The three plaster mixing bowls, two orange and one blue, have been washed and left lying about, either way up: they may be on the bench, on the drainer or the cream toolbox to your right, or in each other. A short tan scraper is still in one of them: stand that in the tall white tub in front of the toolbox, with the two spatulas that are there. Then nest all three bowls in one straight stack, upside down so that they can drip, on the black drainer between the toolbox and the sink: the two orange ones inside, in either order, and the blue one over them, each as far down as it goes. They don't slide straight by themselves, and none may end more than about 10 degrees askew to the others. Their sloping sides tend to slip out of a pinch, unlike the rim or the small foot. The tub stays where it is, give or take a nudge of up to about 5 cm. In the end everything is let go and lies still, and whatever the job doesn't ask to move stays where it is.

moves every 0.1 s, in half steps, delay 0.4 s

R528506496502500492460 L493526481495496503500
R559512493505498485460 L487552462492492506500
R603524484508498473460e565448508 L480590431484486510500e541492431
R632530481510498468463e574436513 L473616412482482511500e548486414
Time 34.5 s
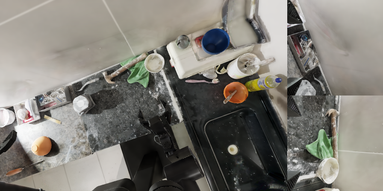C580 R480689259464557574590500544103e536618138 L315658231507559580600501491104e381651145

R643538472510496463478 L474632395477482512500
R649536474510496461488 L477634394476480511500
R651536474510498463500 L477628400478480510500e541478437
R651534479511498464500e531472514 L479624405480482510500e526474437
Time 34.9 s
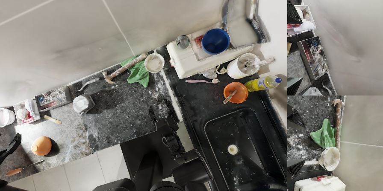C580 R491690259469556577589489544066e541614139 L312666225499563578600506497104e385651140

R650534478512498462500e531482520 L487598421481488509500
R648534477512496462500 L495572444486492504500
R648534477511498464500 L497534476496496501500e491484468
R651532480511498464500 L503514490e482480463
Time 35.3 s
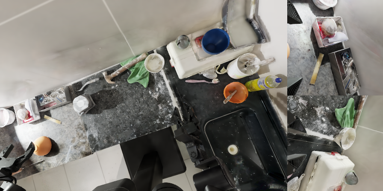C580 R523696255483555582581460543045e549605139 L304694204479573565598519511104e395648127

R643528484511498466500 L500502492
R638528487511498466500 L501502496
R604522491510500474500 Le482482471
R575516496505500483500 Le475476465
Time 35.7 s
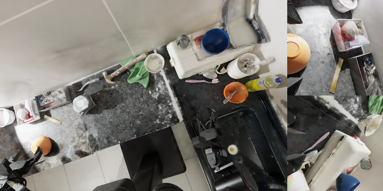C580 R553703250495549587566436540045e554604144 L302705195473576559596522515104e396645120

R534508500502500492500 L502502494
R512502502
hold
hold
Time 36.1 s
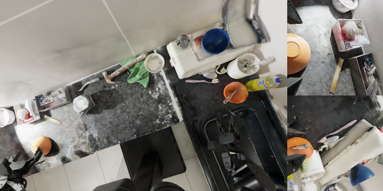C580 R577707247504543590551421535045e556609150 L302706195473576559596522515104e394642116

hold
hold
hold
hold
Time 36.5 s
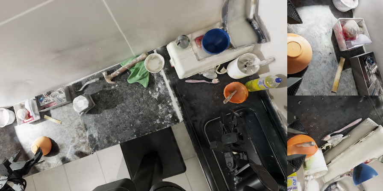C580 R580708247505542590549420535045e557610152 L303706194474577559596522514104e393641114

hold
L499502502
L499506502
L500510500e481484479
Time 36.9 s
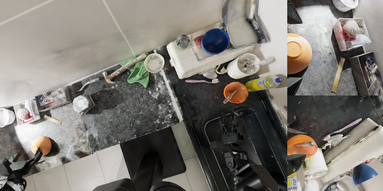C580 R580708247505542590549420535045e557610152 L302706194474577559596522514104e392640113

L499510502e476480476
L500514494
L501514496
L500512500e483486486
L499510502e478484483
L499512496
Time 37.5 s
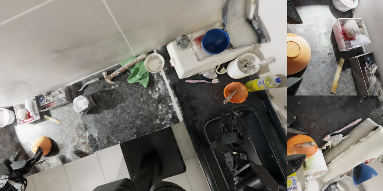C580 R580708247505542590549420535045e557610152 L302707195473576559596522514104e389638111

L501512496
L500512500
L499510502e483488488
L499510502e479486487
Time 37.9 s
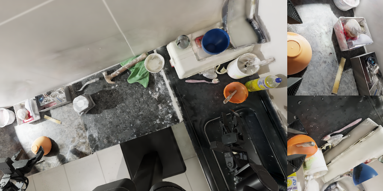C580 R580708247505542590549420535045e557610152 L302709195474576559596522514104e386636109

L501508496
L501510498
L499508502
L499510502e487492494
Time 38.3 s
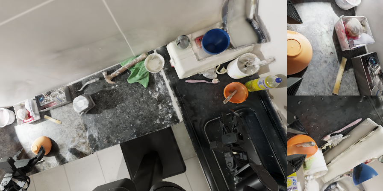C580 R580708247505542590549420535045e557610152 L302711195473576559596522515104e385636108

L499510502e485490493
L499512497
L500510500
L499510502
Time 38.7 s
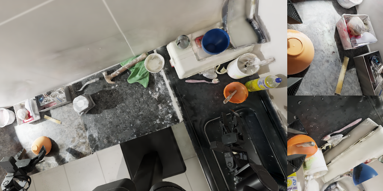C580 R580708247505542590549420535045e557610152 L302713195474577559596522515104e383635107

L499508504
L497510501
L497508503e489494496
L497508501e487492496
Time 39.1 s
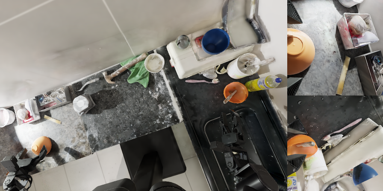C580 R580708247505542590549420535045e557610152 L302715195474577558596522514104e381634107

L500508500
L501510498
L500510500
L497510501
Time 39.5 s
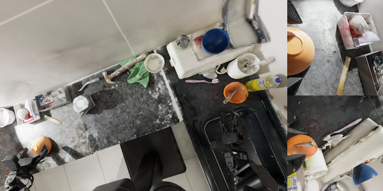C580 R580708247505542590549420535045e557610152 L302716196474577559596522515104e380634107

L497508501
L497508501
L497508501
L497510501
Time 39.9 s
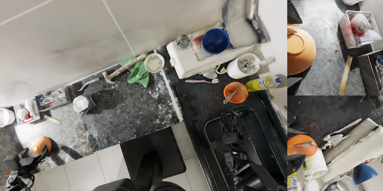C580 R580708247505542591549420535045e557610152 L302718195474577558597522514104e379633107

L495508503
L497506501e490496499
L497502501e490494497
L498502499
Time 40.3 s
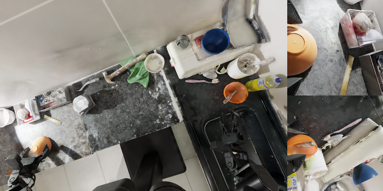C580 R580708247505542591549420535045e557610152 L302720195474577558597522514104e379634107

L498500499500500500460
L498500499500500500460
L498500499500500500460
L500500500500500500460
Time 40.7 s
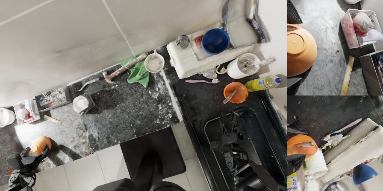C580 R580708247505542591549420535045e557610152 L301721196474577559596522514104e378633108

L500500500500500500460
L500500500500500500460
R499508525500496500500 L500472500
R498516547500494500500 L500444500500496500490
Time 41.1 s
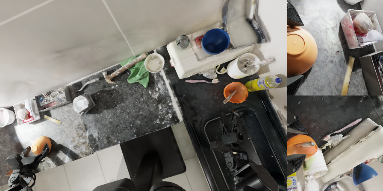C580 R580708247505542591549420535045e557611152 L301721195474577559596522514097e377633107

R498518560502494501485 L510424516499494502490
R497518556502496501485 L526422529
R499518550500498500489 L557424566501496503490
R500516546 L577430589499494504490
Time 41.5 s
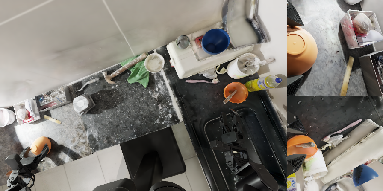C580 R580709250504543590548420536045e557612154 L301718195474577558596522515097e378633107

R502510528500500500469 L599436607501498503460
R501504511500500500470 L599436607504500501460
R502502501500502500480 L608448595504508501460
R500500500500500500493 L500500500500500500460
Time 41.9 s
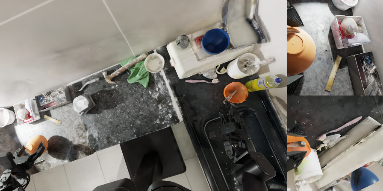C580 R579713260501542591547420537031e558617161 L308704202470578554595523519089e380632106

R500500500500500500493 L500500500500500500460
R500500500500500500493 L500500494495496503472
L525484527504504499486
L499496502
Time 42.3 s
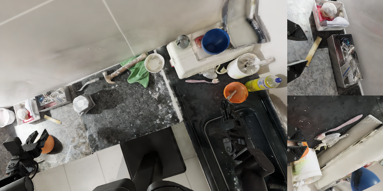C580 R579714262501542591547420536008e558619163 L326695219469578554595525519042e381638112

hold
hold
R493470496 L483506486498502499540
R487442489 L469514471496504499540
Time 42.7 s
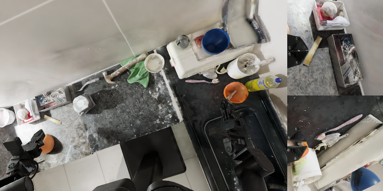C580 R579714262502542591547420536008e558618162 L326695219469578554595524518000e381638112

R485410483499502502493 L443530447492506500540
R483394480499506504493 L431540432490510499540
R496402501496524520493 L423542423488508498540
R511422518490540537493 L425540424488508498540
R514430536489548543493 L444530445490506499540
R518432543488552544493 L461522458492504500528
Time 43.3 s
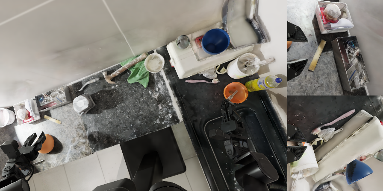C580 R576701261503542591549421536008e559609154 L319699213473580554596524514042e378635109

R513430550489554547493 L482510484498504499516
R517430553492554546493 L492504491498500499506
R517424560492554544493
R521422561492554544493
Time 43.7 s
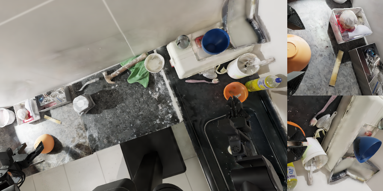C580 R580688264518554583578441522008e557601145 L306705201476584550597523507091e372629105

R523416568495552542493
R530420566496554541493
R528434557499542529493
R521450546503528524493
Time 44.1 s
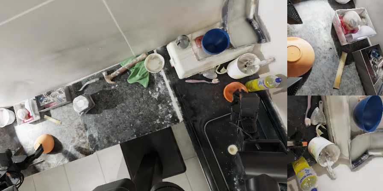C580 R583679271527571565596474489008e557607151 L305707199477584549597523507103e371628105

R516474524502514513493e518486529
R512490508501506503493e514482502
R506500495
hold
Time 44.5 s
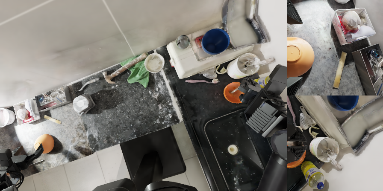C580 R586668279526581552592495461008e560621171 L305706199477584549597523506103e370628105

hold
hold
R517500526 L504516501
R531500554 L506532500
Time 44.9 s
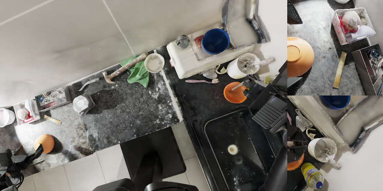C580 R587665282524583551590501456008e562619175 L305706199477584549597523506103e370628105

R548498595 L507540498
R560498622 L507540498
R565496634e537430621 L506538500
R567498632e527418626 L506536500
R554526595 L503522499
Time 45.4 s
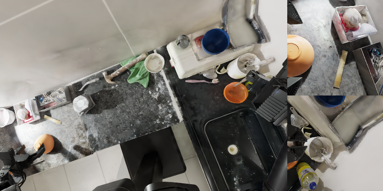C580 R592666289525583550589501455008e565617182 L306710199477584549597523506103e371629106

R538550560 L501510498
R517588524
R508602509
R501604498
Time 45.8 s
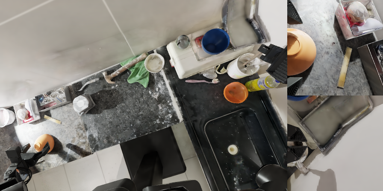C580 R604666315524582552590502456008e571605203 L307717199477584549597523506103e372631107

R500592500
R501566504
R500546506
R501534509
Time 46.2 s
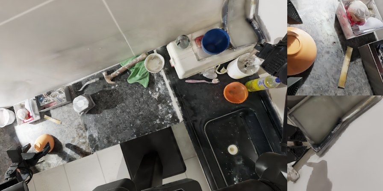C580 R608683320525582551589501455008e570604212 L307717199477584549597523506103e372631107

R501534509
R500520506
R498506506
R501498504
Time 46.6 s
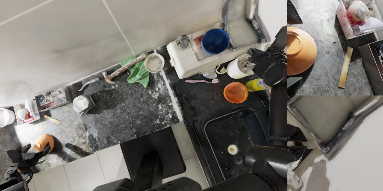C580 R608696321525583551589500455008e566609216 L307717199477584549597523506103e372631107

hold
hold
hold
L500502500
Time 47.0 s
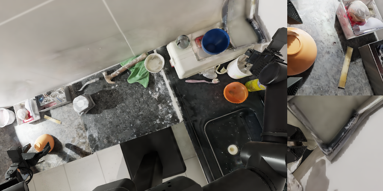C580 R608700321525583551589500455008e565610218 L307718199477584549597523506103e372631107

L501506498
L501506498
L501506498
L500508500
L500510500
L500510500
L497508501
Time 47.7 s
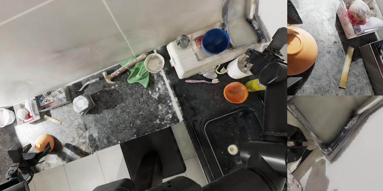C580 R608700322525583551589500455008e565610218 L307718199477584549597523506103e372631107

L497508501
L497508501
L498508499
L498508499
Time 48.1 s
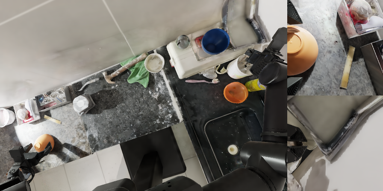C580 R608700322525583551589501455008e565610218 L307720199477584549597523506103e372632108

L498506499
L497504501
hold
L497498501500502500460
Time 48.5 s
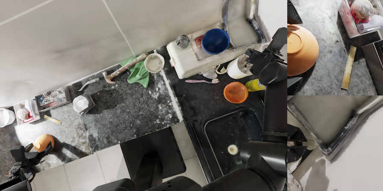C580 R608700322525583551589501455008e565610218 L307722199477584549597523506103e372632108

L497498501500502500460
L500500500500502500460
L501500498500500500460
L501500498500500500460
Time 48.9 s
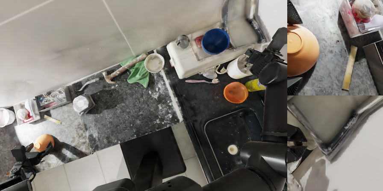C580 R608700322525583551589501455008e565610218 L306723199477584549597523506101e372633109

hold
R500500500500500500516 L501490498
R500500500500500500516 L500478500
R497470495500500500513 L509476505500502500490
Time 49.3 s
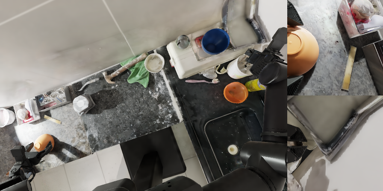C580 R608700322525583551589501455008e565610218 L306722199477584549597523506098e372632109

R496442492500500500505 L520482510500506500490
R496408474501500498511 L551490518500512500490
R492394451498500499510 L578494527500516500490
R500388427497500503507 L605496533502520501490
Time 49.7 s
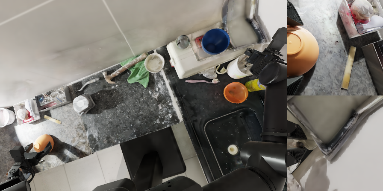C580 R608699321525583551589501455020e565610217 L307720199478584549597523506098e372632108

R506384414498502508500 L619496535502522501490
R512410395498502508500 L626498538501524498490
R511432386498502508500 L624498539500524500490e520504496
R511478371495504509500 L625496542500528500490e513504500
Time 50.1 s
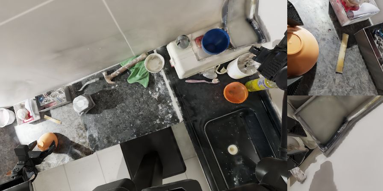C580 R606680315524583550589502454030e571604207 L318718203482584551597523497098e373630106

R510504369498504508500 L634496542501530496490
R507552385495504509500 L635496543501536498490
R508584408495504509500 L639496546502540501490
R500616435495502509500 L640494548502544501490
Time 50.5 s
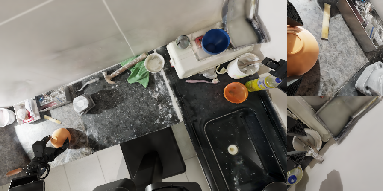C580 R606665297520585548588506454031e573604192 L339718209488584552596524483098e376630104

R498640445494504511500 L641494551502544501490
R495644450494504511500 L638492556503542499490e485538554
R496640453494502511500 L638492560503540499490e496546566
R494608465495502509500 L634494567503536499490
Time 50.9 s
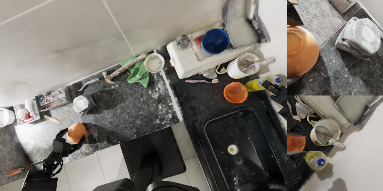C580 R609676274515587546586511451031e569609175 L370719218504585553587523457098e374631107

R496576474494502505500 L634492574503534499490
R497536491 L629490583504532499490
R497512497 L630490587504530499490
L627490590504528499490
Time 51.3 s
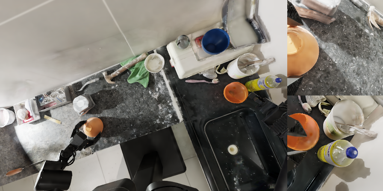C580 R609703265510589544585516449031e565614172 L398719227520585549571522433098e371638118

L626488592504526499490
L624488593504526499490
L626488592504528499490
L617488587504526499490
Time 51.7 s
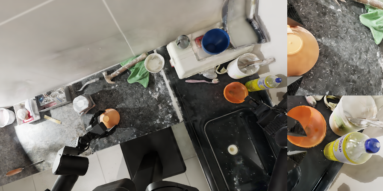C580 R608710263509590542584516448031e564616173 L424719240530585543555521419098e375648137

L606488582504522499490
L581492563504518501490
L563494547502514501490
L533506527502506501490
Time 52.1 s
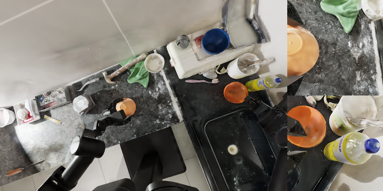C580 R608710263509590542584516448031e564616173 L449720255538585537538521410098e384653159

L514514515e493492529
L503512505e484494518
L491502508
L496496507
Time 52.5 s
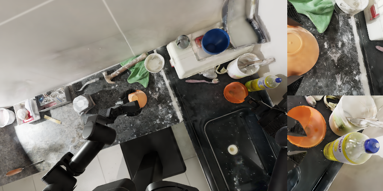C580 R609710263509590542584516448031e565616173 L464720265542585533528522407098e393651174

L498498506
L498498506
L499498504
hold
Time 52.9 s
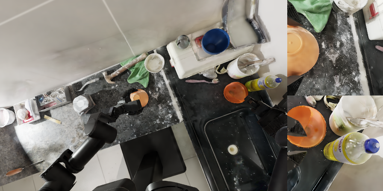C580 R609710263509590542584516448031e565616173 L465722266542584533528523407098e392651177

hold
R505524510 L499502502
R513546519 L499504502
R511554518499500502491 L500504500500500500514
R507552517501500503491 L500502500500500500506e485494514
R505546512500500500493 L500486500498502499505e478494516
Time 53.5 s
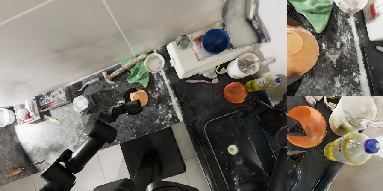C580 R609711263509590542584516448031e565616174 L465722266542584533528523407098e392651177

R502542507 L493468502
R500524506500500500486 L494440498501498498500
R499508502500500500487 L490424491
R502500501500500500481 L450430478497488491500e444498478
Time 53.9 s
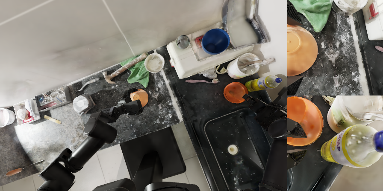C580 R611721267508590543584517449024e564619181 L465722266542584533528523407101e391650178

R503500499500500500488 L410446467492476485500e428502448
R495472494501500498494 L372466460490468484500
R487446489501500498495 L373472450487468481500
R477424486500500500495 L373478445485468481500
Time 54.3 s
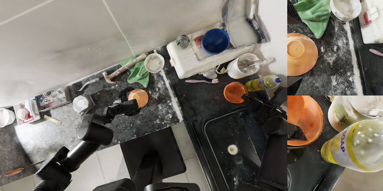C580 R610725268508590542584517449009e564620184 L463709266543584533530522407102e386650177

R470416482 L372476447487466481500
R444424491503490499495 L372476447487466481500
R420438494503484499495 L374476448485466481500
R389456501500478500495 L377476451485466481500
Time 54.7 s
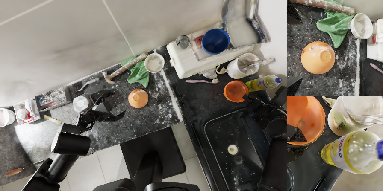C580 R608718267508590542584517448006e564619179 L439700259546580538551512415102e373650163

R374464508501474498495 L385476453487468481500
R362468511501472498495e480516477 L413484462490476486500
R361470509500474500495e481518486 L441492473492484491500
R359468514502474501495 L478496485495494494500e509500484
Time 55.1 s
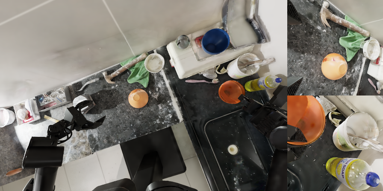C580 R594704266505590543588517455006e563616169 L413693251547577543570497429102e367647145

R360470512502472501495 L496500492e511502493
R359474508500472500495 L511500497
R360476504500472500495 L509500499
R357476501502472501495 L509500499
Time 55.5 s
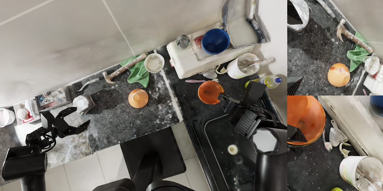C580 R567697268498590543595515472006e559618165 L396690245546576545579487440102e367645136

R356478499502472501495 L509502499
R356482492502470501495 L507502498
R356484490500470500495
R354488483500472500495
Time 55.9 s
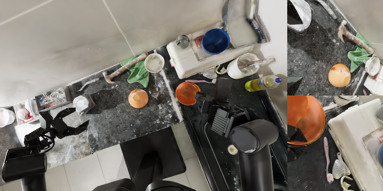C580 R539692269491590542598515491006e558621167 L396690244546576545579487441102e368646136

R355490482502472501495
R352492476501470503495e493524561
R353492475501470503495e487528574
R353494473500470500495
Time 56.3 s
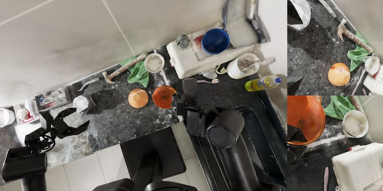C580 R514689267484590540599514508006e557625172 L396690244547576545579486440102e368646136

R353496473499472502495
R355508475501472503495
R358522472501472503495
R365540470500470500495
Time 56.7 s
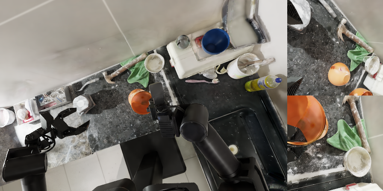C580 R483688262477591536595513529006e554631185 L397690244547576545579486440102e368646136

R369554471500472500495e419540546
R396564476499478502495
R424568480499484502495
R464564489498492499495
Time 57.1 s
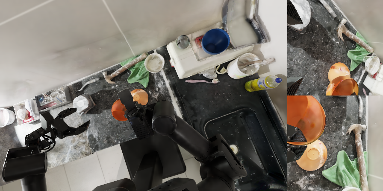C580 R455692256471591531587512547006e542641198 L397690244547576545579486441102e368646136

R486556491
R500532500
R501512496
hold
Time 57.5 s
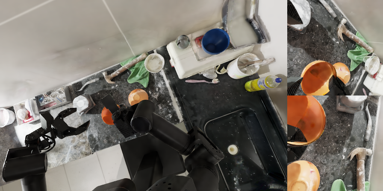C580 R437705252467590527580512559006e531646203 L397690244547576545579486441102e368646136

hold
hold
hold
Le475488499
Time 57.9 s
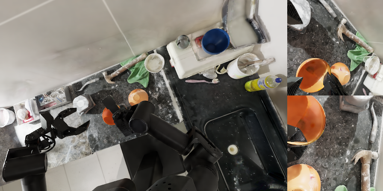C580 R436710251467591526580512559006e530646204 L397690244547576545579486441102e367645136

Le448476500
L491498501e432466502
L493498502e430462503
L489500501e427456506
L485502500e422448507
L481502500500496506500e421442511
L485502500e421438513
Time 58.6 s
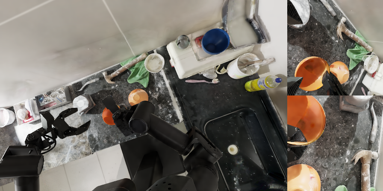C580 R436711251467591526580512559006e530646203 L398690244549575545579484440102e360642136

L492500498e415428517
L492500498e409418524
L489500496e412412527
L486502498e421414530
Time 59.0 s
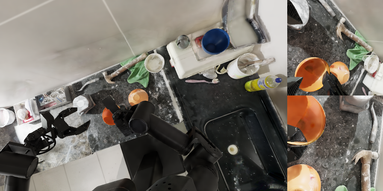C580 R436711251467591526580512559006e530646203 L398690244548575545578486440102e350635137

L486502498e432416531
L486502498498494499500e437416533
L482502498497492501500e443414534
L473502498496490501500e449414536
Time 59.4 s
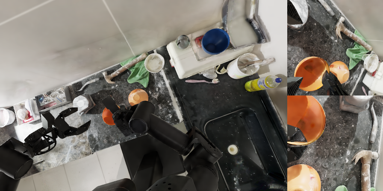C580 R436711251467591526580512559006e530646203 L398690244548575545578486439102e340627140

L466500502496488501500
L465502504497488503500
L482502498498490499500
L491504495498494499500
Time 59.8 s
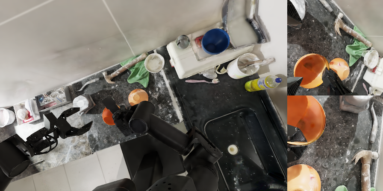C580 R436711251467591526580512559006e530646203 L401690244550575544576486436102e330615146

L492504498
L499504496
L499502496
hold
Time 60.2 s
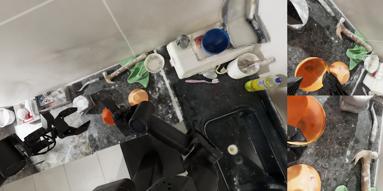C580 R436711251467591526580512559006e530646203 L398689245548575545578487439102e327610148

hold
hold
hold
R500516500 L512508502500494500460
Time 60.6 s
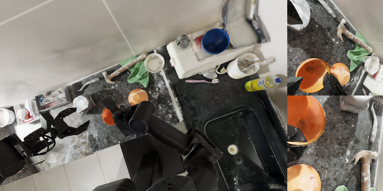C580 R436711251467591526580512559006e530646203 L397690244547576545579487440102e326608149

R500532500 L523518501500488500460
R503526497500500500527 L547530496499482497460
R505510497500500500527 L558538495499478497460
R504502501500500500522 L568538492499478496465
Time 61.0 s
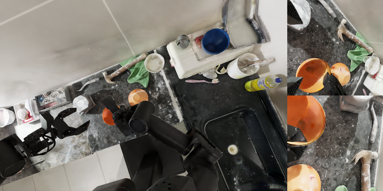C580 R436711252467591526580512559006e530646203 L396690245546576546580487442100e326609149

R502500501500500500508 L565536493499478496475
R504476499 L550528493497484497487
R507452498 L540520494497490497500
R517422505498500506500 L520510498
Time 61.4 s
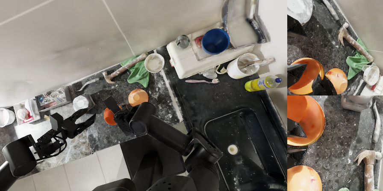C580 R436715251466590526580513559027e530646203 L403696246538576553588489454051e331617149

R529404509495502509500 L509506497
R568414532491508522500
R592428546485512535500
R616444551483514533500
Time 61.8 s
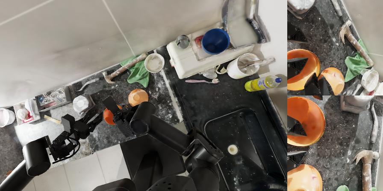C580 R437708250465590525579514559032e533645203 L411700245533576556592487464032e336625149

R609446547483512533500
R584464533489510522500
R563480526492508512500
R529490509496504507500
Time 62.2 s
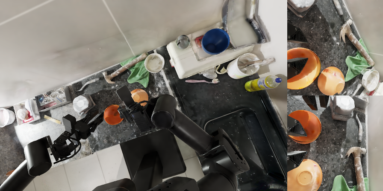C580 R448691255448584518577536553032e546637201 L412701245533576556592487464032e337626149

R515498507
hold
hold
hold
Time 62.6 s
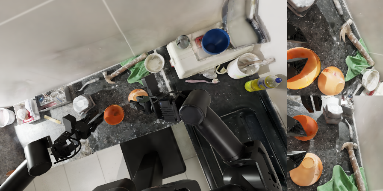C580 R462684261436576515572552545032e559627197 L412701245533576556592487464032e337626149

R496492499495502509540 L504522508
R494484498490504520540 L507546517
R496480499485508527540 L512554516500500500489
R496478499482510530540 L512548516500500500489
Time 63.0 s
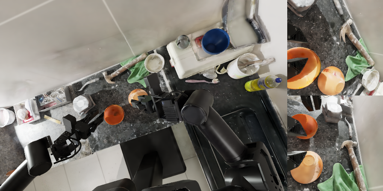C580 R463684261436576515573552545032e559627196 L412701245533576556592487464032e337627149

R494474498480512538532 L509542511500500500492
R494470500479514541520 L507538511
R494472498477514541508 L505522506500500500486
R494472498477512541500 L504506501500500500487
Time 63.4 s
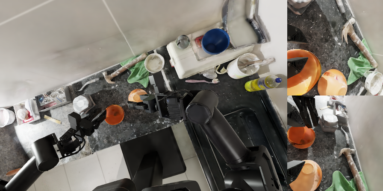C580 R461679261425566511564566538077e559627193 L413709248533576556592487464027e341630151

R494476498480510536500 L501498503500500500481
R496480499482510530500 L500498500500500500487
R495484496486508525500 L500482500500496485494
R495488496487506521500 L500466500499490470494
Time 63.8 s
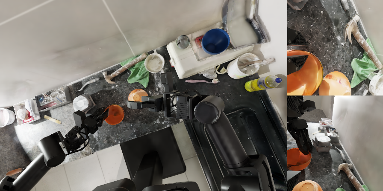C580 R459672260410542510543588522104e557629188 L414715250533576557592487464016e344633152

R497494497493502510500 L494454500498484460494
L496448499498482453494
L497450495499482451494
L502454494497482451494
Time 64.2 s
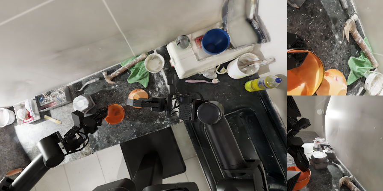C580 R458668260404525512526596511104e554631185 L415714250536574557592483465006e343633152

L513460493496482446494
L522460496498480445494
L540466498496478438494
L558466497496478432494
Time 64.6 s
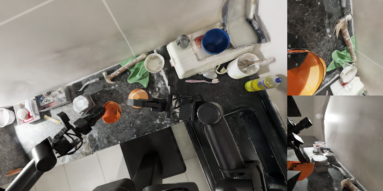C580 R458667259403521512522597507104e554632185 L416701251553557563582448477006e340629144

L567468500495476429494
L571470501495476429495
L573470502497476430495
L573472502496476432495
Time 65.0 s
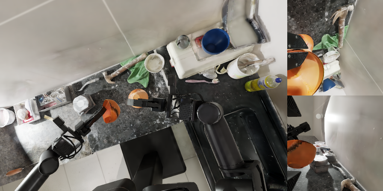C580 R458667259403521512522597507104e554632185 L422691251563531571555417487006e345632138

L556480501497482449495
L540486500499488464495
L518494502499494483495
L509498499
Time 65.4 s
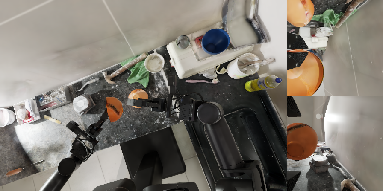C580 R458667259403521512522597507104e554632185 L435684252558501581509401495006e360641134

L500500500
hold
hold
R475498494500502500500
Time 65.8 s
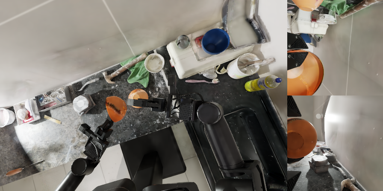C580 R458667259403521512522597507104e553632185 L442682252551490585488401495006e370646132

R447494488501504498500
R438488483501504498500
R444486484
R458492487
R469496490
R478500495
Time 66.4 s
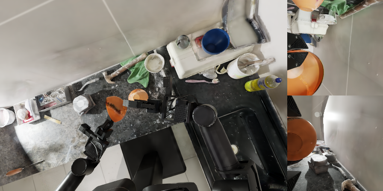C580 R452667258404523514524597507104e551634183 L442682252551490585488401496006e370646132

R480502496
R488502498
R494500498
R499500502502502501460
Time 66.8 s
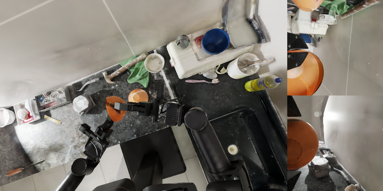C580 R444666256404523514524597507104e548637181 L442682252551490585488401496006e370646132

R499500502502502501460
R500500500500500500460
R500500500500500500460
R500500500500500500460
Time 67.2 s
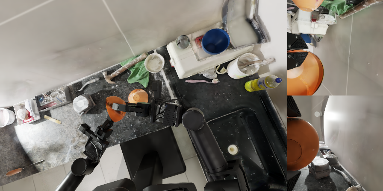C580 R442667255404523514524597507102e546637181 L442682252551490585488401496006e370646132

hold
L502500501500500500526
L502500501500500500526
L502500501500500500522
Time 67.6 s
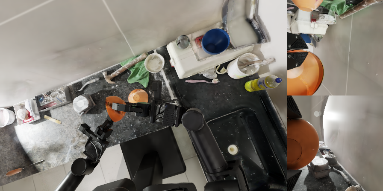C580 R442667256404523515524597507100e546637180 L441682252551490585488401496006e370646132

L500500500500500500509
hold
hold
hold
hold
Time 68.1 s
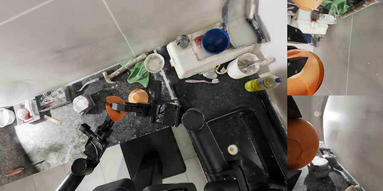C580 R442667256404523515524597507100e546637180 L442681252551490585488401495029e370646132

R527500507 L474502483
R554500515 L448504467
R596524520506502481490 L426512462500506521500
R620542517510502463490 L422516463500514540500
R633554510513502454490 L422512475501520557500
R634558507513502452490 L431514485501524570500
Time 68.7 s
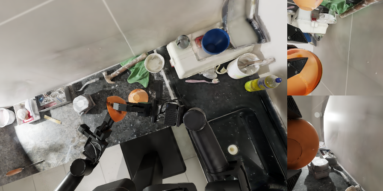C580 R445666256404522514523597507100e548636180 L439681251551489585488401495030e367644131

R635560505511504451490 L435506494504526573500
R634558507512504449490 L436504497504526573500
R634558507514502450490 L436504497504526573500
R632556506513502452490 L437504495502526572500
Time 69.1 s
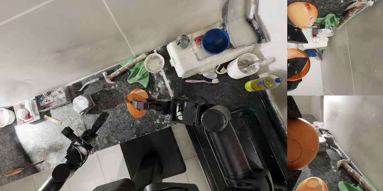C580 R469675259412544518547587514100e557627179 L425685244561508579519402495030e352634129

R631554504513502454490e520458475 L434504496502526572500
R631554504513502452490e517460478 L435500499504526573500
R632556502511502451490 L437500501505526571500
R629556503511502451490 L441498502506526567500
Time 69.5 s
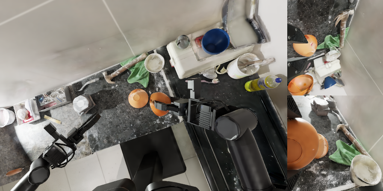C580 R493687261431568525572567519100e562619175 L414687243563536569559420488030e337621133

R628556505511502453490 L456496505505518550500
R627558502511502453490 L471494506504512535500
R628558500511504453490 L488494505502506515500
R624558499511504453490 L499494504
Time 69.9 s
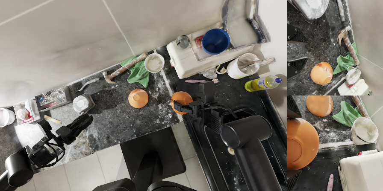C580 R524700263463586534592531523100e565612169 L399691241544569558590466471030e329610139

R589562497506502466490
R552566495504500482490
R523560501502500492490
R506556500
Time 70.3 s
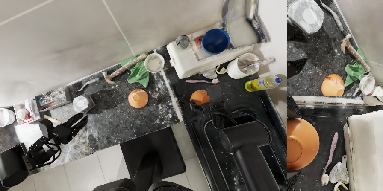C580 R552711266496590543597494522100e566610167 L394690241533576556592486464030e327608142

R499530504
R498508506
R500498506
R501498504
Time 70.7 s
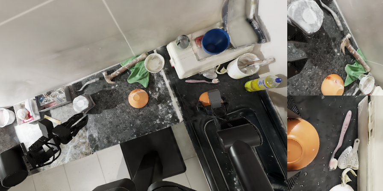C580 R562723264507589546596481521100e564613169 L394690241534576556592486464030e327608142

hold
R501498504
hold
hold
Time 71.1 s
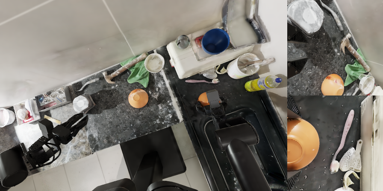C580 R562726265507589546596482521100e564615170 L394690241534576556592486464030e327608141

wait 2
R500506500
R501512498
R501510498499500497490
R501508498
R498508499
R500510500
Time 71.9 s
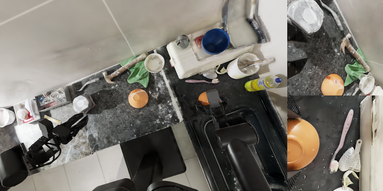C580 R562727265507589546596481521100e564615170 L394690241534576556592486464030e327608141

R500510500
R498508499
R498508499
R498508499
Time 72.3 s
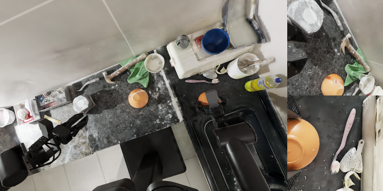C580 R562728265508589545596480521100e563616171 L394690241534576556592486464030e327608141

R499508497
R498508499
R498510499
R500500500
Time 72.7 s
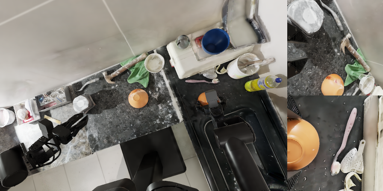C580 R562730265508589546596480521100e563617171 L394690241534576556592486464030e327608141

R500500500
R499500497
hold
hold
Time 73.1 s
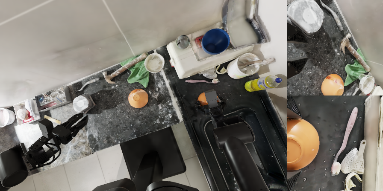C580 R562731265508589546596480521101e563618172 L394690241534576556592486464030e327608141

R499500497500500500514
hold
hold
hold
hold
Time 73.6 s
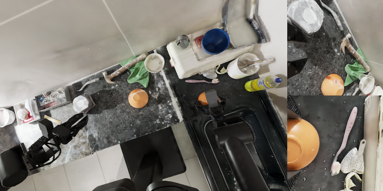C580 R562731266508589546596480521101e563618172 L394690241534576556592486464030e327608141

hold
hold
R500484500
R500466500
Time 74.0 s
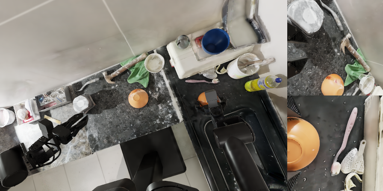C580 R562731265508589546596480521103e563617171 L394690241534576556592486464030e327608141

R502434501500500500460
R502410501500502500460
R511400543505508506460
R520402584507516513460
R525398615510520516466
R525396625512520516477
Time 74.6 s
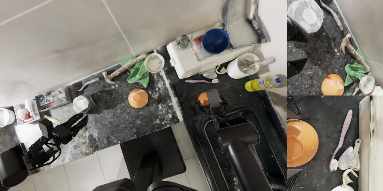C580 R562721265508589545596481521090e564614170 L394690241534576556592486464030e327608141

R528398624512520516489
R527396626512522516500
R525396625510522516500
R524396625510522516500
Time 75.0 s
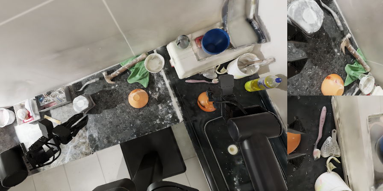C580 R565703279505588547599490509039e567612175 L394690241534576556592486464030e327608141

R522398622512520516500e497492604
R520404615512520516500
R514426588508516513500
R511444564505510510500
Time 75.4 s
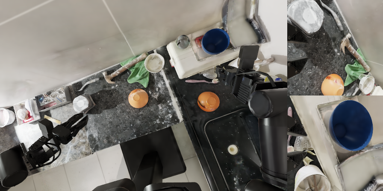C580 R570684302502586550600502493033e568614192 L394690241534576556592486464030e327608141

R505474531503504505500
R503488511
hold
hold
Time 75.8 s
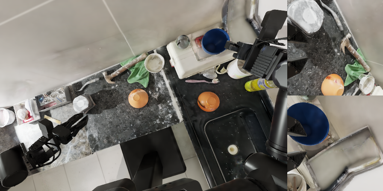C580 R573668321500583555597512481033e567611208 L394690241534576556592486464030e327608141

hold
R499524510
R498548518498500499500
R496558518496500501490
R496552518498500499490
R500544515500500500492
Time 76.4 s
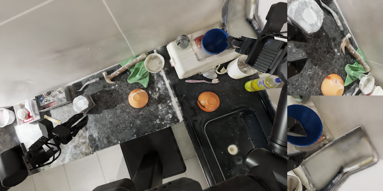C580 R574667324500583556597514480033e567610211 L394690241534576556592486464030e327608141

R499540510
R500522506498500499486
R497508501498500499487
R499498502500500500491
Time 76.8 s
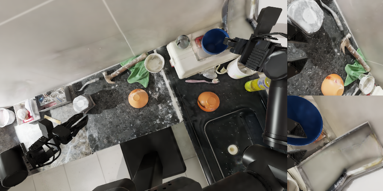C580 R574676327500583555597513480025e566611214 L394690241534576556592486464030e327608141

hold
hold
hold
hold
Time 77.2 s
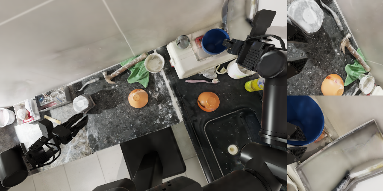C580 R573681328500584554597513480011e565612216 L394690241534576556592486464030e327608141

R499498502500500500491
R500498500500500500491
R502470494500500500495
R503444490500500500495
R479440474503494499495
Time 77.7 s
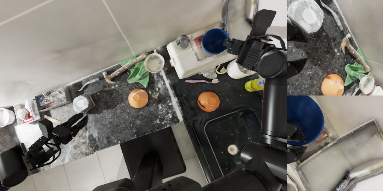C580 R573681328500584555597513480008e565611215 L394690241534576556592486464030e327608141

R453452456503490499495
R417478430500484500495
R396490417500480500495
R384498409499478502495
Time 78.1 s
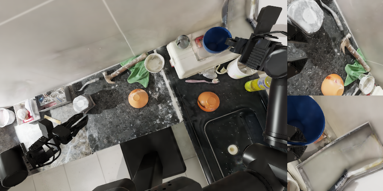C580 R573674327499584554597513481006e566611214 L394690241534576556592486464030e327608141

R385496411502478501495e500516427
R384498415502478501495e503502430
R386508410499478497495
R382512415498478499495
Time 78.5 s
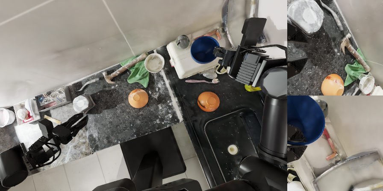C580 R558669315494584554599513491006e566616204 L394690241534576556592486464030e327608141

R374510420498478499495e496504461
R371514424500478500495e499500470
R371520424498476499495
R370524428497476501495
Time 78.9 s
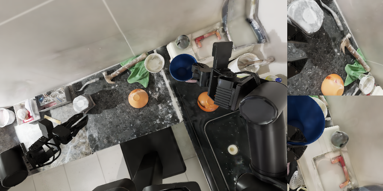C580 R534668298486583554599513506006e565620191 L394690241534576556592486464030e327608141

R364524434499476502495
R362524440499476502495
R358524438499476502495
R359524441501476503495
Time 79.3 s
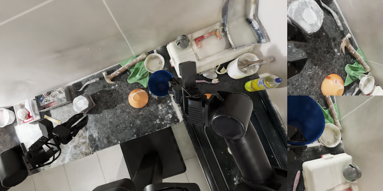C580 R506671282477584550596513523006e563622186 L394690241534576556592486464030e327608141

R357524440501476503495
R361536443499476502495
R364544447499476504495e435554532
R371560449499476504495e433550521
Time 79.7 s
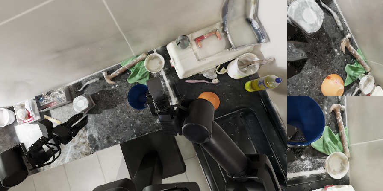C580 R483676271471584546593513536006e560626188 L394690241534576556592486464030e327608141

R375572450499476504495
R401578456499480502495
R425578466499486502495
R462570482498492499495
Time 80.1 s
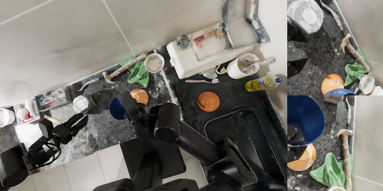C580 R454686259463583541585513552006e547638195 L394690241534576556592486464030e327608141

R485560489
R496532499
R499510497
hold
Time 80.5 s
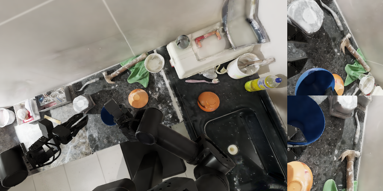C580 R436702252457583536578513561006e538644197 L394690241534576556592486464030e327608141

hold
hold
hold
R498510499 L521508507
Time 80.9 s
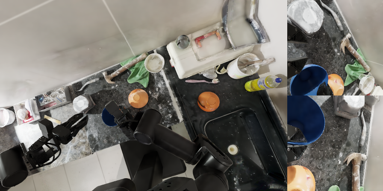C580 R435707252457584535577513562006e537644197 L394690241534576556592486464030e328609142

R500522500 L541514511
R501518498500500500527 L568522517
R503508499500500500527 L579526521
R501504498500500500522 L574520519
R503504497500500500508 L554512515
R506472494 L524506510
R509442490 L509502505
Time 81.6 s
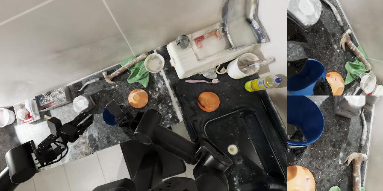C580 R435710252457583535577514562017e537644197 L403694243533576556592487464030e332618144

R529432520506504489540
R556440543512508476540
R576470578518510464540
R590500600523512455540
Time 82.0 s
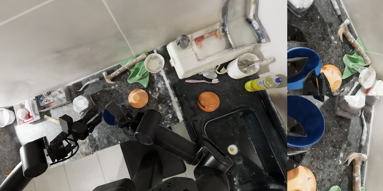C580 R436706251457583535577514562032e537644197 L412696245534576556592485464030e337626147

R566526577517510467532
R534540544508506482521
R516552516502502492508
R503554503e516492509
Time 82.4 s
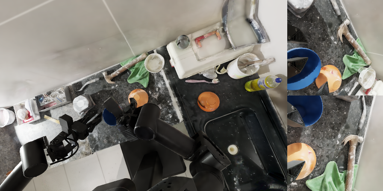C580 R450699261478587544581491558077e534645200 L412696245534576556592485464030e337626148

R503534497
R503514497
hold
hold
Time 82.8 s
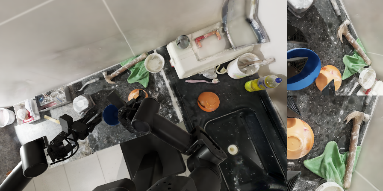C580 R456707270490586550582478553104e533645204 L411696245534576556592486464030e337626148

hold
R499506502
R497512501
R498514499
R498514499
R498514499
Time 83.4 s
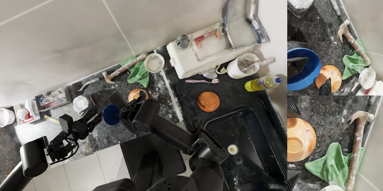C580 R457710269490586550581478554103e534644204 L411696245534576556592486464030e337626148

R498516499
R498514499
R497512501
R497514501
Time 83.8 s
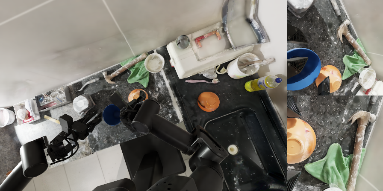C580 R456713269490586550581478554103e534645204 L411696245534576556592486464030e337626148

R496514501
R496514499
R496514501
R496510499
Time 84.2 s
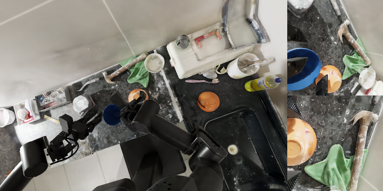C580 R456716270490586550581478554103e534645205 L411696245534576556592486464030e337626148

R496510499
R498512499
R500514500
R500516500
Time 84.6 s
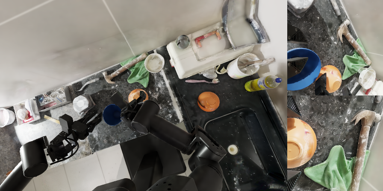C580 R456718270490586550581478554103e533645205 L411696245534576556592486464030e337626148

R502516501
R502514501
R504506501
hold
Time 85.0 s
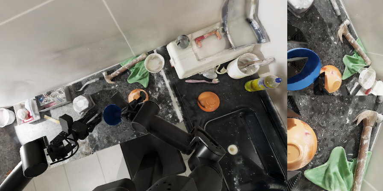C580 R455721270490586550581478554103e533645205 L411696245534576556592486464030e337626148

R502500501501500498460
R500500500501500498460
R497500497500500500460
R497502497499500502460
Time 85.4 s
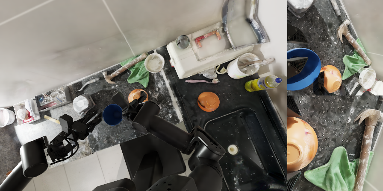C580 R456723270490586550581478554103e533645205 L411696245534576556592486464030e337626148

R499502497499500502460
hold
R500500500
hold
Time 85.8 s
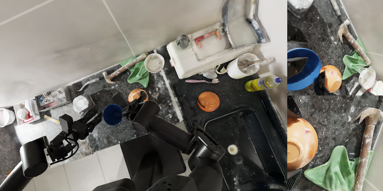C580 R456723270491586551581477554099e533645205 L411696245534576556592486464030e337626148

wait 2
R500494500 L506522508
R500486500 L512544516
R501472503 L516550516500500500491
R505462506502502501490 L516546516500500500491
R518458508502506501490 L513540512501500498493
R529458507502506501490 L511536512
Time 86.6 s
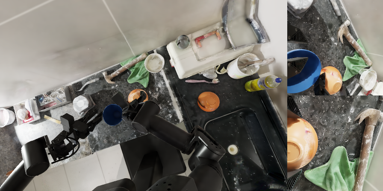C580 R456723270491586550581477554099e533645205 L411698246533576556592487464030e338627148

R574468504502508501490 L506520506498500499486
R614478498502512501490 L506506502498500499486
R643488493500514500490 L501496503503500499480
R643490486500514500490 L499498502503500499487
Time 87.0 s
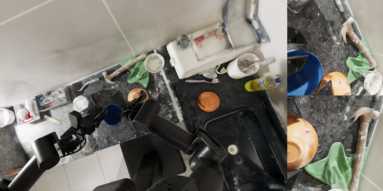C580 R458715271491586550582478552099e536643204 L414709249533576556592487464023e343633150

R648490488501514498490e590416447 L501482498498496485494
R647490486498514499490e580408446 L503464499499492470494
R651490487501514498490 L495446503500486460494
R649490486501514498490 L497442497499482451494
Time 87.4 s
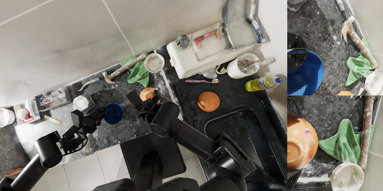C580 R480711271494585552587479545099e551634198 L414710250533576557592487464006e344633151

R650492482499512497490 L501444498499480449494
R652492483499514497490 L506454495499482451494
R654492484499514496490 L524460497498482447494
R652490483499514497490 L535464501498478441494
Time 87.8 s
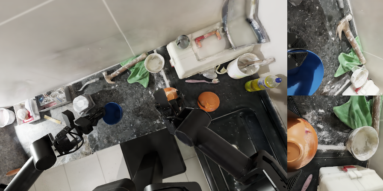C580 R508708270498585552591480536099e567615189 L416702251547566559589464471006e341630146

R651488487499516497490e496460438 L560472504496476434494
R650488489501516496490e494472446 L576482505497476430494
R611504495501512498490 L586482506498476428494
R575520496501508498490 L588484507496476427494
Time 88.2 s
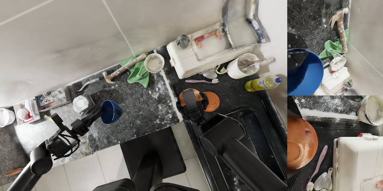C580 R536706267501585552594481528098e573600178 L419691251560545566571432482006e343630139

R529534501 L584482507496476432494
R508544502 L579482508498476434494
R496528505 L561486505497482449494
R496508507 L545492504499486464494
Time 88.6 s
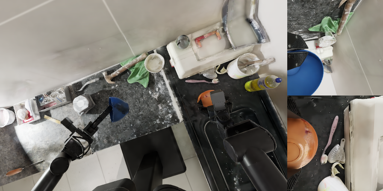C580 R561706265507586551596481520098e572595170 L434686253564515576531405492006e357639135

R498498508 L518496504499492483494
R498498506 L508500500
R499498504
R499496504
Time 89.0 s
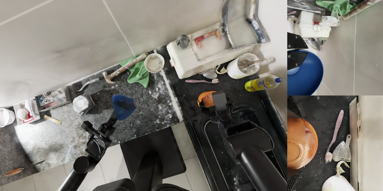C580 R563713265507586551596481519098e572598171 L448682254554492584492400495006e375647133

R499498504
hold
hold
hold
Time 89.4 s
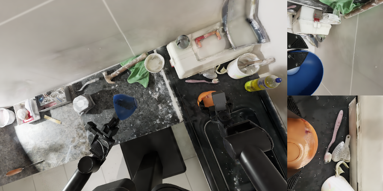C580 R563713265507586551596480519098e572598171 L450682255552490585487401496006e379648133

hold
R500506500
R500512500
R500512500
R500512500
R499514502501502498490
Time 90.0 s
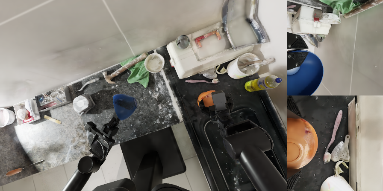C580 R563713266507585552596480519098e572598171 L449682255552490585487401496006e379648133

R500512500
R497512501
R502514501
R502512501
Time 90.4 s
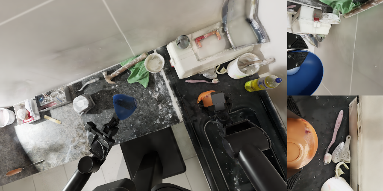C580 R563715266508585552596480519098e571600172 L449682255552490585487401496006e379648133

R500512500
R498514499
R498512499
R500512500
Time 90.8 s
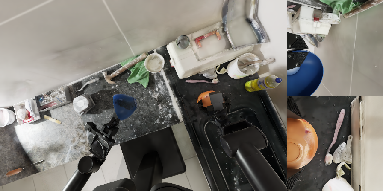C580 R563718266508585552596479518098e571602173 L449682255551490585487401496006e379648133

R499514502
R500514500
R500512500
R500512500
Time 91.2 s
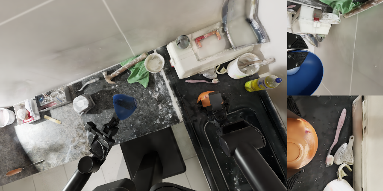C580 R563720266508585552596479518098e571603173 L449682255551490585487401496006e379648133

R500512500
R500510500
R500500500
R500500500
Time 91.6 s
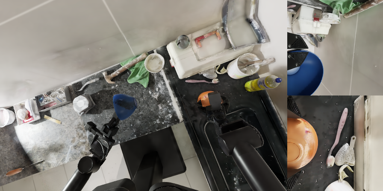C580 R563722266508585552596479518098e570605174 L449682255551490585487401496006e379648133

hold
hold
hold
R501500498500506500490
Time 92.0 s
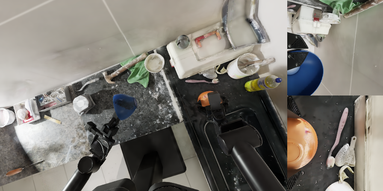C580 R563723266508585552596479518099e570606174 L449682255551490585487401496006e379648133

R503498499500512500490
R500500500500500500490
R500500500500500500490
R503500497
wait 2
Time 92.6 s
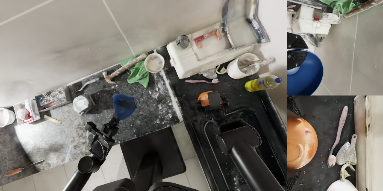C580 R563723266510585552597479515099e569607174 L449682255551490585487401496006e379648133

hold
hold
R503498499500506500490
R503494499500512500490
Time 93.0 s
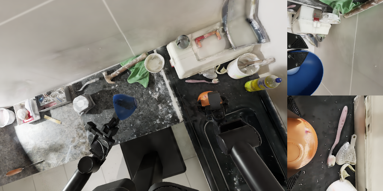C580 R563723266510585552597479515099e569607174 L449682255551490585487401496006e379648133

R503496503499530502490
R505496506499546502490
R504498508499554502490
R503498509499558502490
R501498511501554503490
R501500511501548503490
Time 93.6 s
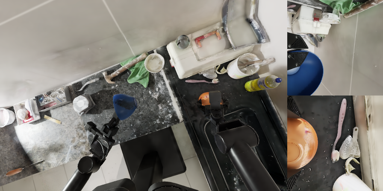C580 R564723265518586548598479500099e567610172 L449682255551490585487401496006e379648133

R500502508501532503490
R498502508501520503490
R496502505501510503490
R494500505
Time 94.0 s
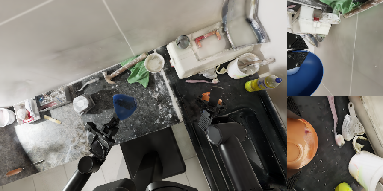C580 R566723264535586536590479462098e559622171 L449682255551490585487401496006e379648133

R495500503
R495500503
R495500503
R495500503
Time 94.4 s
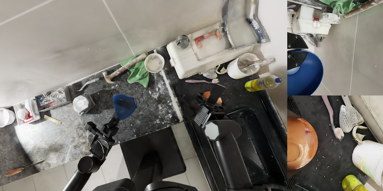C580 R567723265539586532585479451098e555627171 L449682255551490585487401496006e379648133

R495500503
R495500503
R496500501
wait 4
R501500496
R504502495
R504504495
R506504495
R504504495
R504504495
R504504495
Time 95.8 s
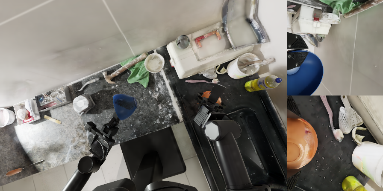C580 R566723266538586532585481451098e555627171 L449682255551490585487401496006e379648133

R504502495
R504502495
R504502495
R504502495
R504502495
R504502495
R504502495
R504502495
R504502495
R500500500
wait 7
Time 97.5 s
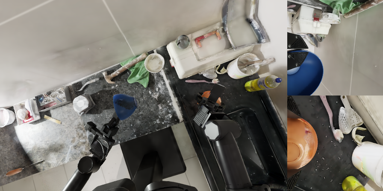C580 R566723266538587532585481451098e555627171 L449682255551490585487401496006e379648133

R505500497
R508500496
R507502498
R507504498
R507506498
R505508497
R505508497
R504506495
R504506493
R502506492
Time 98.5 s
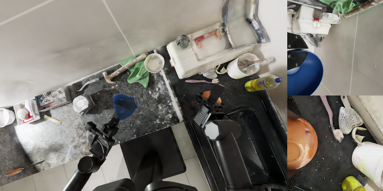C580 R566723266538586532585481451099e555627171 L449682255551490585487401496006e379648133

R502506494
R502504494
R502504492
R504504493
R504498495
R502490494
R504490493506500495490
R511492499513500492490
R506500494508502496490
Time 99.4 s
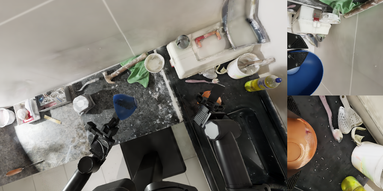C580 R566724266539586533585481451098e555627172 L449682255551490585487401496006e379648133

R502502494
R504498499
R504498499
R504498499
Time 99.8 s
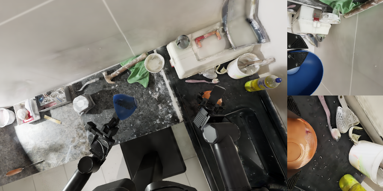C580 R567722266540584536585481450098e554627169 L449682255551490585487401496006e379648133

R504498499
R504498499
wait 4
R500502500
R500504500
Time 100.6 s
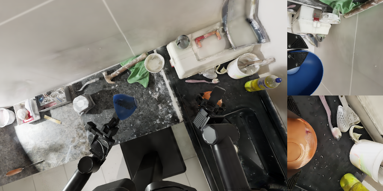C580 R567722265541584536584481450098e554627168 L449682255551490585487401496006e379648133

R498508499
R497508501
R498510499
R498510499
R496510499
R500500500
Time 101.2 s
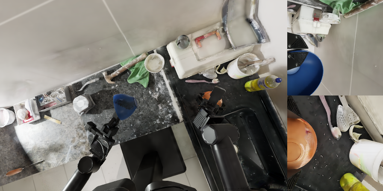C580 R567723265541583537584481449098e554627168 L449682255551490585487401496006e379648133

R500500500500500500490
hold
hold
hold
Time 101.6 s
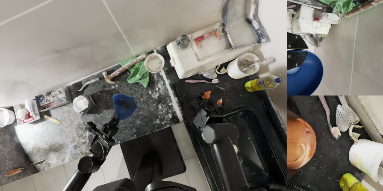C580 R568723266542583537584480449098e554627169 L449682255551490585487401496006e379648133

hold
R498502499500500500514
R500502500500500500506
R500500500500500500505
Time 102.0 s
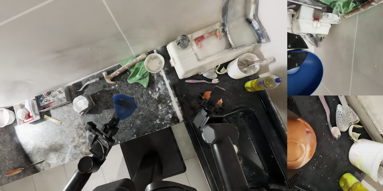C580 R568723266542583537584480449098e554627169 L449682255551490585487401496006e379648133

hold
hold
hold
hold
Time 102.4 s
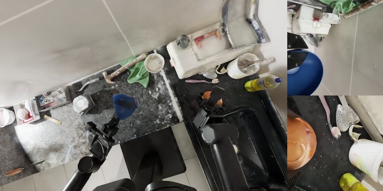C580 R568723266542583537584480449101e554627168 L449682255551490585487401496006e379648133

R498482499
R498462499
R497446497
R497438495
R499460496
R503486497
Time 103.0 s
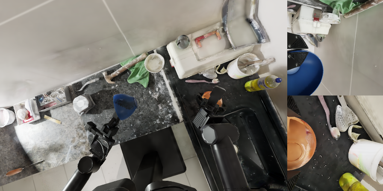C580 R567721266542583537584481449103e554627168 L449682255551490585487401496006e379648133

R501500496
hold
hold
R494478498499498504500
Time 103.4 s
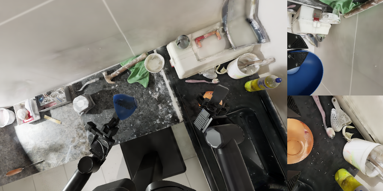C580 R567712265542583537584481449103e556623166 L449682255551490585487401496006e379648133

R486456498500496506500
R442444503502486526500
R396450499502478547500
R385446497502474553500
R384448495502472553500
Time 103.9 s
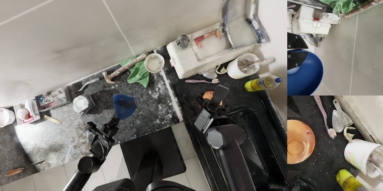C580 R565710265539584537585482450103e557622165 L449682255551490585487401496006e379648133

R384448497502472553500
R380448496502472555500
R384450497502474555500
R382452496502474555500
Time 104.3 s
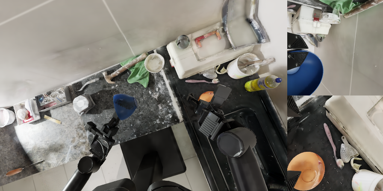C580 R543699265502591542592514464103e561615162 L449682255551490585487401496006e379648133

R379452499503474556500
R375450498503472558500
R373450498501472557500
R374450500501472557500
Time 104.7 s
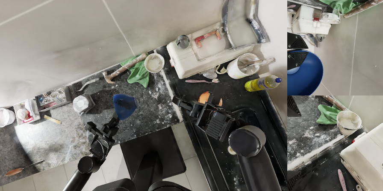C580 R516688264456581539583553483103e564611165 L449682255551490585487401496006e379648133

R376452501502474555500e482552570
R382456501503474551500e471558571
R408464505502482540500
R436474505502488528500
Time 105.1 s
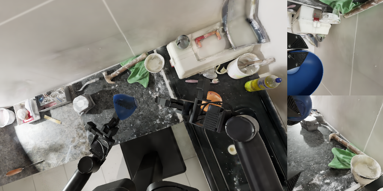C580 R493679263424558529560580497103e566614173 L449682255551490585487401496006e379648133

R470488503502494513500
R489498503
hold
hold
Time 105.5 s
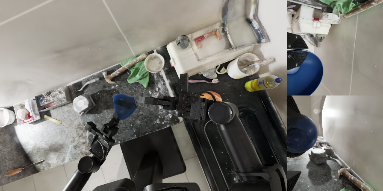C580 R469669262404524514525597506103e561624186 L449682255551490585487401496006e379648133

hold
hold
hold
hold
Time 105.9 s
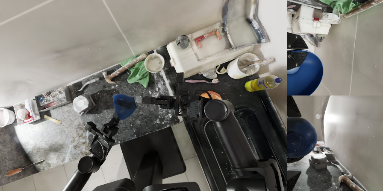C580 R466668262403520512521597507103e560626188 L449682255551490585487401496006e379648133

R475496494
R450492486501504498500
R441486481
R445490481500504500500
R461494485
R473496487
R480502491
R479502493
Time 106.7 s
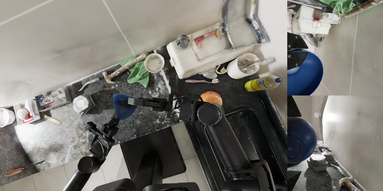C580 R457667260404522515523597507103e557629185 L449682255551490585487401496006e379648133

R487500496
R494500498
R498500499500500500460
R500500500500500500460
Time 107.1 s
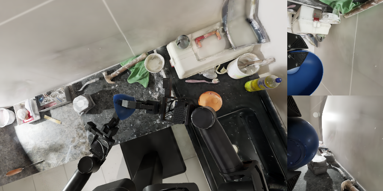C580 R452667258404522515523597506103e555631183 L449682255551490585487401496006e379648133

R500500500500500500460
R500500500500500500460
R500500500500500500460
hold
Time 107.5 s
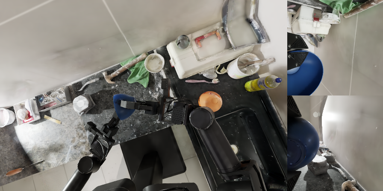C580 R451667258404522516523597507103e554631183 L449682255551490585487401496006e379648133

L500500500500500500526
L500500500500500500526
L500500500500500500522
L500500500500500500509
hold
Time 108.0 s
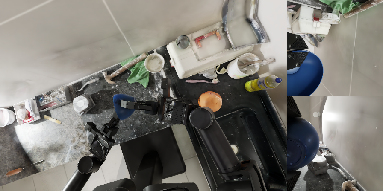C580 R451668258404522516523597507103e554631183 L449682255551490585487401496007e379648133

hold
hold
hold
R529500509 L477502486
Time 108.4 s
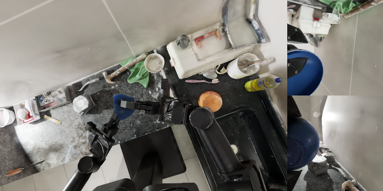C580 R451668258404522515523597506103e554631183 L449682255551490585487401496030e378648133

R556500516 L453504470
R598516516512494481490 L414504454
R625530510522488463490 L392498443
R640534508527486454490 L382492442
R640536502530486451490 L385488445
R640536500530484451490 L413490458
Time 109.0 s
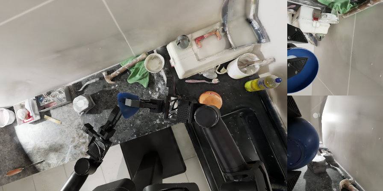C580 R458668260404523515525597509103e557628184 L443681251551489585486401495031e374646130

R641534498530484451490 L439496468
R640536500530486451490 L472498483
R638536495528486452490 L489502494
R638536495528484452490
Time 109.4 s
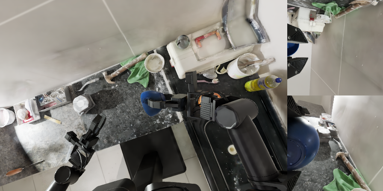C580 R486675262414550514552580532103e567615183 L421679241551489585486401495031e359636123

R638536495528484450490
R638538493528486452490
R637536493528486452490
R639538491528486452490
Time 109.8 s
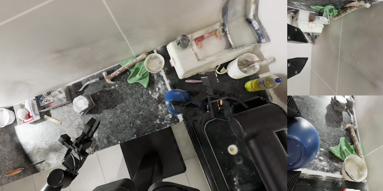C580 R515682264435574520570547554103e571603176 L415678238551490585487401496031e355632121

R637538493527488454490
R602546488519492466490
R567550488511494478490
R530552493505498491490e495524503
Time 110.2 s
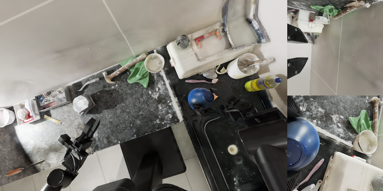C580 R544689265462586533572506569103e572595168 L415678238551490585487401496031e355632121

R509554497e496530511
R497530503
R499510502
hold
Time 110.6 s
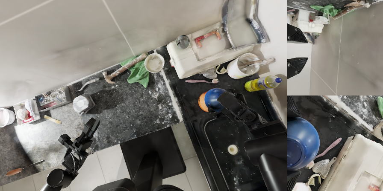C580 R562698264479588543566481572103e570594164 L415678238551490585487401496031e354632121

hold
hold
R501506503501500498490
R502512501
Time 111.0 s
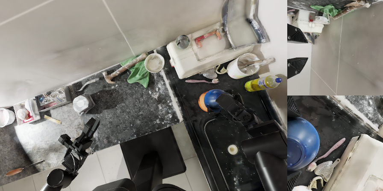C580 R563703264479588543567481572103e570597165 L415678238551490585487401496031e354632121

R500512500501500498490
R500512500
R500514500501500498490
R500512500
R500512500
R499514502
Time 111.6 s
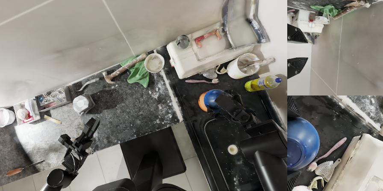C580 R563705264480588544566479572103e570598166 L415678238551490585487401496031e354632121

R500512500
R499512502
R500514500
R500512500
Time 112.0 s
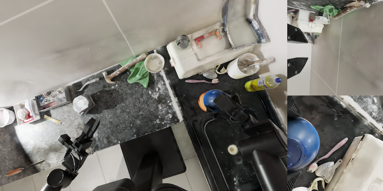C580 R563708264481588544566479572103e570599167 L415678238551490585487401496031e354632121

R500512500
R499512502
R497512501
R499512502
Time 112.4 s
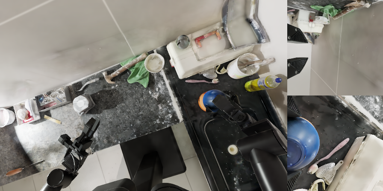C580 R563710264481588544566479572103e570600168 L415678238551490585487401496031e354632121

R500514500
R500512500
R500512500
R499512502
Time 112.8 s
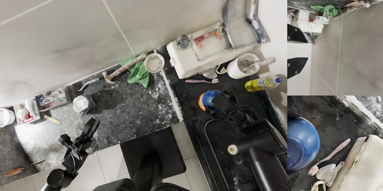C580 R563713264481588544566479572103e570602169 L415678238551490585487401496031e354632121

R500512500
R499512502
R500514500
R499508502
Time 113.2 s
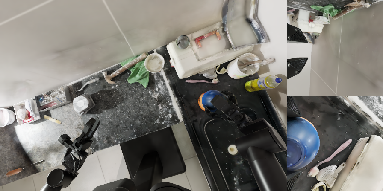C580 R563715264481588544566479572103e570603170 L415678238551490585487401496031e354632121

R500506500
R502506501
R502508501
R502508501
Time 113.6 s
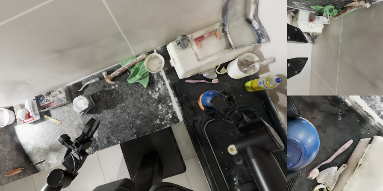C580 R562718264481588544566479572103e569604171 L415678238551490585487401496031e354632121

R502508501
R502506501
R504506501
R500500500
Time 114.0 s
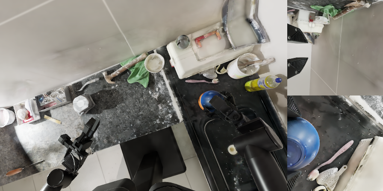C580 R562719264480588544566479572103e569605171 L415678238551490585487401496031e354632121

hold
hold
hold
hold
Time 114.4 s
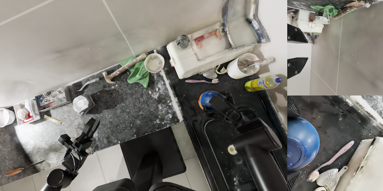C580 R562720264480588544566479572103e569606171 L415678238551490585487401496031e354632121

R501500498500500500514
hold
hold
hold
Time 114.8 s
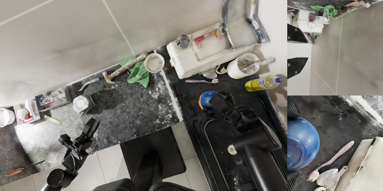C580 R562720264480588544566479572103e569606171 L415678238551490585487401496031e354632121

hold
R501484498
R501470498
R502442494
R504420489
R501402469
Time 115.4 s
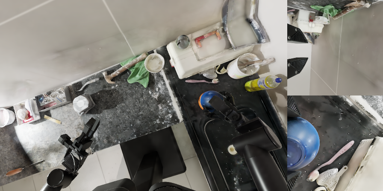C580 R562719264481588544566479572103e569605171 L415678238551490585487401496031e354632121

R497394449
R499418451
R499442464
R498474480
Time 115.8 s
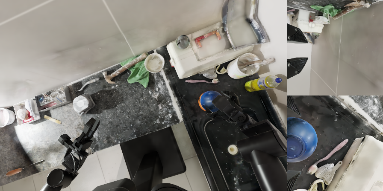C580 R562706263480588544566479572103e569598165 L415678238551490585487401496031e354632121

R500492492
hold
hold
hold
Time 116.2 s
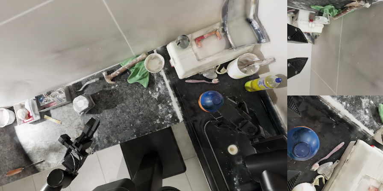C580 R561691255481588544566479572103e567588155 L415678238551490585487401496031e354632121

hold
hold
hold
hold
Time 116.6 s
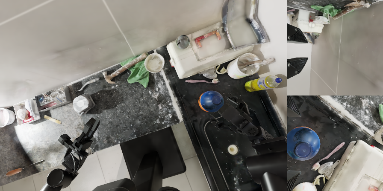C580 R562691255481588544566478572103e567587154 L415678238551490585487401496031e354632121

hold
hold
hold
hold
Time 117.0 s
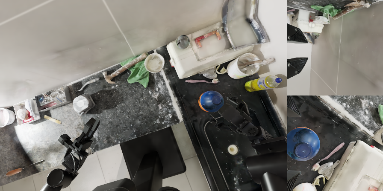C580 R561691255481588544566479572103e567587154 L415678238551490585487401496031e354632121

hold
hold
hold
hold
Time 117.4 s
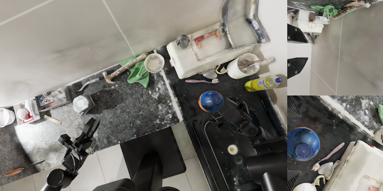C580 R561691255481588544566479572103e567587154 L415678238551490585487401496031e354632121

done
